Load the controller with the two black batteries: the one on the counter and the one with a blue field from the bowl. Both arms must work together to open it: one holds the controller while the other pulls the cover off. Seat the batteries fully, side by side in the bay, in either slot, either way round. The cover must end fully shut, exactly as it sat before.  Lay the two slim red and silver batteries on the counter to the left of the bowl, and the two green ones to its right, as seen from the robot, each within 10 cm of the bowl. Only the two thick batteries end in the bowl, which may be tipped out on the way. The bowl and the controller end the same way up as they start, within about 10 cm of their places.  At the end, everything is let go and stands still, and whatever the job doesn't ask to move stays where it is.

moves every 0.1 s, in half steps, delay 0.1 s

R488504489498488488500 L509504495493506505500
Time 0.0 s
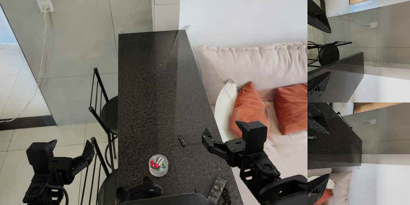C546 R545665382477525594597500523095e571696265 L432668373503526596600499497095e433698252

R477508478495478479500 L518508490488512508500
R475504477496474472500 L518498490489514510494
R476500479496474472500e587466535 L517500488486514509494
R475504477496474472500 L515500488484512510492e375452536
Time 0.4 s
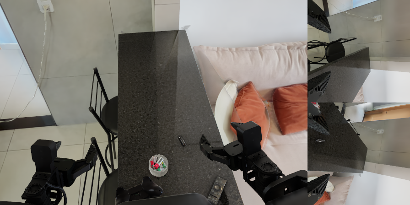C546 R539668378467533588591488539095e581693268 L437671371511534593599503487094e426696257

R487502481498476471500 L500506487481508513495e360436537
R477508476496474470500 L505506483479512514494e365426544
R477504476496474470500 L505502479478516514500e376422546
R475500477496474472500 L505504479476516515494e386416543
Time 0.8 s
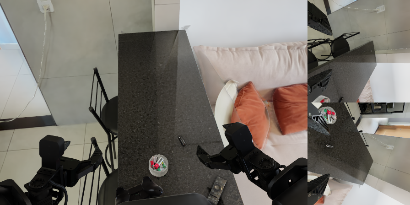C546 R534670372458544580578473556095e596684276 L441673369516543589597508479086e409688262

R483504483496476472500 L507504483478516514500e396410535
R486502486496476472500 L507508489481514513495e413414523
R483504483496476470500 L511510490483514512500
R483502483498476469500 L515510488485514512495
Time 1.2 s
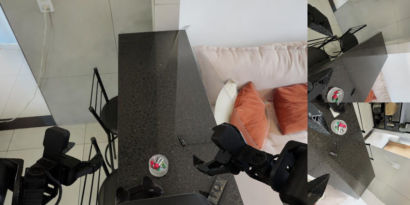C546 R528672367453556569560463571095e609669287 L444674365522557579593512466081e391673268

R484500484498476471500 L514506491487512511500
R479502482498474471500 L518508490485512512494e452416519
R479502482498474471500 L516508490485514512495e455412522
R479500484499474473500 L511508488485514512494
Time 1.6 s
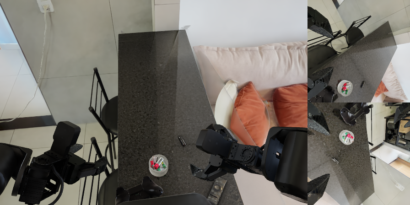C546 R523674362454567557536456582095e614653298 L449676362525567570588514455075e383659274

R479500482497474473500 L515506488484514510500
R479498484497474473500 L516504492487514511494
R478498487500474475500e491412541 L516504492487512511500e496446537
R479498488502474480500e502412523 L520504491486514509494e498444537
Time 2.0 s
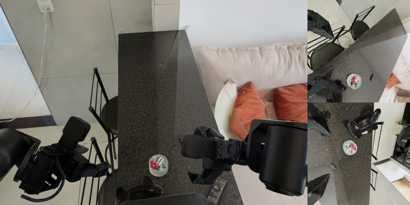C546 R518676356457578545511455589095e613639307 L452678359526576559582514445069e381649281

R487498488500474481500 L514504491485514512500
R490502491501472485500 L516504490485514512494
R488504491501470491500 L520506491486514509500
R496510489500472494500 L520506491486514509495
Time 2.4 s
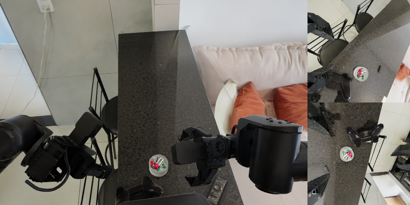C546 R513677353457583535487455589095e614626309 L456680356526584547575513435064e383640289

R497512492501472497500 L520506491486514509500e515450537
R500514494501470502500 L520506491484514510494e517446536
R505516496499470504500 L514502493488512513500
R508518499501470508500 L519504489487514511494
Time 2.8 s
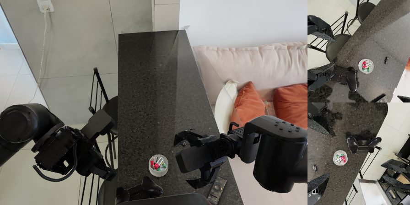C546 R511678350449582525466454582095e619624302 L460682353525590535567510427058e387633296

R508520497500470511500 L519506489484514510500
R510522499498470511500 L519506489484514510494
R508522499498470513500 L519506489486514509500e527442529
R507522502496470514500 L516506492487514511494
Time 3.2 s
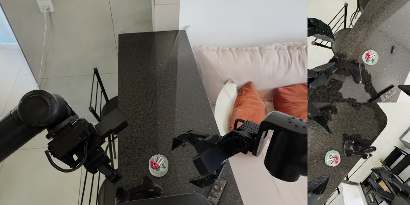C546 R510680349437577512451449570095e623625296 L464684349522595521558505419052e393626304

R506522500496470512500 L516506492487514511500
R504522501498470511500 L517510488487514511495
R501520497500468513500 L514512486488514513500
R500520500500468513500 L514518485487514511495
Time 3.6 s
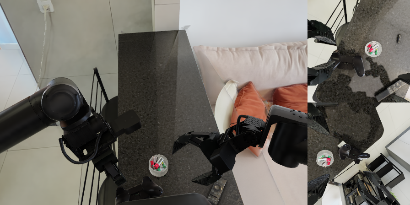C546 R510683348429570495440444557095e622629298 L468686346516598509550500413047e400615309

R500520500498466513500 L514520485487514511500
R497520499498466513500 L515526482487512511495
R495522498498468513500 L517528481487512511500
R487530492498468513489 L514530480484514510495e543482519
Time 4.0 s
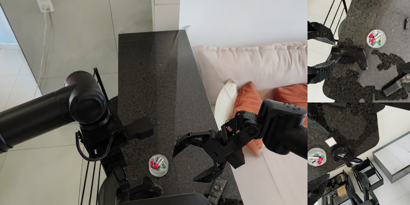C546 R511686347426563476434437540095e615635306 L471691343510600498541494409042e408610313

R480538490498472511489 L512526481486514509500
R482528491498482507490 L507516489494508506500
R485524493499488504476 L504508494
R487522492499490504479 Le507466495
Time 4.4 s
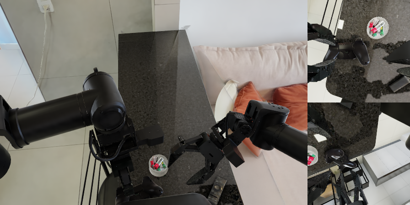C546 R508691345427558464432433530084e606641314 L473695340504599490535489407039e414609316

R487522492499490503484 Le507458491
R489518493499492503493 L493498505
R492516494499494503500e481522507 L497498503
R494516494501494502500 Le509470495
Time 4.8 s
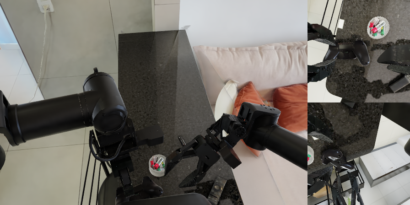C546 R506695344428556458432431525064e601645317 L473695339504599489536489407038e415603315

R491514493499494503500 Le510460492
R491512493499494503500 L494498502
R492510496
R497506499 Le508472493
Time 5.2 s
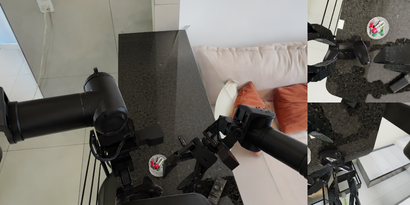C546 R504697343429554456432430522064e598647318 L473695340504599490535489407038e416600314

Le508472493
L496498501
hold
hold
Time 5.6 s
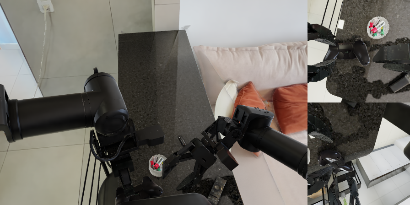C546 R504697343429554455432430522064e597648318 L473695340504599490535489407038e416597314

hold
hold
hold
hold
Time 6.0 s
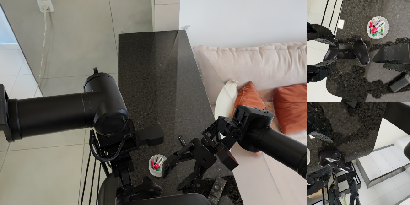C546 R504697343429554455432430522064e597647318 L473695339504599490535489407038e416597314

hold
Re498474511
Re495446523
R506500504e491430529
R505498507e488434526
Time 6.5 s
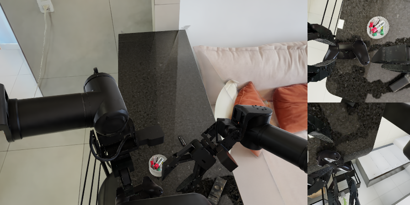C546 R503698342428553455433429523064e597643320 L473695339504599489535489407038e416597314

R505496507
R505492509
R504492505
R503496503
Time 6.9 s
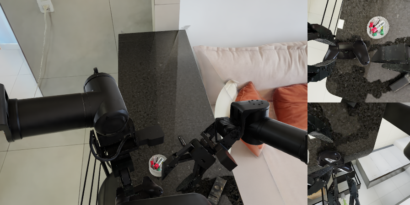C546 R503698342429555455432430522064e595638323 L473695339504599489535489407038e416597314

R503496501
hold
hold
hold
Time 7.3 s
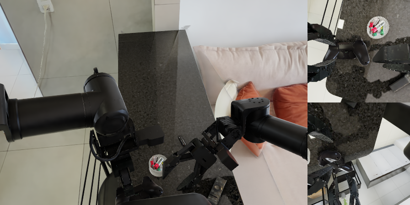C546 R504697343429555455432430522064e595636323 L473695339504599489535489407038e416597314

hold
hold
R479512507500492500500 L507512508500498500500
R458522513500486500500 L514522514500496500500
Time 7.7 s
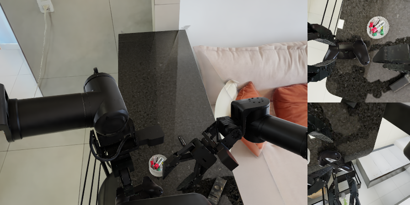C546 R504698343430555455432430521064e594636324 L474695340504599490535489407038e417597314

R450528497498492501495 L517528517500494500500
R459530481498498501495 L517528517498494501500e531496510
R470526475498500501493 L514530514498494501500e529496509
R470522475498500501495 L505526515
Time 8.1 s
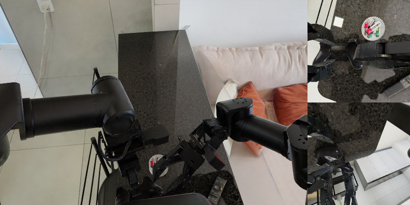C546 R496703342432555451431430518060e585640327 L478701342505599489538488409038e421598316

R482514485498500501468 L503524508
R493504492498500501470 L503526501
R497502499500500500477 L499520498
R500500500500500500491 L499514498
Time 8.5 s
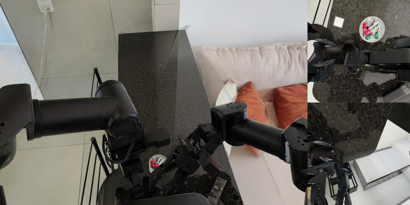C546 R493705340432554451431430518036e585641327 L478705344505599489540488409038e424599317

R500500500500500500491 L500508500500498500462
R500500500500500500491 L498504501500498500462
L499506496500500500470
L499506496498500501474
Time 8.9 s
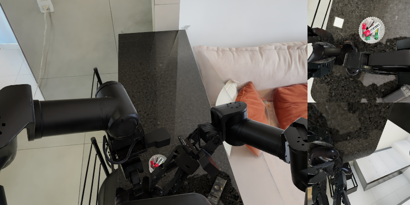C546 R493705340432554451431430518037e585641327 L479706344505599490540489409027e424600318

L499504496498500501474
L499504496498500501474
L499498496
L497492497
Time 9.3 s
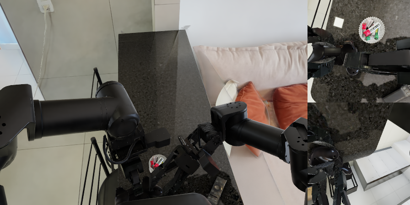C546 R493705340432554451431430518037e585641327 L479706344505599490540489409027e424600318

L497484499
L498480501
R501504502 L498480501
L499482503
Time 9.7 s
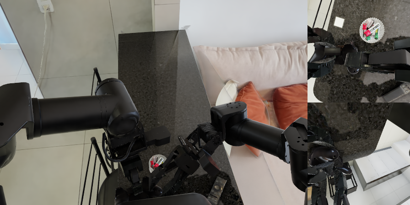C546 R493705340432554451431430518037e585641327 L478703344504599489540488409027e424598317

L498484505
L498484505e501478491
L498484505e501478491
L496488506
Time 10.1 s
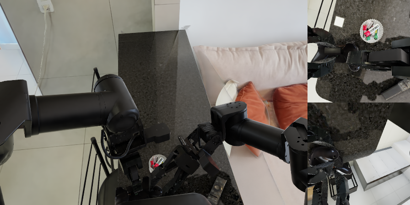C546 R493705340432554451431430518037e585641327 L478700344505599489540488409027e424596316

L497496503
hold
hold
hold
R502498499500500500523 L493496517508500487490
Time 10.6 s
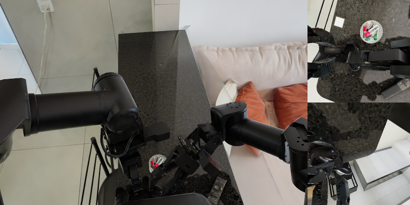C546 R493705340432554451431430518037e585641327 L478699344505599489540488409027e423595315

R503498501500500500523 L488492532515500471490
R522482515500500500520 L484488533516498467490
R543466531500502500509 L487490528516498467490
R543464542503512497500 L487492530516498467490
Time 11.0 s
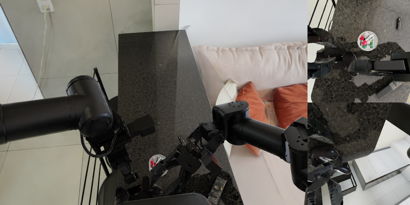C546 R495703341432554450431430518058e586640327 L476697351523597500538491408027e408598309

R535472539504518492500 L485496529515498465490
R523474528503526490500 L487500530515500465490
R513478525504534488500 L484506527514498467490
R513476519504534488500 L482512528514498467490
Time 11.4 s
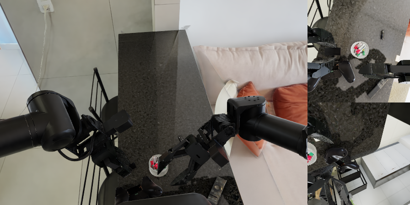C546 R500698348428558463431434529059e596633323 L474695359546588512536494407027e391606299

R515474518504534488500 L483516529514498467490e446568449
R513474519504534488500 L482522528514498467490e455570452
R510474518503534490500 L483522529513498466490
R509476518503534490500 L479524531514496467490
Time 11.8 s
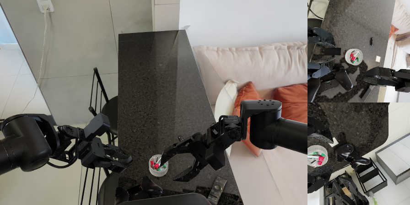C546 R502695353427566483434439545059e609626314 L472697366566572521534497406027e381618290

R509478520501534491500 L477528531514496467490
R509478518499534492500 L479530531514498467490
R509484520499534490500 L475534532513498470490
R507486519499534490500 L481528517507498483490
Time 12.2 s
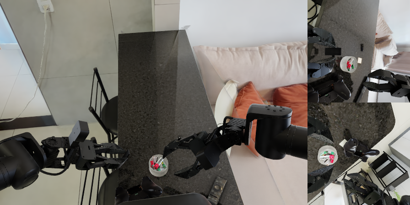C546 R505693358430572501444445562059e615622308 L469700373581551529534500406027e379628285

R507484519497534492500 L491518503
R507486519495532493495
R508488523494532494495
R505490521492532494493
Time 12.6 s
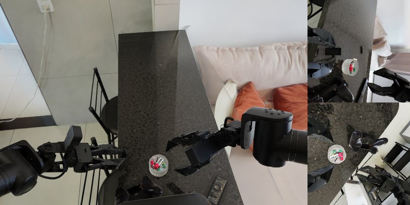C546 R507692362437577515459451577057e617619306 L467702374583547531535500406027e379632286

R504492522492532494500
R504494522492532496494
R504496522490532497500
R504498524490534495494
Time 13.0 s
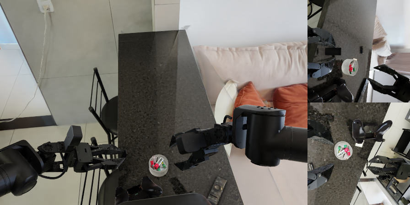C546 R509692367445580524479459589051e614617309 L467702374583547531535500406027e379632286

R505496526490534497500
R503494527490532497494
R507500527488534496500
R504500524488534496494
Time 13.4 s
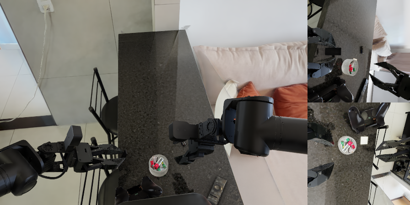C546 R511692372455584530502467595045e609616314 L467702374583547531535500406027e379632286

R505500526489534498500
R505500526490532497494
R507502527488534496500
R505502526488534496494
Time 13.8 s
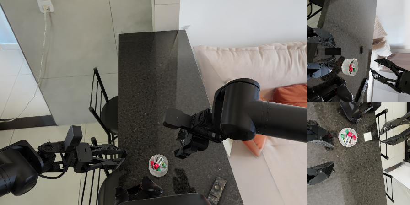C546 R513693377465588533526475593039e601616320 L467702374583547531535500406027e379632286

R505502526489534498500
R506502523489534498494
R509502526488536496500
R507502527488534496494
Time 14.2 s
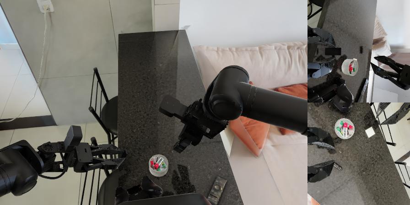C546 R515694382476592532549483586033e593616326 L467702374583547531535500406027e379632286

R507502527488534496500
R510502528488536496494
R510502528489536498500
R511508530491534499495e466482512
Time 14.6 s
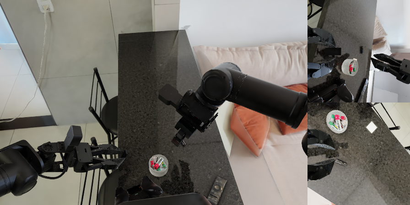C546 R517695386486595528569489572027e585615329 L467702374583547531535500406027e379632286

R511516530491534499500e467488509
R513522529492534501500
R509526525492530503500
R509526514492522503500
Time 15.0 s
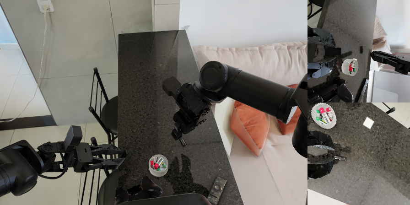C546 R519699392492597524585494553023e579614331 L467702374583547531535500406027e379632286

R506522511494516502500
R505518509496514501500
R503516508496512501500
R502516506497510503500
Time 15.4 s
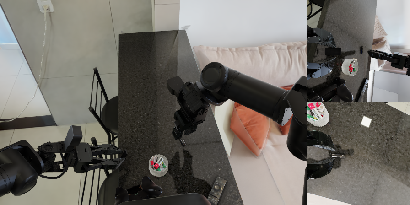C546 R520703394493598521590498543023e577617332 L467702374583547531535500406027e379632286

R503514508499510503500
R506514504498510501500
R506512506496508501500
R503508503
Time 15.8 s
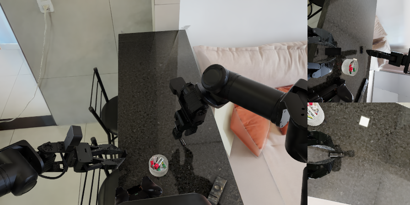C546 R520705395493598520593500536023e577619332 L467702374583547531535500406027e379632286

hold
hold
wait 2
R497524503500498500500
R494546508500496500500
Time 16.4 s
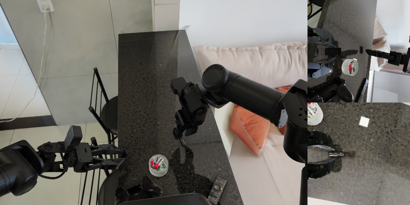C546 R521707396492598519593500536023e576619333 L467702374583547531535500406027e379632286

R496542506
R499524503
R499508503502500499484
R501502502502500499484
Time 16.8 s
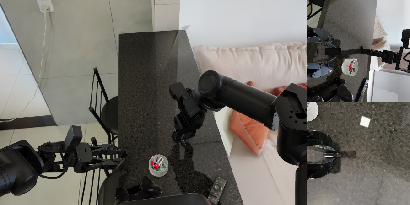C546 R520713397492598519593500537021e574622333 L467702374583547531535500406027e379632286

R500500500500500500489
hold
hold
hold
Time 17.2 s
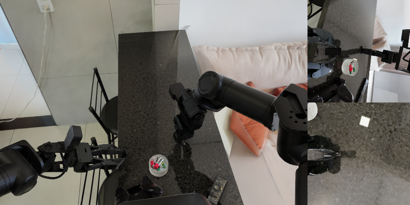C546 R520713397492598519593500537010e574622333 L467702374583547531535500406027e379632286

R500480500
R500460500
R492450494501484502500
R483454483501468502500
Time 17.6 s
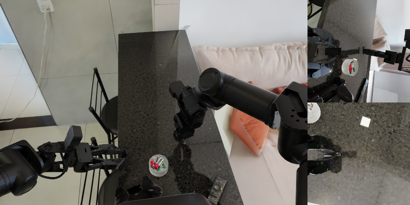C546 R520710396492598518592500539010e574620333 L467702374583547531535500406027e379632286

R477456478500464500500
R475456477499464503500
R472460476499464503500
R474462475501464502500
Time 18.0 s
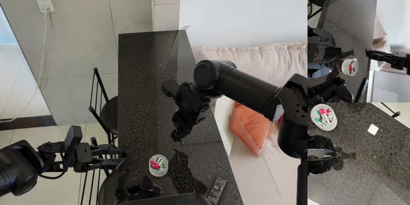C546 R516702390487598513579502561010e573615333 L467702374583547531535500406027e379632286

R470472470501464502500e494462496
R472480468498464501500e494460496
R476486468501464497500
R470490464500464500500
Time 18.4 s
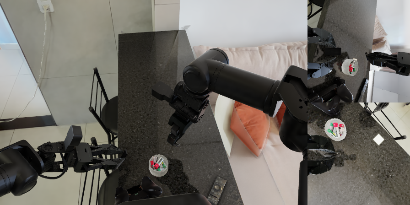C546 R510698384483598508560504580009e572610333 L467702374583547531535500406027e379632286

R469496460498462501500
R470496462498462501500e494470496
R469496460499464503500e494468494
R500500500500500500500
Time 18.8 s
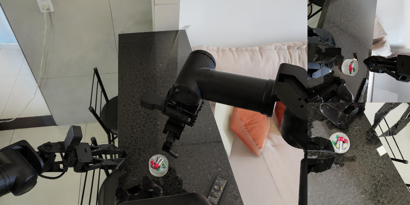C546 R504698375480598500537507593005e571606332 L467702374583547531535500406027e379632286

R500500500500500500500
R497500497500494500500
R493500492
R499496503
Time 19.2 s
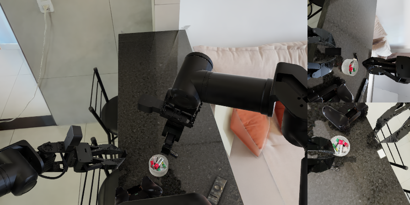C546 R503699374480598499534508594005e570605332 L467702374583547531535500406027e379632286

R499496503
R501496502
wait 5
R514502516502512499507
R530502532506524500507
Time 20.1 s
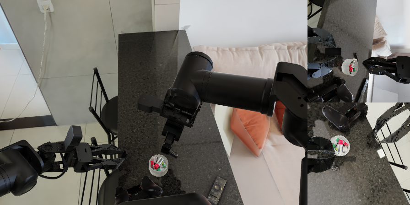C546 R504698375480598500535507593005e571605332 L467702374583547531535500406027e379632286

R523502524504518501505
R518514515502516499508
R514522514502518499507
R515524514502518499505
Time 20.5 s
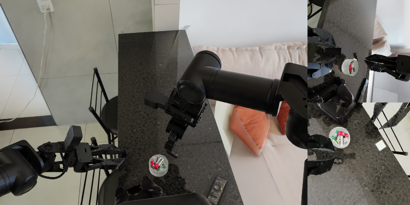C546 R507698379481598507546503589012e573606332 L467702374583547531535500406027e379632286

R510522509503514501507
R505520507503512501506e504502499
R506520504500510500500e502500499
R508516506501508497500
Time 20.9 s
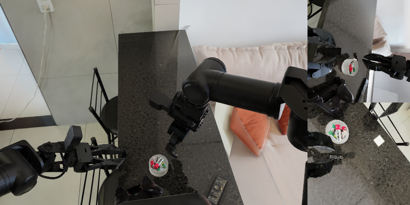C546 R510703381482598510556502583020e574609332 L467702374583547531535500406027e379632286

R503512508503508501500
R503516503501508502500
R505516502500506500500
R502512499
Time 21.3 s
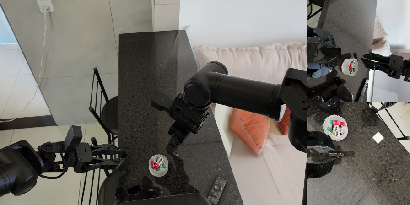C546 R511705382483598513561500579022e575610332 L467702374583547531535500406027e379632286

R500506500
R497504499
hold
hold
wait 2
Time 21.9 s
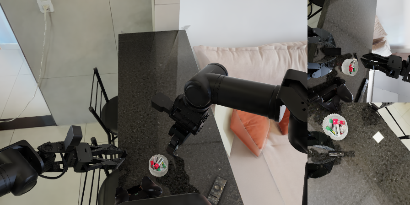C546 R511706382483598513561500579022e575611332 L467702374583547531535500406027e379632286

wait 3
R495522504500496500500
R491544505500492500500
R494540500499494498500
R497524499
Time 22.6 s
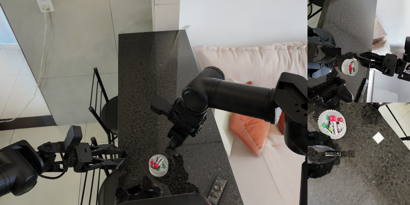C546 R510710383483598513559500581022e574612333 L467702374583547531535500406027e379632286

R498508501500500500485
R502504499500500500485
R500500500500500500489
hold
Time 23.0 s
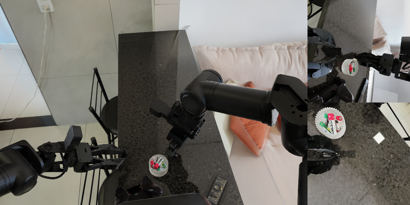C546 R510713383483598512559500581010e573614333 L467702374583547531535500406027e379632286

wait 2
R502480499
R502460499
R489450493501484502500
R481452481499470503500
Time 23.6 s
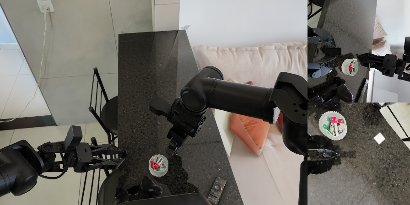C546 R510710382483598511557501582010e573612333 L467702374583547531535500406027e379632286

R477456472498464501500
R475456473497464499500
R474460469497464499500
R474466469500464500500
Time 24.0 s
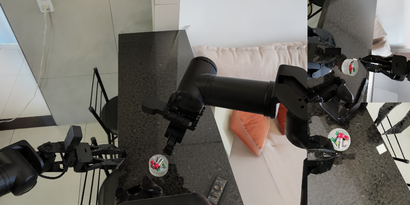C546 R506702377480598504538504592010e572606332 L467702374583547531535500406027e379632286

R473478465498464501500
R471486461497464499500
R471494459497464499500
R468496458498464501500
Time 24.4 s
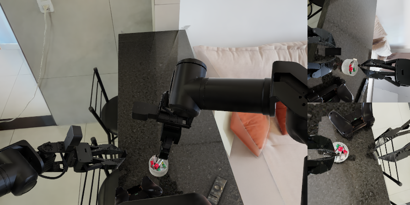C546 R499698369480598496510506599010e570601331 L467702374583547531535500406027e379632286

R469498456498464501500
R469498456497464499500
R482498474497478499500
R484498480498482501500
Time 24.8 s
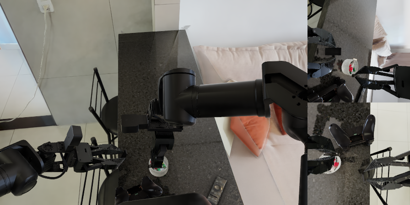C546 R493698360481598489486509599010e567599331 L467702374583547531535500406027e379632286

R482498479500480500500
R480498473500478500500
R488498483500486500500
R492500488500488500500
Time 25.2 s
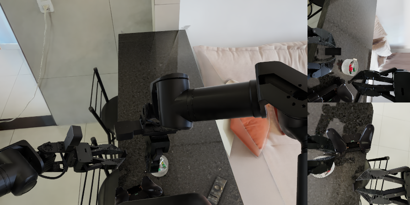C546 R490698356483597486473509596010e565598331 L467702374583547531535500406027e379632286

R492500488498488501500
R491500486497488499500
R492502490499488498500
R490502491500488500500e497510503
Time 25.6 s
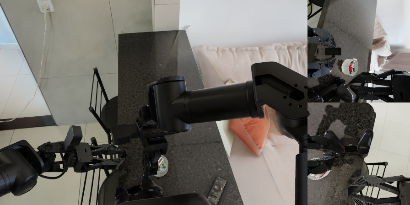C546 R488698354484597483466511593010e564598331 L467702374583547531535500406027e379632286

R492500490500490500500e501512504
R493502487498494501500
R497502492
hold
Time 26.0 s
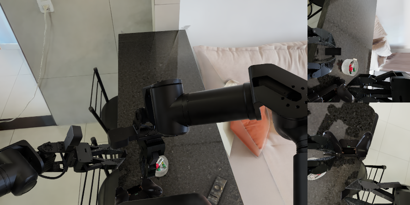C546 R487698352485597482460511591010e563600332 L467702374583547531535500406027e379632286

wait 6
R475504483
R453508468
R445508460
R465506474
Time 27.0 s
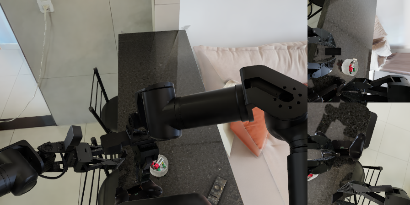C546 R482699348485597482460511591010e560601332 L467702374583547531535500406027e379632286

R483520489
R495532498
R499526498e498530507
R500516500e502528506
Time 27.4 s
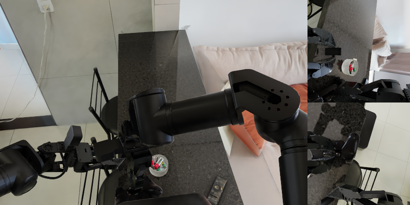C546 R477703345485597482459511591010e556604333 L467702374583547531535500406027e379632286

R497512499
R501508497500500500507
R501504502500500500507
R503502501500500500506
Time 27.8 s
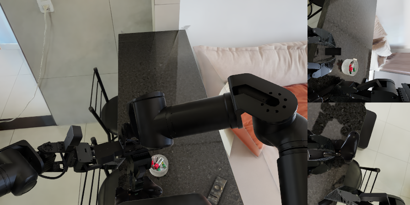C546 R477705345485597482459511591012e556607334 L467702374583547531535500406027e379632286

hold
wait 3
R500492500
R500484500
R500484500500500500484
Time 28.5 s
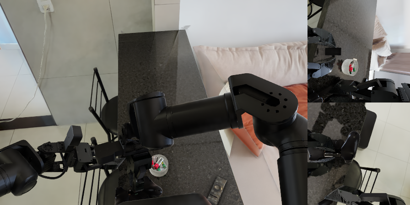C546 R477705345485597482459511591016e556607334 L467702374583547531535500406027e379632286

R498490501500500500484
R500496500500500500490
hold
hold
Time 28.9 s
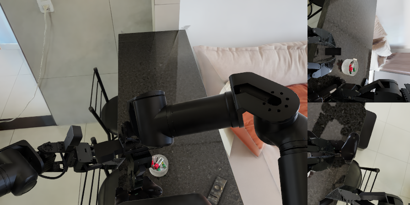C546 R477704345485597481459511591000e556606333 L467702374583547531535500406027e379632286

hold
R500502500
R500508500
R499512498
R501514497e501524504
R501514497e504526505
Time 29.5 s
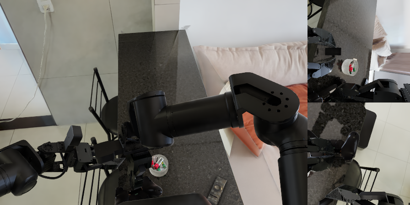C546 R477704345485597482459510591000e556606334 L467702374583547531535500406027e379632286

R502516493
R502512495
R502508495
R502508495
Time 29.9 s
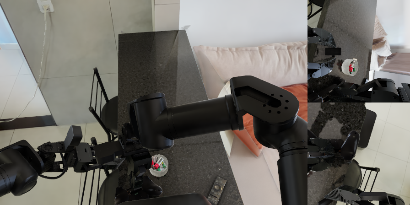C546 R477705345484597482459510591000e558609334 L467702374583547531535500406027e379632286

R502508495
R502508495
R502508495
R502508495
R502508495
R502508495
R502508495
R502508495
R502508495
R502508495
R506478498500510511514
R506448500502520523506
R515452514504524528514
R526474518502522529510
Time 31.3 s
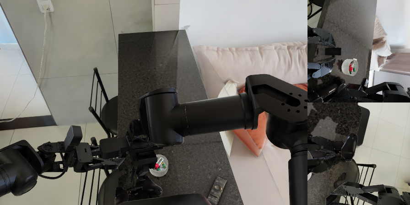C546 R477699345473595485466505594006e567609333 L467702374583547531535500406027e379632286

R534492518499522528522
R535492520502524529518
R535494520502524529526
R536498519499524528518
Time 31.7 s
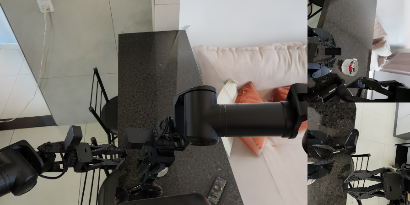C546 R483696350452587494482497598028e587615328 L467702374583547531535500406027e379632286

R540504518499524528523
R545506518500524530516
R550512521501524527519
R552518522501524527513
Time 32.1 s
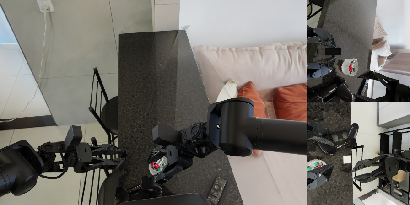C546 R490695354434575505499493600053e605622318 L467702374583547531535500406027e379632286

R553522517499522528518
R557528518499524526513
R557528518499524526518
R554528515499522526513
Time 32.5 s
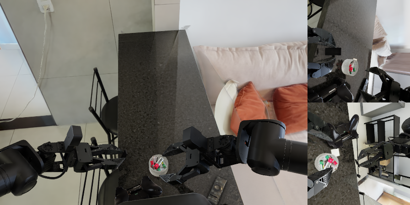C546 R499697359421559517516493598072e617629305 L467702374583547531535500406027e379632286

R540526511498516513508
R531528510498516513511
R520518514503516520508
R526532508498514513506
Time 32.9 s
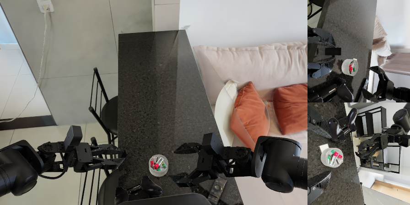C546 R505699363416547528529495596085e622632297 L467702374583547531535500406027e379632286

R510528503498510511500
R498520505500508511500
R492522501498508507500
R490518501498506507500
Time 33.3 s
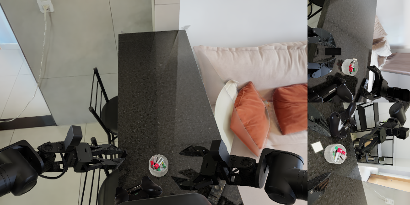C546 R507703365415539535537497593090e622636295 L467702374583547531535500406027e379632286

R490516501499506509500
R492520503501508508500
R495518498499504504500
R496512495
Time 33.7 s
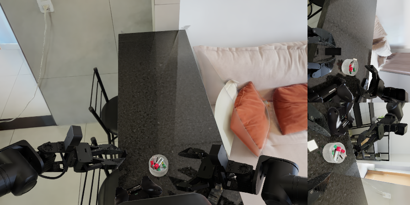C546 R505705366415534539541499591090e621639296 L467702374583547531535500406027e379632286

R499504498
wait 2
R474512509500500500493
R448524521500500500493
R444522516499498503494
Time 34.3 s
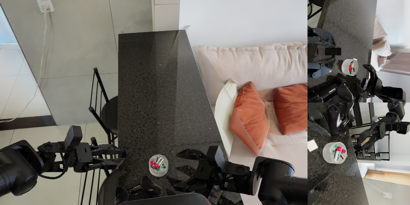C546 R502707367415534539542499591087e619641299 L467702374583547531535500406027e379632286

R457516511500500500492
R467514514500500500494
R479508507500498500460
R492504503500500500460
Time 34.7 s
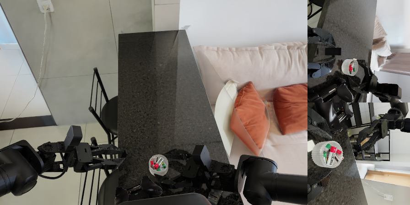C546 R494710370414534539541500591076e613645305 L467702374583547531535500406027e379632286

R500500500500500500460
R500500500500500500460
R500500500500500500460
R500500500500500500460
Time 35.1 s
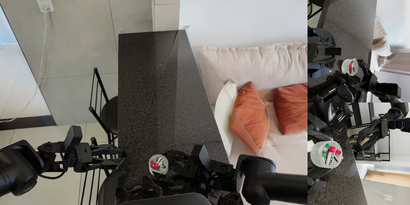C546 R493710370414534539541500591066e612645305 L467702374583547531535500406027e379632286

R501494504501486491490
R501486508505472483490
R505480521510470480490
R502476525512470481490
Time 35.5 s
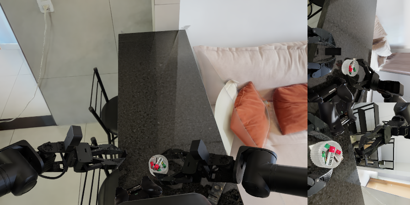C546 R493710369413541527528496596066e612642307 L467702374583547531535500406027e379632286

R498476524516470484490
R496478525516468484490
R495484523516468484490
R494484525516470486490
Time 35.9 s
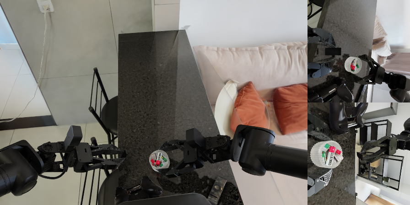C546 R494708371414549512507487599066e609638312 L467702374583547531535500406027e379632286

R493486522516470486490
R493488522516468486490
R492488520518468485490
R492488520519470487490
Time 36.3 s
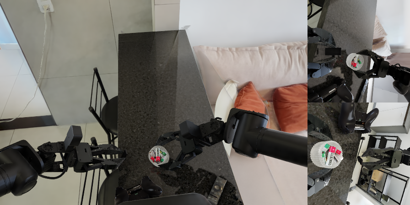C546 R494707375420560497479477595066e601636319 L467702374583547531535500406027e379632286

R491488516519468489490
R491490518519468489490
R491492516519470489490
R490490514522470490490
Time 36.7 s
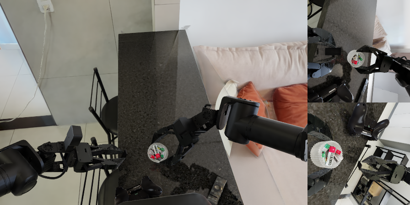C546 R493707377428568487455468584066e593634325 L467702374583547531535500406027e379632286

R489490512523470492490
R490492514523470492490
R489494512523470492490
R489494510523470494490
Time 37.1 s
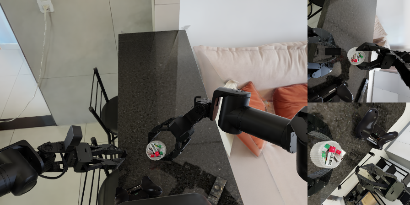C546 R492706379436575483436460566066e585633329 L467702374583547531535500406027e379632286

R488494508526470495490
R490496508526472495490
R489494504527474497490
R488496502527474499490
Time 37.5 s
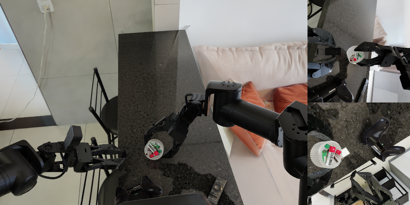C546 R491707380443581484422453542066e579632331 L467702374583547531535500406027e379632286

R488496502530476500490
R489496506530478502490
R493496511532486501490
R495496523535496502490
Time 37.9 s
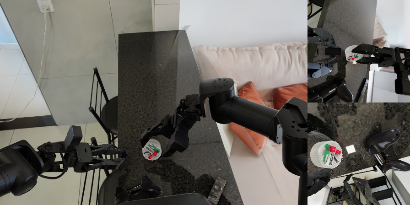C546 R489708381445584493417447518066e579630331 L467702374583547531535500406027e379632286

R495492527534498505490
R497492533532500506490
R497492539529500505490
R494490538527498503490
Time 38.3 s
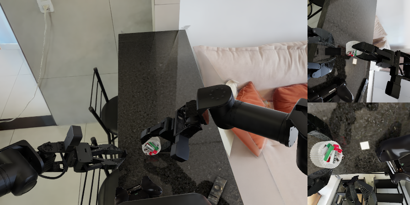C546 R488708387444582513418443504066e585629329 L467702374583547531535500406027e379632286

R493492541524500502490
R493494539522500503490
R494496538520500503490
R497498539518500502490
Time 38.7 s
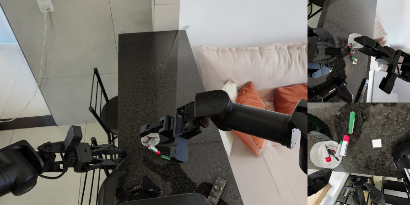C546 R487707396442577527419441493066e586629329 L467702374583547531535500406027e379632286

R497498539515500501490
R496498542515500501490
R494498543518500502490
R496500542516500503490
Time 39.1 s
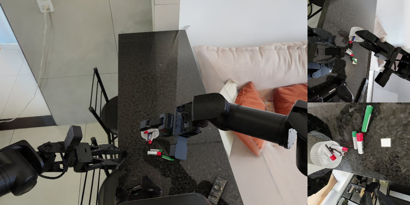C546 R486707404441573536420442486066e585630329 L467702374583547531535500406027e379632286

R495500540513500502490
R496500542513502502490
R493498541513500502490
R495500540511500500490
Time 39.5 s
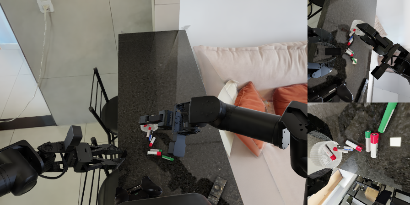C546 R486707412440568543421442480066e582631330 L467702374583547531535500406027e379632286

R497498527506500500490
R497498522
R496496525504500501490
R497494527
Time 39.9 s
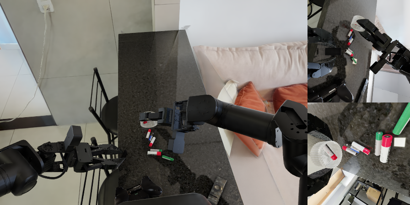C546 R485707418440566545421443478066e578631331 L467702374583547531535500406027e379632286

R496478518
R498464511
R497466510
R498480507
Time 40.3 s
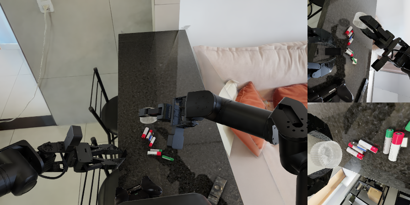C546 R485704421440565546421443478066e577630332 L467702374583547531535500406027e379632286

R501494502
R501496502
R501496502
hold
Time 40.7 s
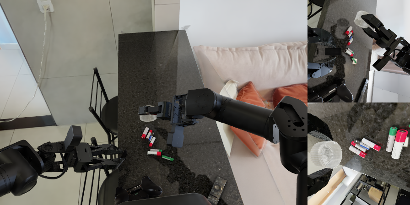C546 R485703421440565547421443477066e577629332 L467702374583547531535500406027e379632286

hold
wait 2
R503500501489508500490
R505500502475518500490
R502494506470520500490
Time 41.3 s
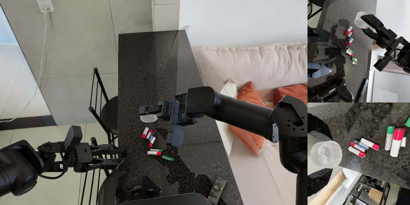C546 R485703421441567545420443482066e576629332 L467702374583547531535500406027e379632286

R501494504472520499490
R505494496473520503490
R509496484472520504490
R515498471470520506490
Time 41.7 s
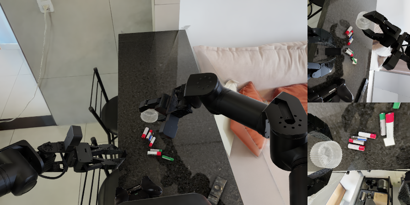C546 R487702420448577537420441510066e572628333 L467702374583547531535500406027e379632286

R519500464470520506490
R523504458470522506490
R522502454469522509490
R523502451469520509490
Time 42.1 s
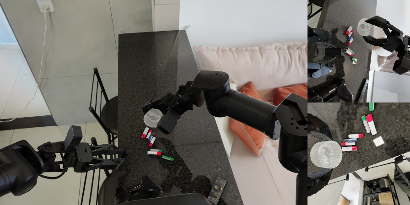C546 R490701412449581527427442535066e577628332 L467702374583547531535500406027e379632286

R524502455471520508490
R522502450472520510490
R524504443472520512490
R526506436471520514490
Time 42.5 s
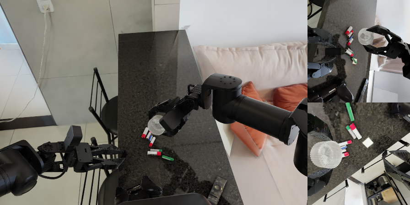C546 R495701402446582518438447557066e586629329 L467702374583547531535500406027e379632286

R527508431472520516490
R528510431474520518490
R530510430474520518490
R530510430474520516490
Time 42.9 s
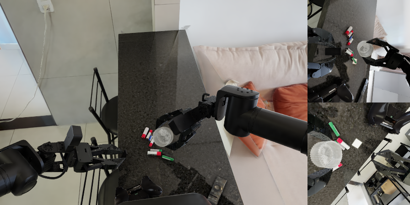C546 R499701389438578510454453575066e598631322 L467702374583547531535500406027e379632286

R530508430474520516490
R528508431474520518490
R528510435474520518490
R521514446475520519490
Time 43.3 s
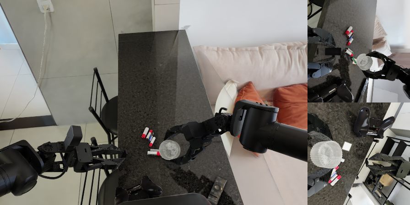C546 R504702375430571506471464589066e609632313 L467702374583547531535500406027e379632286

R517516458478522521490
R514520467479520524490
R509520471480520526490
R511524477481522524490
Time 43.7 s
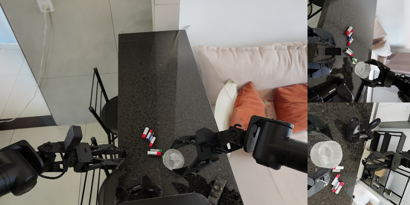C546 R507703368419559507491475596066e616635305 L467702374583547531535500406027e379632286

R510524473481520524490
R506524470479520524490
R510526473479520524490
R510526473479520524490
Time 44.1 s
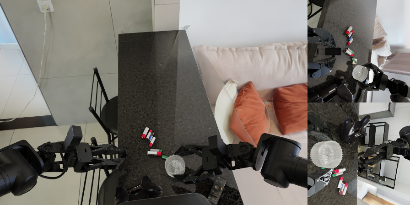C546 R507706364411544514509487599066e619639300 L467702374583547531535500406027e379632286

R510526473479520524490
R506524481488512513490
R505524490494504502490
R501510497500500500523
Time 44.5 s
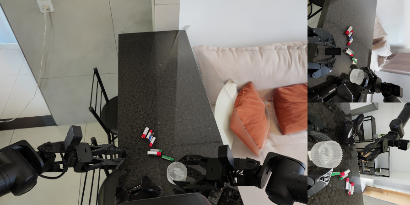C546 R509709361408534520521500598066e620642296 L467702374583547531535500406027e379632286

R499506496500498500523
R499504496500498500520
R499504498500500500510
R499504496
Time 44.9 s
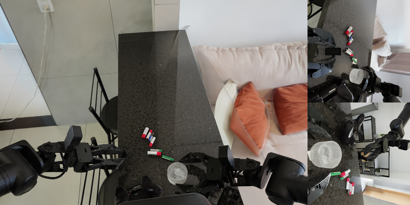C546 R509710361408534520521499598086e620643296 L467702374583547531535500406027e379632286

R499506496
R499504496
hold
R508472497495502485500
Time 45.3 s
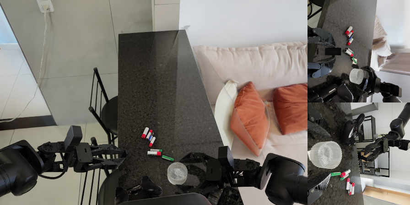C546 R509710360408534520521499598088e620642296 L467702374583547531535500406027e379632286

R512442498490504472500
R499420526496506472500
R488434545498506471500
R473456556496502472492
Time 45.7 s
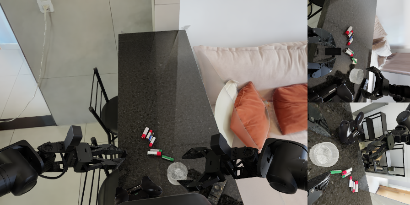C546 R511704361417553519525503597088e622634296 L467702374583547531535500406027e379632286

R460466567497502473492
R466478554500502481494
R466478553498502482492
R469488562493504475494
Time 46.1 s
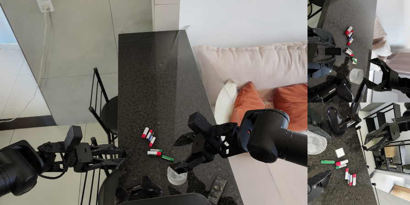C546 R506700372429568518528503596080e613630309 L467702374583547531535500406027e379632286

R466480554498502482500
R464480553498502482493
R470488559495504474494
R467482550498500482500
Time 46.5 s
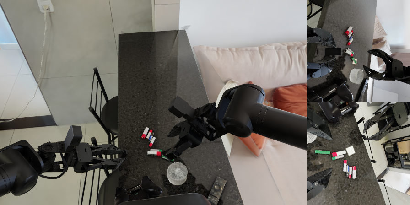C546 R501700383442580517531503595073e599626321 L467702374583547531535500406027e379632286

R465490551496502482493
R473506561493504475495
R472498540498502484500
R477506531499502485494
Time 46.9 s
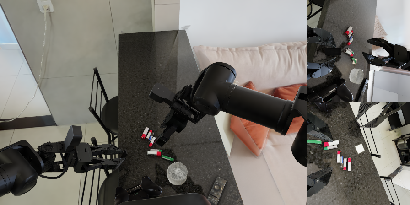C546 R495699393454588514533502594066e581621331 L467702374583547531535500406027e379632286

R488522532495502485495
R482522532497502486500
R488510519499502492500
R492508513500500494495
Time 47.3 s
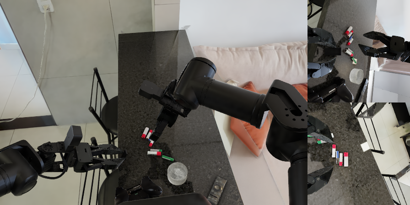C546 R492703398463592512534501594062e567620334 L467702374583547531535500406027e379632286

R496510518499502492495
R493512517500502494500
R492508513500500494500
R496508512
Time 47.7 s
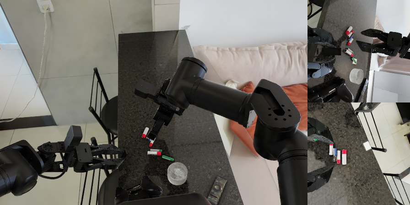C546 R491706401467594512535500594057e560620335 L467702374583547531535500406027e379632286

R493506511499500496500
R496508512498502494500
R493508511
R494504506
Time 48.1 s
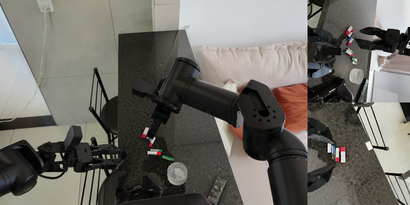C546 R491707403470595511536500593057e554621335 L467702374583547531535500406027e379632286

hold
hold
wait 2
R492522501
R485542499
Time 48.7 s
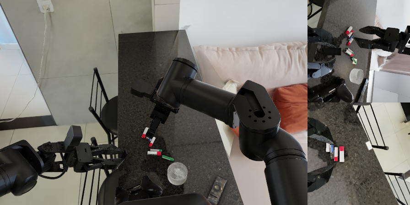C546 R490708404470595511536500593057e552622335 L467702374583547531535500406027e379632286

R488540496
R493524498
R496508501500502500480
R497504499500500500480
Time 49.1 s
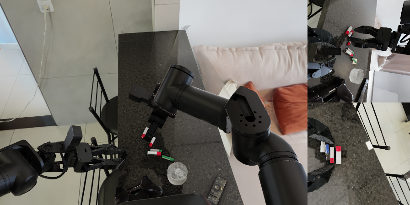C546 R488714404471595511536500593055e549625335 L467702374583547531535500406027e379632286

R499500498500500500485
R500500500500500500494
R502500499500500500494
R502500499500500500494
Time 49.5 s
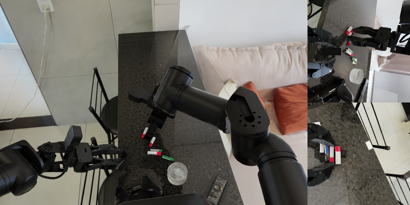C546 R488714404471595511536500593043e549625335 L467702374583547531535500406027e379632286

R500480500500500500504
R500460500
R506454475496514495500
R514460449495528491500
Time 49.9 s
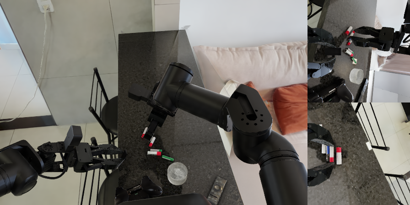C546 R489711403472595511538500592043e550623335 L467702374583547531535500406027e379632286

R503474461497516497500
R504486458495516498500
R517498441493526492500
R504498446492518496500
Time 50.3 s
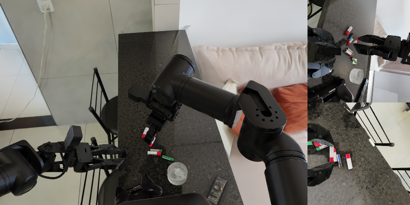C546 R492706393480597513553500584043e553622335 L467702374583547531535500406027e379632286

R504500446493518498500
R513502436494526494500
R512504443492522496500e528504501
R518506438489526493500e542488500
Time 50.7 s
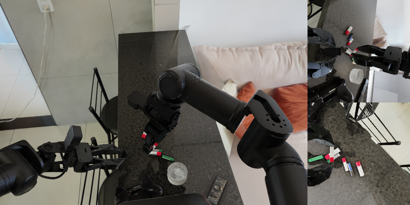C546 R493706384485598512563500578043e556628335 L467702374583547531535500406027e379632286

R534500441493530487500
R529500456497522491500
R525522457495520491500
R517536452494526489500
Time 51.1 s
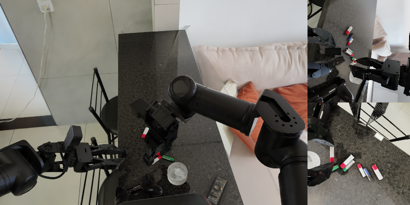C546 R496707371491599508577502563043e565627335 L467702374583547531535500406027e379632286

R513530464495516493500e518504498
R507526483e506502500
R505520502
R503514501500500500514
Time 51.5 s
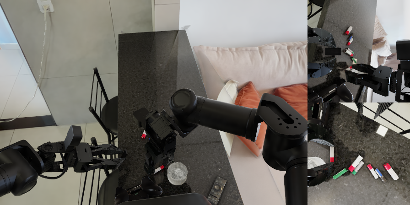C546 R497713365496600506583500556043e568629334 L467702374583547531535500406027e379632286

R502506499497500499508
R501500502500500500506
hold
hold
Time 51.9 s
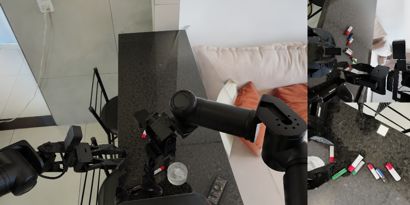C546 R498714365496600506583500556051e568629334 L467702374583547531535500406027e379632286

hold
R499478503
R499458503
R499458515502514499500
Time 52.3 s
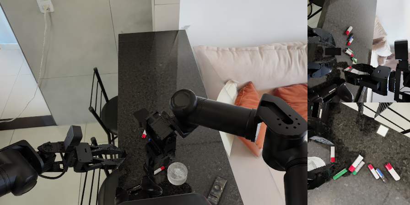C546 R498713365496600505583501556051e568629334 L467702374583547531535500406027e379632286

R497468529502530499500
R500484536500534500500
R500492542500534500500
R498498543500536500500e486490503
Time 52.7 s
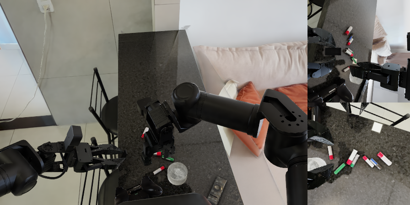C546 R497707371497600506593501538051e568626334 L467702374583547531535500406027e379632286

R495500540500534500500e484492502
R499498528501520497500
R497498522501518497500
R495498523500520500500
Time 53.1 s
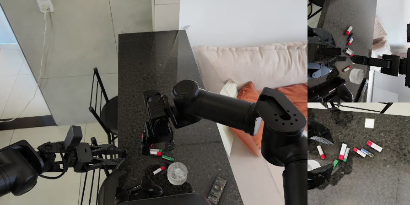C546 R497707378499600507598500518051e566625335 L467702374583547531535500406027e379632286

R497500522500520500500
R498500513500512500500
R497502510500510500505
R498504511500512500505
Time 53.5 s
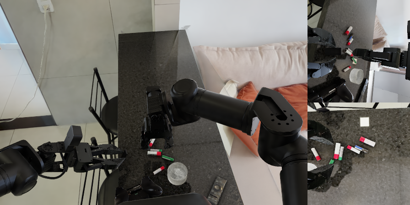C546 R496706382500600508600500506052e564626335 L467702374583547531535500406027e379632286

R498506511498512501500
R498504511498514501500
R498504513500514500500
R496504508500508500500
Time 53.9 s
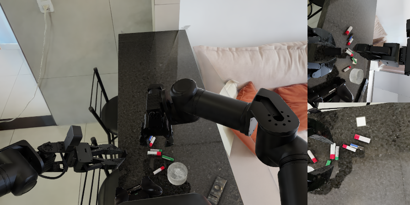C546 R496707385500600507600500497056e563626335 L467702374583547531535500406027e379632286

Re497514499
Re499514498
R499502496
hold
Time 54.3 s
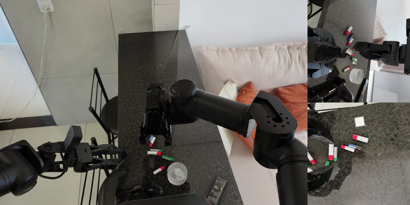C546 R496707386500600507600500494056e562628335 L467702374583547531535500406027e379632286

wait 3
R498522501500504500500
R494546502500510500500
R496544499497506499500
R499526496
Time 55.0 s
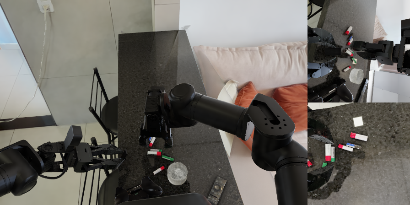C546 R495712386500600507600500491056e562630335 L467702374583547531535500406027e379632286

R500508500500502500481
R500504500500502500481
R500504500500500500486
R500502500500500500494
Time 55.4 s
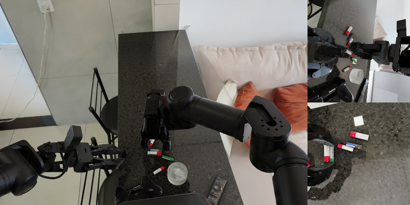C546 R495714386501600507599500490043e561631334 L467702374583547531535500406027e379632286

R500502500500500500494
R500502500500500500494
R500482500500500500504
R500462500
R525458491503502501500
R551466482503506501500
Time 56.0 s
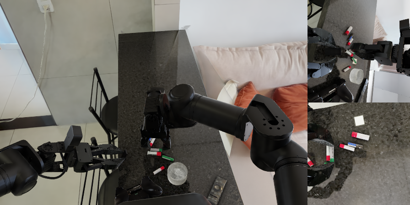C546 R496711385501600507599500490043e563630334 L467702374583547531535500406027e379632286

R566476477500506500500
R565484475500506500500
R567490472
R568494471500506500500
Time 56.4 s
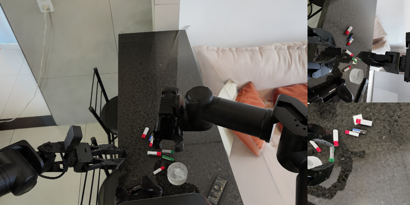C546 R508707379501600507599500486043e577628332 L467702374583547531535500406027e379632286

R545496484
R545498482
R556500474500504500500
R570500471500508500500
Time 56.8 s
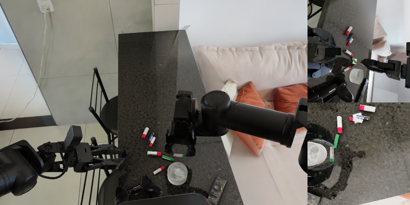C546 R518707375501600507599500484043e588628328 L467702374583547531535500406027e379632286

R546500481
R541516483500504500500
R548532479500504500500e540496475
R543530478e534494477
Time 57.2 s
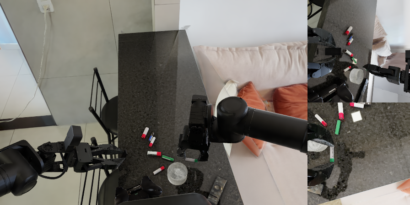C546 R528709371501600507598500480043e597628323 L467702374583547531535500406027e379632286

R523520492
R505518502
R503514501500502500514
R502506499500502500508
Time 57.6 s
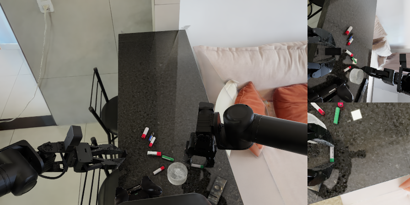C546 R532714369501600507598500479044e601628321 L467702374583547531535500406027e379632286

R500500500500500500505
hold
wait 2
R500480500
R500460500
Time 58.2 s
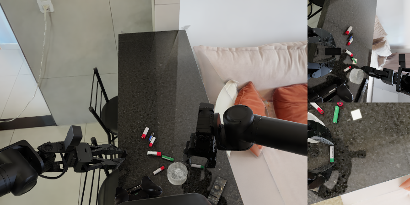C546 R532714368502600506598500479051e600628321 L467702374583547531535500406027e379632286

R473456520506502500500
R450466539510504499500
R454478531508502499500
R454488533508502499493
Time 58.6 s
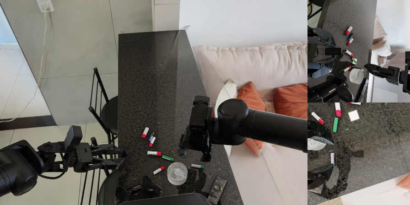C546 R528708372503600509597500477051e598626323 L467702374583547531535500406027e379632286

R446494540509502497493e447488529
R452496532508500497494e452488526
R452494532508502497494
R447496542510504499495
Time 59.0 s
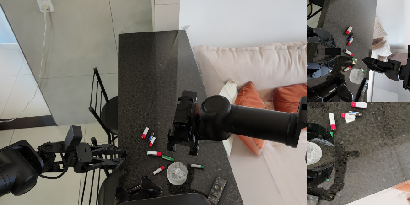C546 R518707379504599515597500475044e588625328 L467702374583547531535500406027e379632286

R454498531508502499500
R453498529506502498495
R446500538508502497500
R451500530506502498500
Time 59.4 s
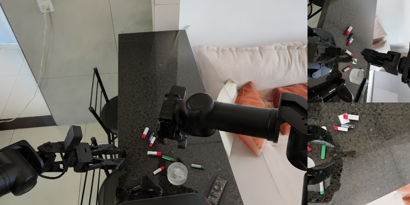C546 R509706386506598520596500473039e578625332 L467702374583547531535500406027e379632286

R453500529506502498495
R448500538508504497500
R453500529508502497500
R452502527508502497495
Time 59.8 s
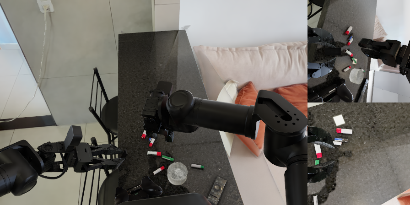C546 R499706393508597525596500471034e566626334 L467702374583547531535500406027e379632286

R454502531508504499500
R452500527506502500500
R473502514
R477502512502500499500
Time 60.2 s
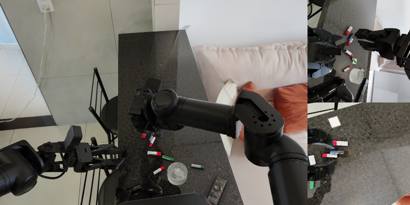C546 R491706399509595529595500469030e556626335 L467702374583547531535500406027e379632286

R478502516504502499500
R476500515
R480500509
R484500508502500499500
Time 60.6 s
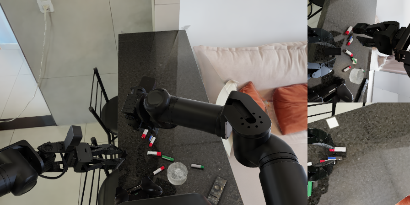C546 R487706402510595531595500468030e550627335 L467702374583547531535500406027e379632286

R486502507
R486502507502500499500
R488502508
R487500507502500499500
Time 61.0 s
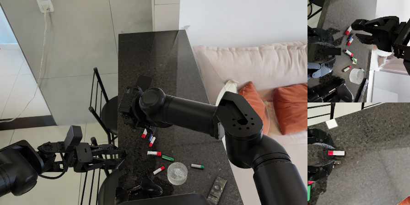C546 R485706404510594532595500468030e546627334 L467702374583547531535500406027e379632286

R492500503
R496502499e496512499
Re499512498
R499504498
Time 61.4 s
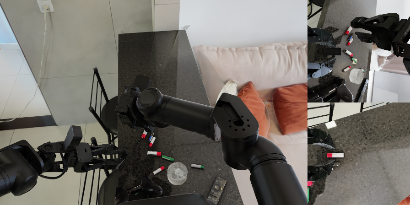C546 R483706404511594533595500468030e544628334 L467702374583547531535500406027e379632286

hold
hold
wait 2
R498512505
R498526511
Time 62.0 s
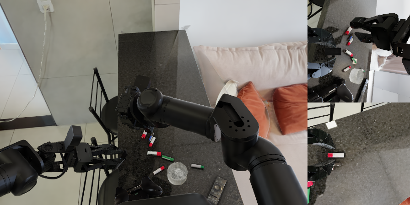C546 R483707405511594533595500468030e543629334 L467702374583547531535500406027e379632286

R498532507
R499528504
R501520502
R498514501
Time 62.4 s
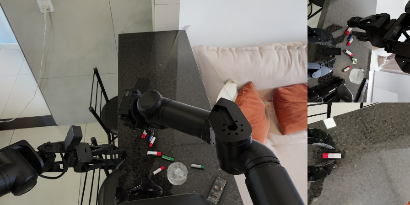C546 R483711407511594533595500468030e541631333 L467702374583547531535500406027e379632286

R496508499500502500479
R497506497500502500479
R494504496498500501484
R494502496497500499494
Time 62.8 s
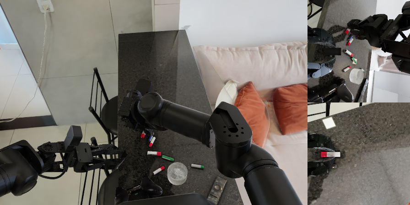C546 R484713407511594533594501467014e541634332 L467702374583547531535500406027e379632286

R497502497499500498495
R497502497497500499495
hold
R498482501499500498504
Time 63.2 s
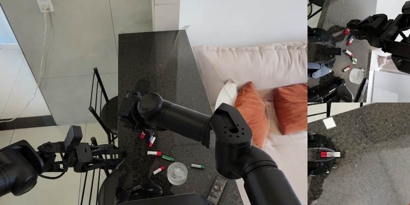C546 R483713407511594533594501467014e541634332 L467702374583547531535500406027e379632286

R500462500
R516432473e561458517
R536416447e605448520
R553438445
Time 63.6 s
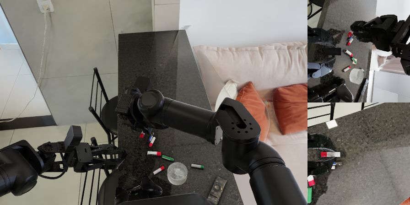C546 R485705401512594531594499467014e547631334 L467702374583547531535500406027e379632286

R547468447
R544486444501502502500
R528490467e544472499
R528494467e539464497
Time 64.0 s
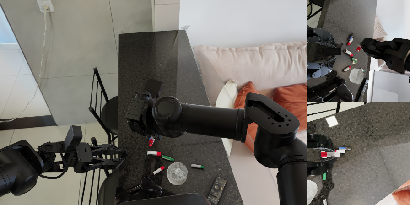C546 R493700390511594531594500466014e564627335 L467702374583547531535500406027e379632286

R538486459
R542490445
R531494461
R529492462e533470492
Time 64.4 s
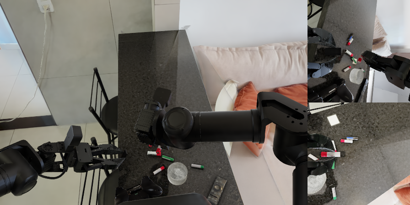C546 R500699380512594531594500466014e573623333 L467702374583547531535500406027e379632286

R536492453e538462489
R543488449
R528490467
R527496463
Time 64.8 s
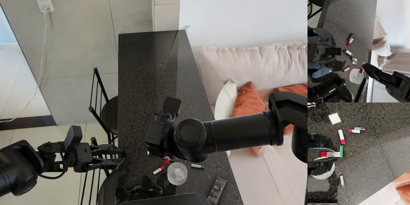C546 R507699370512594531594500466014e581618331 L467702374583547531535500406027e379632286

R534496452503502501500e529474487
R541500441e533468484
R525492470
R507506495
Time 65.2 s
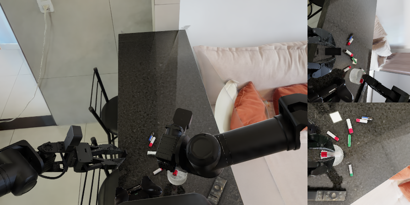C546 R514701360512594531594500465014e586615329 L467702374583547531535500406027e379632286

R498518507
R499528503e487498505
R497528503e483496506
R498510507504500499514
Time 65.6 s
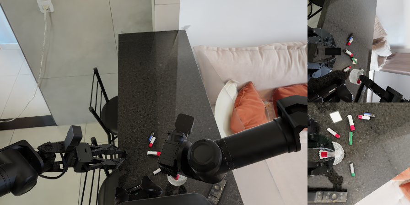C546 R514705359512594531594500465014e586615329 L467702374583547531535500406027e379632286

R498498507504500499507
R496494506502498499505
R495494504
R496494506
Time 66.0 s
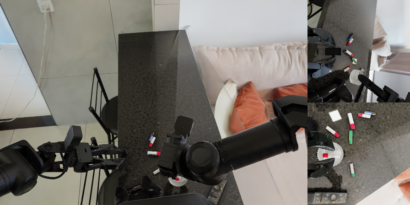C546 R514707359513594532594499465021e585615330 L467702374583547531535500406027e379632286

R496494506
R497468503
R499444503
R480458526499500503500
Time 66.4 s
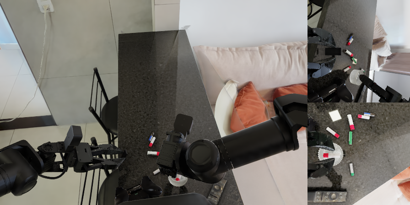C546 R514703359513594532594499465021e584614330 L467702374583547531535500406027e379632286

R461484552497502503500
R454496561495502504500
R472502533
R472502533496502501500
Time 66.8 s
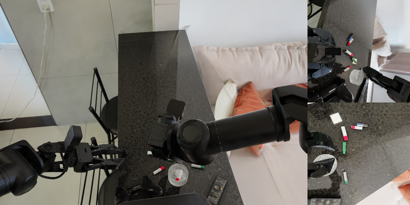C546 R508699368511595529593500464021e580612331 L467702374583547531535500406027e379632286

R461504546494502502500
R453500559495502504500e454530514
R472502533e475532509
R470510530494502502500
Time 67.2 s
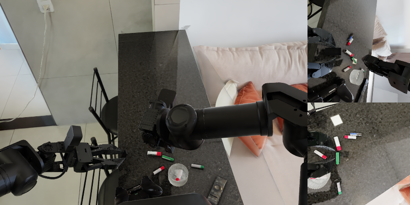C546 R501699378510596527593500464021e573615333 L467702374583547531535500406027e379632286

R463512539492500503500
R461508546495502504500
R475506530
R480514520496500501500e475536502
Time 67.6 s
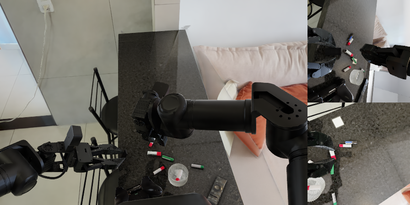C546 R495700385509597523593500463021e566618335 L467702374583547531535500406027e379632286

R483522517e478542504
R484528510494502502500
R487522507
R488514508
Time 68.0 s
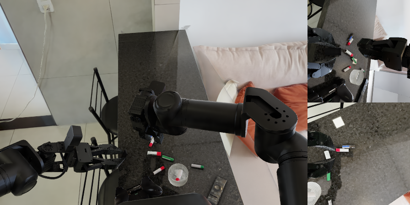C546 R492703389509597522593500462021e561623335 L467702374583547531535500406027e379632286

R491514505496500501500
R494514506e489524500
R492514507e491526499
R491516503
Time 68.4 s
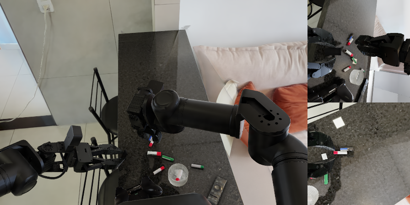C546 R491705391509597521593500462021e558626335 L467702374583547531535500406027e379632286

R494512500
R498506501
hold
hold
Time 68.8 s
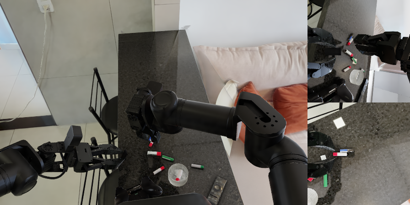C546 R490706392508598520593500462021e557628335 L467702374583547531535500406027e379632286

hold
R501524504
R503546508
R505542502
R504526499
R500510500498500501486
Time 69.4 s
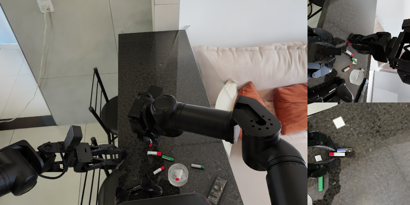C546 R490712393508598520593500462021e556630335 L467702374583547531535500406027e379632286

R500504500498500501486
R499502498500500500490
hold
hold
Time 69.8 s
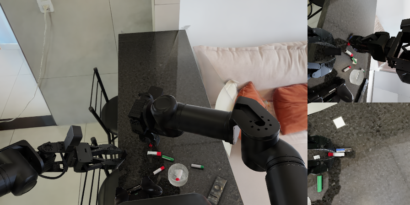C546 R490713393508598520593500462009e556631335 L467702374583547531535500406027e379632286

hold
R500480500
R500460500
R506460475501504502500e532496499
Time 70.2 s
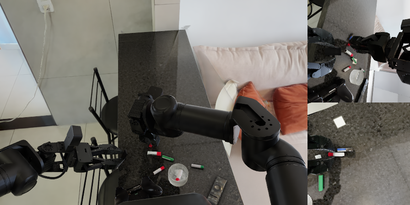C546 R490712392508598519593499462009e557631335 L467702374583547531535500406027e379632286

R511474447501510502500e548502498
R513490434498508501500
R515494433500508500500
R516498431500510500500
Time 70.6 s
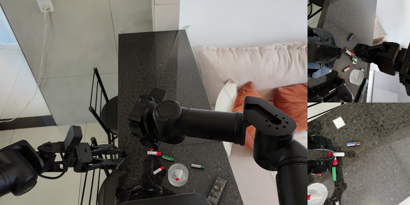C546 R492706383509598519590500456009e564630334 L467702374583547531535500406027e379632286

R517502428498508501500
R515502429500508500500
R517502428500510500500e519480500
R514502427497508499500e513474500
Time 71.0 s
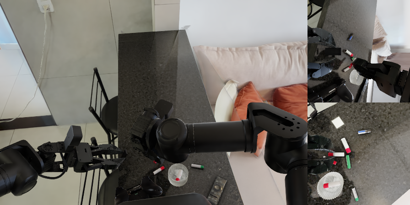C546 R495707368510598518586501449009e569631334 L467702374583547531535500406027e379632286

R519510440501508497500
R515526440502510499500
R511524458
R504522482e496490501
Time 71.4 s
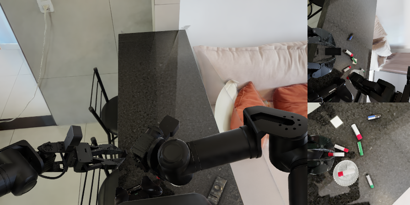C546 R498709358512598518582501443009e571630333 L467702374583547531535500406027e379632286

R499520498e492488503
R501510502502500499508
R501502502500500500508
R503500501500500500506
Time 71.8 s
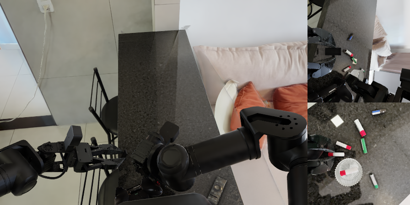C546 R498713355512598518583500444012e570629334 L467702374583547531535500406027e379632286

hold
hold
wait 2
R500478500
R500458500
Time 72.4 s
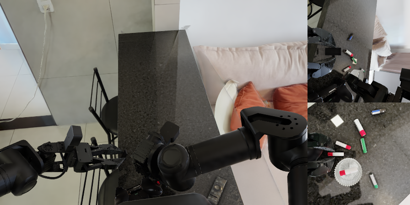C546 R499713355512598517583500444016e570629334 L467702374583547531535500406027e379632286

R492462532500496500500
R488476562500490500500
R490486561503492501500
R490492561503494501500
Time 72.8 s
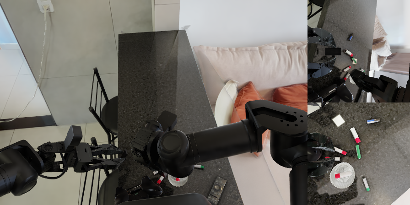C546 R497707362511598517585500448016e570626334 L467702374583547531535500406027e379632286

R487498566500490500500
R490496561500494500500
R487496560502494499500
R485496567500490500500
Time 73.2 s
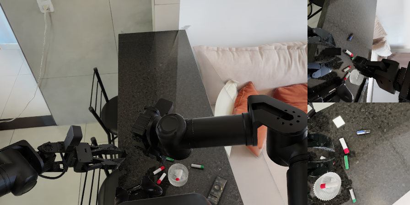C546 R495707374510598518588500453016e568625334 L467702374583547531535500406027e379632286

R489496559500492500500
R490496561502494499505e473516501
R485498558500492500505e468520501
R488504551499494503500
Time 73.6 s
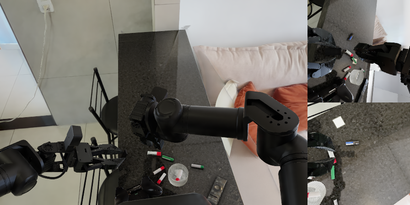C546 R493706386509598520591500459018e563625335 L467702374583547531535500406027e379632286

R493504528
R493500524500498500500
R492502526499496498500
R493500528500496500500
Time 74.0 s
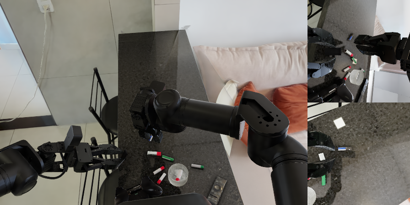C546 R492706393508598519593500462021e558627335 L467702374583547531535500406027e379632286

R493500522e480514498
R495500517e484516497
R493504511498498501500
R495504510
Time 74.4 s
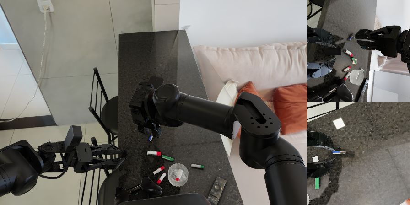C546 R491706398507598520593500464021e554628335 L467702374583547531535500406027e379632286

R496500514500498500500
R496500514
R497500510
R497500503
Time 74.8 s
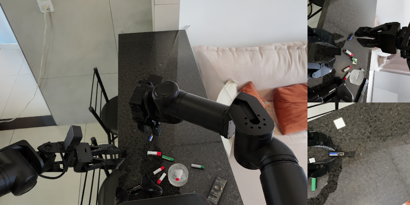C546 R490707400507598520594500465021e551629335 L467702374583547531535500406027e379632286

hold
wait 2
R501522504500496500500
R503544508
R506542504
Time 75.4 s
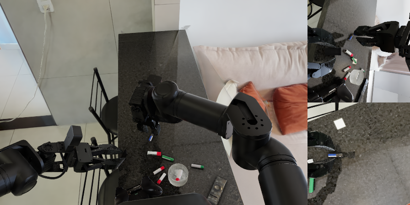C546 R490709401506598520594501467021e550629334 L467702374583547531535500406027e379632286

R504526501
R500510500500498500486
R502506499500498500486
R502504499499500498490
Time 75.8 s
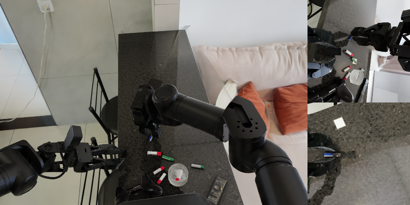C546 R490713402506598520594501467017e548631334 L467702374583547531535500406027e379632286

R502504499
R501504497
R501504497
R501484497
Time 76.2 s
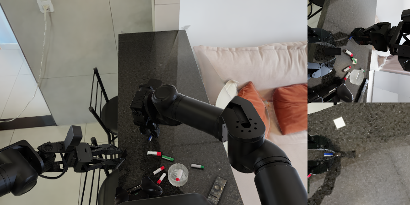C546 R490713402507598520594500467010e548631334 L467702374583547531535500406027e379632286

R501464497
R498456494501484502500e525490504
R498462488501468504500e531490504
R500472481498466505500
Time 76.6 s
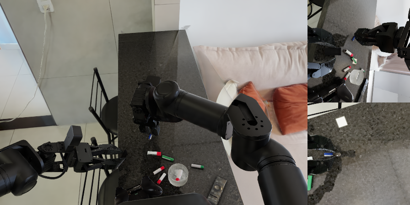C546 R490708400505598520597500476010e550629334 L467702374583547531535500406027e379632286

R500472483499466503500
R499468485501464502500
R498468484501464502500
R501470485501464502500
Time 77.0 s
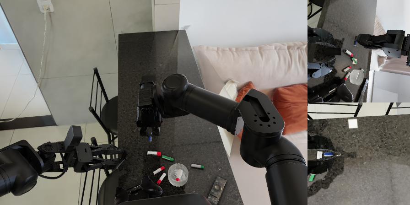C546 R490704395499598519600501499010e555627335 L467702374583547531535500406027e379632286

R501472485501464502500
R501476485500466500500
R500478483500466500500
R497482480501466502500
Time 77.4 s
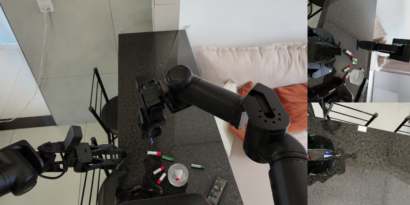C546 R490700390492598516595503530010e556623335 L467702374583547531535500406027e379632286

R496484478501466502500
R498488475501464502500
R497490473501464502500
R496492472499464503500
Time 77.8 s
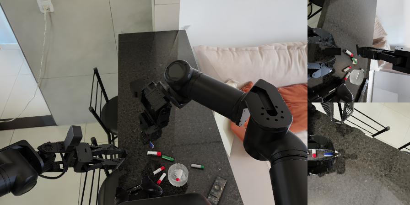C546 R490698384488598513584504554010e556621335 L467702374583547531535500406027e379632286

R494492472499464503500
R492492471499464503500
R490494465499464503500e506476500
R490496465499464503500e512470498
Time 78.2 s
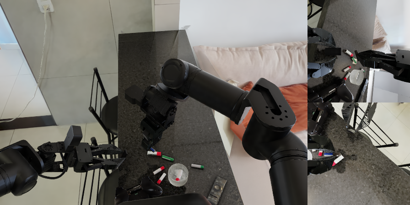C546 R489698377484598507567506574010e556620335 L467702374583547531535500406027e379632286

R502492476503462501500
R501492474501462502500
R495494468499464503500e516470497
R494496464499464503500e515458495
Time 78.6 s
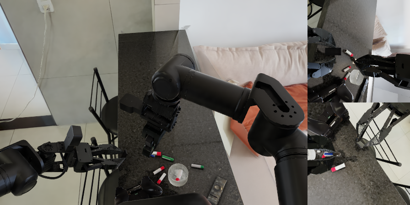C546 R489698371481598501544508589010e559616335 L467702374583547531535500406027e379632286

R505492477504462499500
R503492478503464501500
R498494471501464502500
R500496470500464500500e513464493
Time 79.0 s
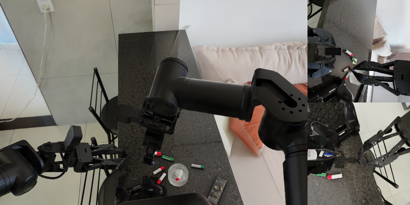C546 R488698364480598494519509598010e562610334 L467702374583547531535500406027e379632286

R500496470500462500500e510464492
R504494475503462501500
R501494474501464502500
R501496485500480500500
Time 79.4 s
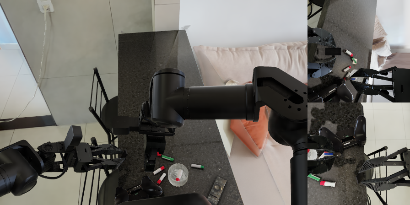C546 R488698357481598488491511599010e564605333 L467702374583547531535500406027e379632286

R500496489502482499500
R497496484501476502500
R498496482501478502500
R502496493501488502500
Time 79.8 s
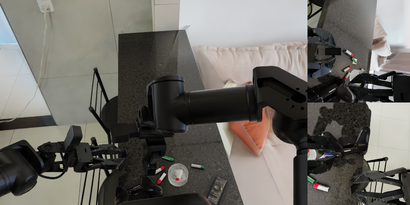C546 R488698353483597485475511596010e565603332 L467702374583547531535500406027e379632286

R500494494501488502500
R499496492500486500500
R498496488500484500500
R497496491503482501500
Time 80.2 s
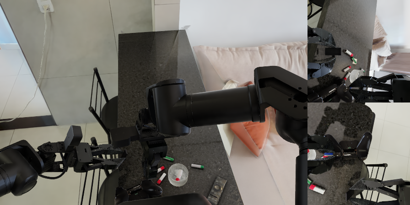C546 R488698350484597482466512593010e566602332 L467702374583547531535500406027e379632286

R497496492503486501500
R499496498
R499496503
R497496503
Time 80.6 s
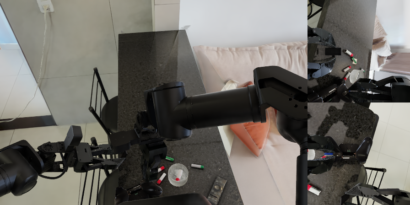C546 R488698349485597482459511591010e566602332 L467702374583547531535500406027e379632286

R497496503
R499496503
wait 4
R475504483
R450508467
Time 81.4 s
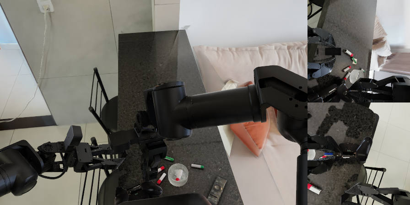C546 R487697349485597482459510591010e565601332 L467702374583547531535500406027e379632286

R442512457
R465510472
R485522488
R495536498
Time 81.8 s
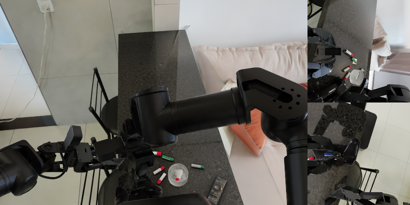C546 R479699343485597483459510591010e559603333 L467702374583547531535500406027e379632286

R498530494
R500520494e500526506
R499514498e504524505
R502512493496500499507
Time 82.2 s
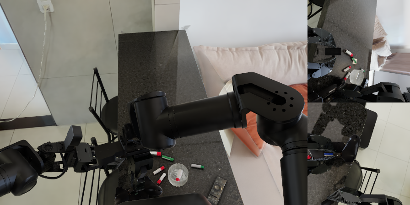C546 R478703344485597483459509591010e558606334 L467702374583547531535500406027e379632286

R502508495497500499507
R500504500500500500506
R502504499
R501504497
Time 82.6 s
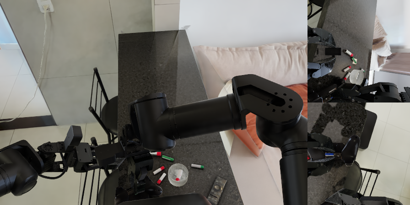C546 R478704343485597482459511590015e558608334 L467702374583547531535500406027e379632286

R501504497
hold
R494492500
R485484501
R486484503500500500484
R492492503500500500484
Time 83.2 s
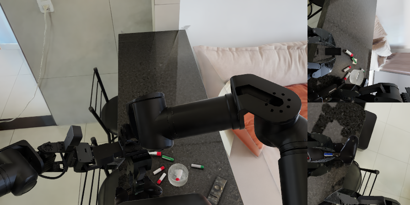C546 R477703343486597481458511590013e557608334 L467702374583547531535500406027e379632286

R499496503500502500490
hold
hold
hold
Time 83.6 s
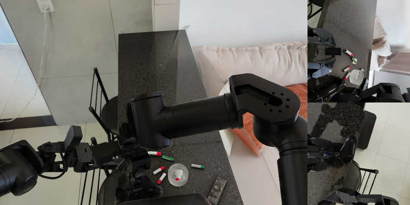C546 R477703343485597481459511590000e556607334 L467702374583547531535500406027e379632286

R499504503
R500510500
R501512497
R502514495
R501514496
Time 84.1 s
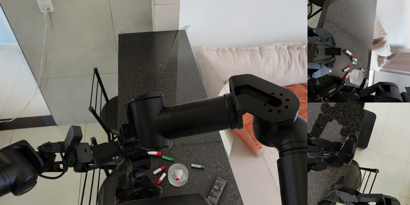C546 R476704343485597482459511591000e556608334 L467702374583547531535500406027e379632286

R502514495e503522503
R502512495e503520503
R502508493
R502506495
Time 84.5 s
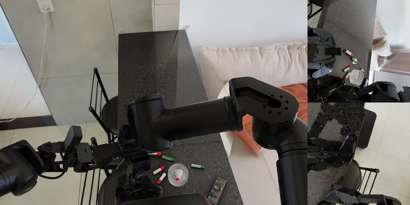C546 R476705343485597482459510591000e557610334 L467702374583547531535500406027e379632286

R502506495
R502506495
R502506495
R502506495
R502506495
R502506495
R501504496
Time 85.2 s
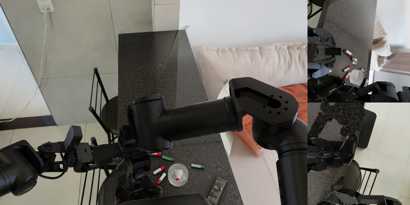C546 R476705343485597482459511591000e557610334 L467702374583547531535500406027e379632286

R501504497
R501502497
R501502497
R501502497
R501502497
R501502497
R501502497
R501502497
R501502497
R501482497
R501462497
R510456528504508501514
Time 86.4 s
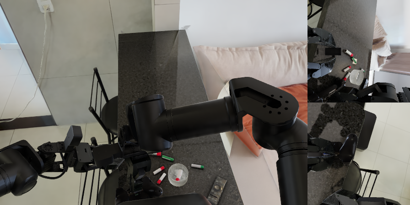C546 R477704342486597481459512590000e557610334 L467702374583547531535500406027e379632286

R520460561508518504509
R521472560505520502507
R522482562505520502507
R524488568507520502506
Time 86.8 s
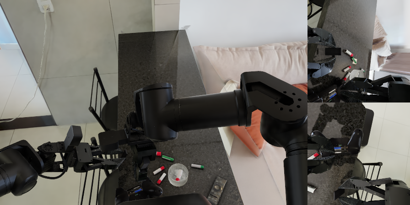C546 R481699350483597485468510594008e561607334 L467702374583547531535500406027e379632286

R526492567507520502505
R528494567507520502509
R529496570504522501508
R528496567504520501506
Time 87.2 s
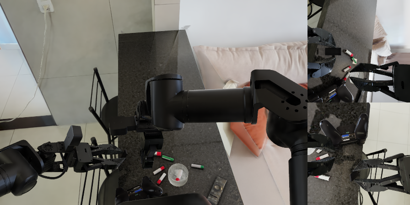C546 R486698363481598491482506598017e564608333 L467702374583547531535500406027e379632286

R526504561505520502506
R524512557505518502505
R521514548504516501500
R511508530504510501500
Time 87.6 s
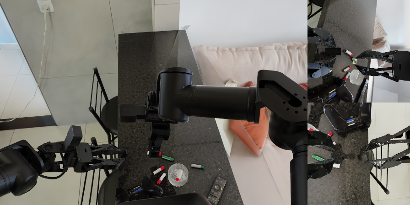C546 R491700374480598496494503600024e566610334 L467702374583547531535500406027e379632286

R507510521503508501500
R507512521501508502500
R507512521501508502500
R505510520503508501500
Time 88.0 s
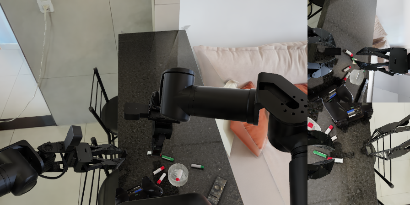C546 R493703378479598498500502600024e566612334 L467702374583547531535500406027e379632286

R503508516503506501500
R503506514502506499500
R503504514
R500504513501504502500e503516501
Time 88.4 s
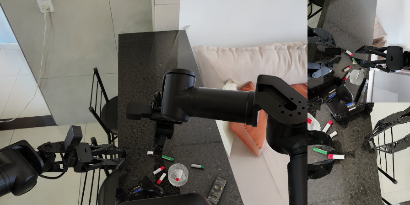C546 R495705381480598500504501600024e566614334 L467702374583547531535500406027e379632286

R502504512e504516501
R502502506
R500496506
R498494507
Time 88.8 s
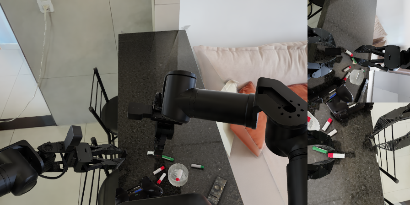C546 R495707381479598500505501600024e566616334 L467702374583547531535500406027e379632286

R498494507
R498494505
R498494505
R498494505
R499496504
R499496503
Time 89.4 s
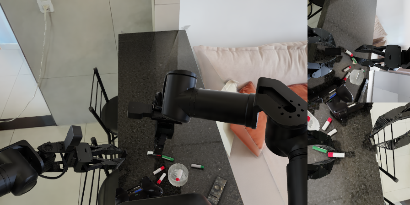C546 R495707382479598500506501600024e566616334 L467702374583547531535500406027e379632286

hold
hold
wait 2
R494522502500506500500
R490544501500510500500
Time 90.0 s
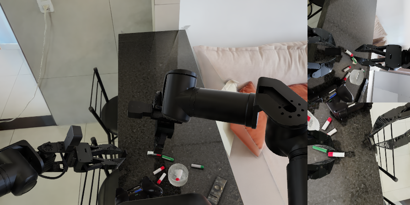C546 R495706383479598502506500600024e565617334 L467702374583547531535500406027e379632286

R493544492497506499500
R497530491
R499512496500502500484
R501508497500502500484
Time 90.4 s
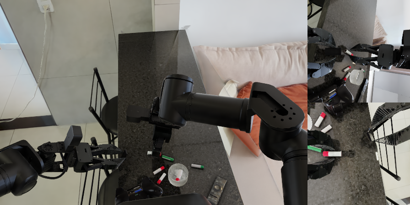C546 R493712383479598502510500600023e563620335 L467702374583547531535500406027e379632286

R501504496498500501488
R502506495497500499495
R503506497499500498495
R504506499499500498495
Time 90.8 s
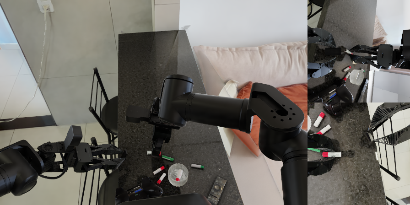C546 R493712383479598502510500599014e564620335 L467702374583547531535500406027e379632286

R503484497500500500504
R503464497
R523436475500506500500
R542420451500510500500
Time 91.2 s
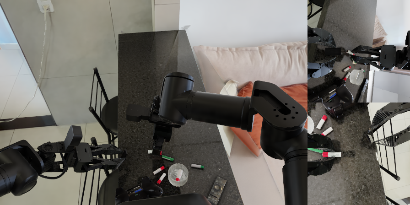C546 R494708381479598502511500599014e566619334 L467702374583547531535500406027e379632286

R549442447501510502500
R546470450503508501500
R548488445500508500500
R527494463e538484487
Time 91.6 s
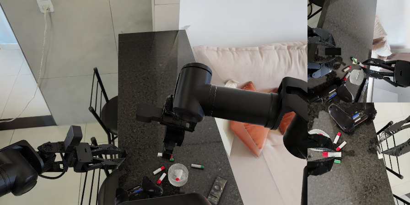C546 R504699370480598504518499598014e578615332 L467702374583547531535500406027e379632286

R528500467499504503500e539480484
R544500461502506499500
R552502448500508500500
R530502466
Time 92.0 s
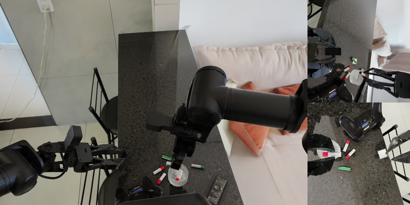C546 R511699361480598505522500598014e586614329 L467702374583547531535500406027e379632286

R511516488e514482491
R500528500e499480498
R507530502
R501530502
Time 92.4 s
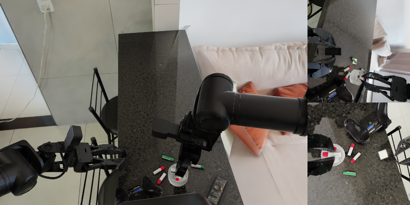C546 R514703359479598505524500597014e590613327 L467702374583547531535500406027e379632286

R499520496500500500514
R499508496500500500507
R497500497
hold
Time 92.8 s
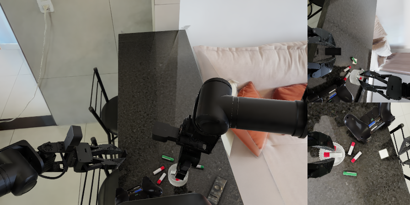C546 R514706359480598505524499597021e590614327 L467702374583547531535500406027e379632286

hold
hold
R499472498
R499446498
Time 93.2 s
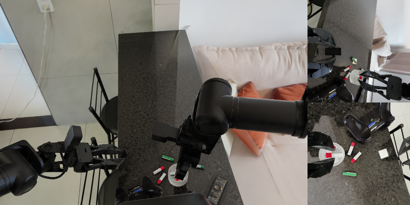C546 R514706359480598505523499597021e590614327 L467702374583547531535500406027e379632286

R489456536503506501500e480456503
R478482565502512499500e460466512
R488496557501510497500
R483496548502508499500
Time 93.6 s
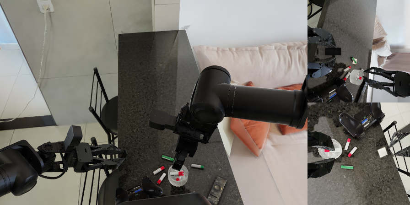C546 R511700365480598505528501596021e585608328 L467702374583547531535500406027e379632286

R483500548502508499500
R483502547500508500500
R488504532500506500500
R494512519e482494504
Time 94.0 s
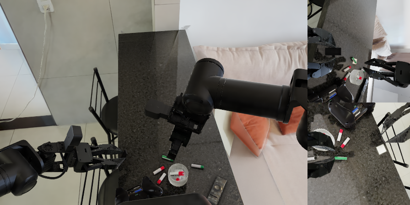C546 R508700374480598507533500594021e579608331 L467702374583547531535500406027e379632286

R497520510500502500500e486496503
R503518508
R501514508501502497500
R498514507
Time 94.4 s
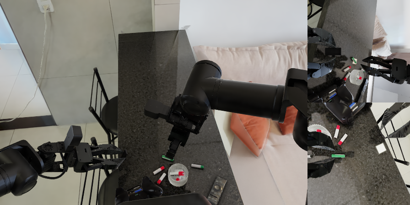C546 R508703376480598507535500594021e577608331 L467702374583547531535500406027e379632286

R499516503500502500500
R499516504
R501516504
R501508504
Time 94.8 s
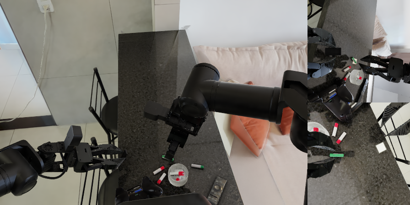C546 R507706376480598508536500593021e576610332 L467702374583547531535500406027e379632286

hold
hold
hold
R495522504500502500500
R492544507
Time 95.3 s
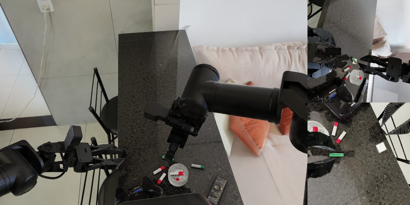C546 R507707377480598508536500593021e576611332 L467702374583547531535500406027e379632286

R494542502
R497526499
R498510501500500500486
R500504500499500498486
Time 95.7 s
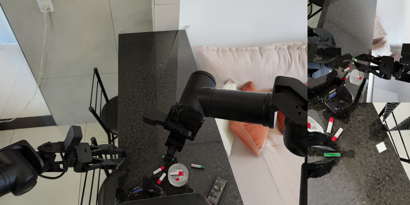C546 R506713377480598508536500593019e574614333 L467702374583547531535500406027e379632286

R501502502500500500490
hold
hold
hold
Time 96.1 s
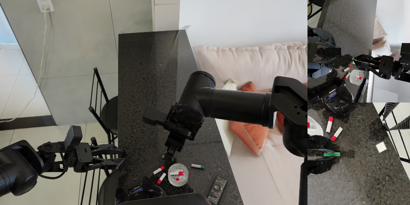C546 R506713378480598508537500593010e574614333 L467702374583547531535500406027e379632286

R502470499
R502440499
R498418505
R496446508
R520466491
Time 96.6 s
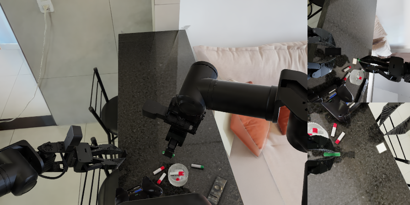C546 R506705377480598507536501593010e574609332 L467702374583547531535500406027e379632286

R545470471
R557460469
R533472484
R534486482
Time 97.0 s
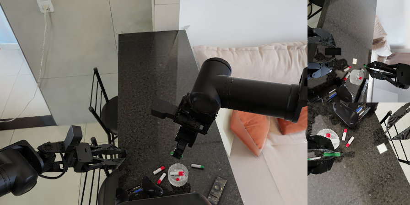C546 R513699372480598507536501593010e583606329 L467702374583547531535500406027e379632286

R548496468e550484474
R563496463e562484465
R547494477
R543504476
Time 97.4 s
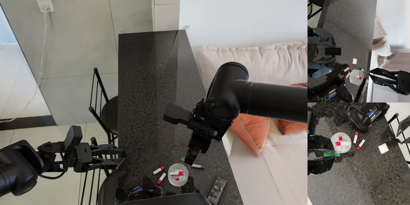C546 R522698366480598507536501593010e592604324 L467702374583547531535500406027e379632286

R550516467
R544516474
R519536489
R504560499
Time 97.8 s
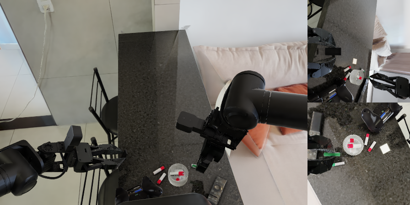C546 R531701361480598508536500593010e601606319 L467702374583547531535500406027e379632286

R502566493
R502548493 L506490487492500513490
R500534500 L510478475485500529490
R501518502500502500508 L518454472485500531490
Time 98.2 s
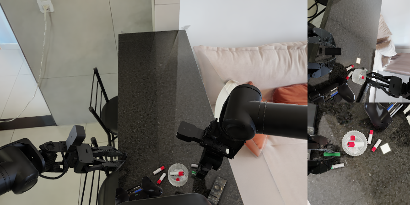C546 R531711360480598507536500593010e601610320 L467703372579555528535498406027e379629286

R500506500499502498508 L517452475487502530490
R501470502501500502512 L517462475489502527490
R503440503503500503508 L518468479490502525490
R503428509506500504505 L513476483493502522490
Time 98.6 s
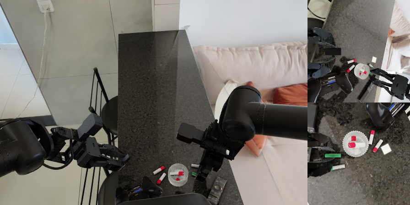C546 R532710359480598507537501593019e602610319 L470697366565573521537494407027e381619289

R508428510506500511538 L515480482493502522490
R518426509508500516537 L513486478489502523490
R523432511510502516528 L516486479490502520490e531476534
R520430510510502518540 L514488480490502520490e534480535
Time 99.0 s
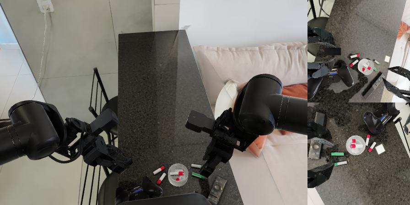C546 R534697360472596510536501593051e609607312 L472695361552584514537493407027e386611295

R522426507509500520539 L515494476489502523490
R522430509509502520530 L516494479490502520490
R512460509506502511515 L517494477490500525490
R505484507503502503505 L516496469487500530490
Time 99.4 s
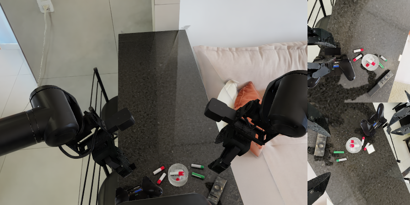C546 R538685360461591514537501593092e618607301 L474694356538592506538491408027e395606303

R499494503 L522496467485502531490
R499496503 L517500475487500528490
R499496503 L511502483492502520490
R499496503 L505508490495500515490
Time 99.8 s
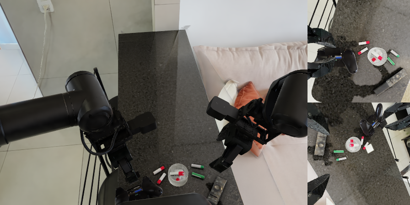C546 R538684361461591515537501593095e619607300 L478694349519598497540489409027e410600312

L499512492494500513490
L499514492493500511490
L499512492495500510490e536478506
L501514491495500510490e536476504
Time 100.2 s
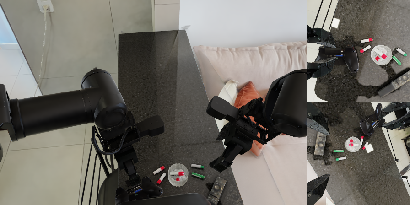C546 R538683361461591515537500593095e619607300 L478696347511599492540488409027e418599315

L496510495497500510490
L498510494496500508490
L499506498
L502502499
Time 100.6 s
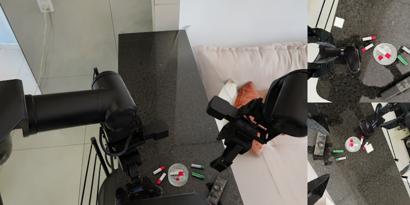C546 R538683361461591516537500593095e619607300 L478698345505599490541489409027e423596316

hold
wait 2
L500514494
L499522492
L501526491
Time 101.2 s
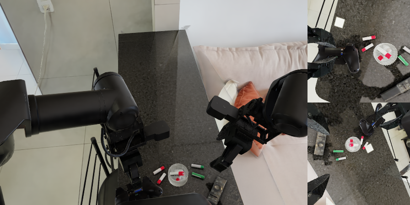C546 R538683361461591516537500593095e619607300 L478700345504599489541489410027e424597317

L501514496
L501512496500498500490
L501512497
L499516498e504498501
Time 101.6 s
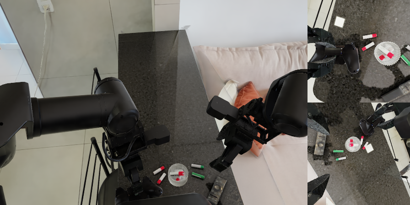C546 R538683361461591516537500593095e619607300 L478703344504599489542489410027e424598317

L501516497e504498501
L499514496
L499512498
L501508497
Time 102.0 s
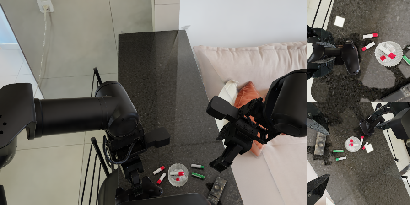C546 R538683361461591516537500593095e619607300 L478705344505599490542489410027e424599317

L501508497
L501508497
L501508497
L501508497
L501508497
L501508497
L501508497
L501508497
L501508497
L501508497
L501508497
L501508497
L501508497500500500514
L501508497500500500514
L501506497500500500512
L499504496498502501506
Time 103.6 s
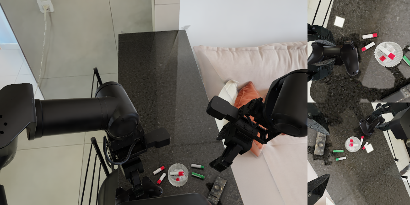C546 R538683361461591516537500593095e619607300 L479706344505599490542489410037e424599317

hold
hold
hold
hold
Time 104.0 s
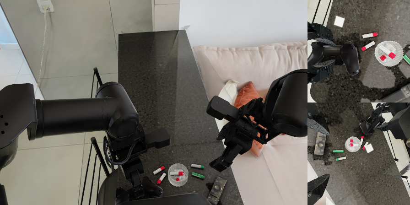C546 R538683361461591516537500593095e619607300 L479706344505599489542488410040e424598317

L500476500
L498452501
L481428511504500499513
L459420517504498499513
L440416521504498499527
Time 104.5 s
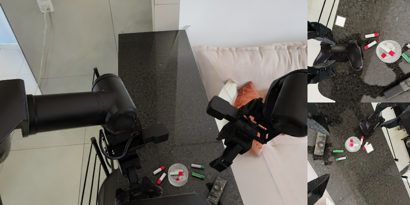C546 R538683361461591516537500593095e619607300 L475697343504599488541487410046e422594315

L435414521504500499521
L460446514504500499515e476464468
L490478508502500499506e497478486
L497494503
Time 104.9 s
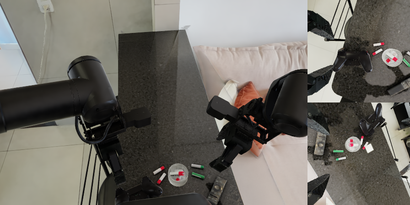C546 R538683361461591516537500593095e619607300 L466685346505599489541488410070e415588309

L499494504
L499496504
L499496504
L499496504
L499496503
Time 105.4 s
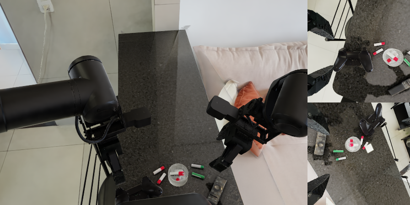C546 R538683361461591516537500593095e619607300 L466685346504599489541488410070e416587309

hold
hold
hold
hold
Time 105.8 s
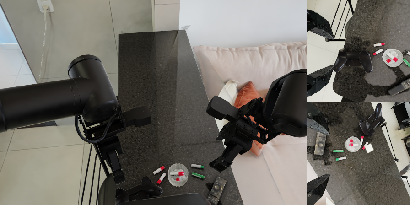C546 R538683361461591516537500593095e619607300 L466685346504599489541488410070e416587309

hold
hold
hold
hold
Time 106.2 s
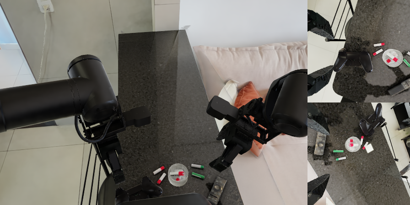C546 R538683361461591516537500593095e619607300 L466685346504599489541488410070e416587309

hold
hold
hold
hold
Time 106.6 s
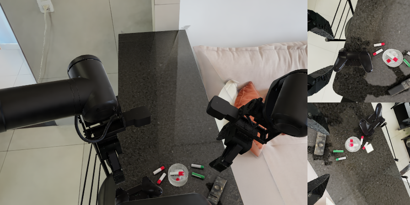C546 R538683361461591516537500593095e619607300 L466685346504599489541488410070e416587309

hold
hold
hold
hold
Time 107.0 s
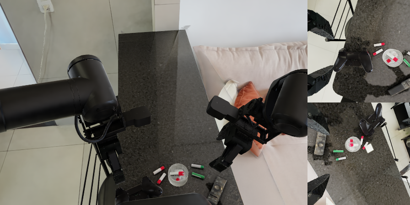C546 R538683361461591516537500593095e619607300 L466685346504599489541488410070e416587309

done
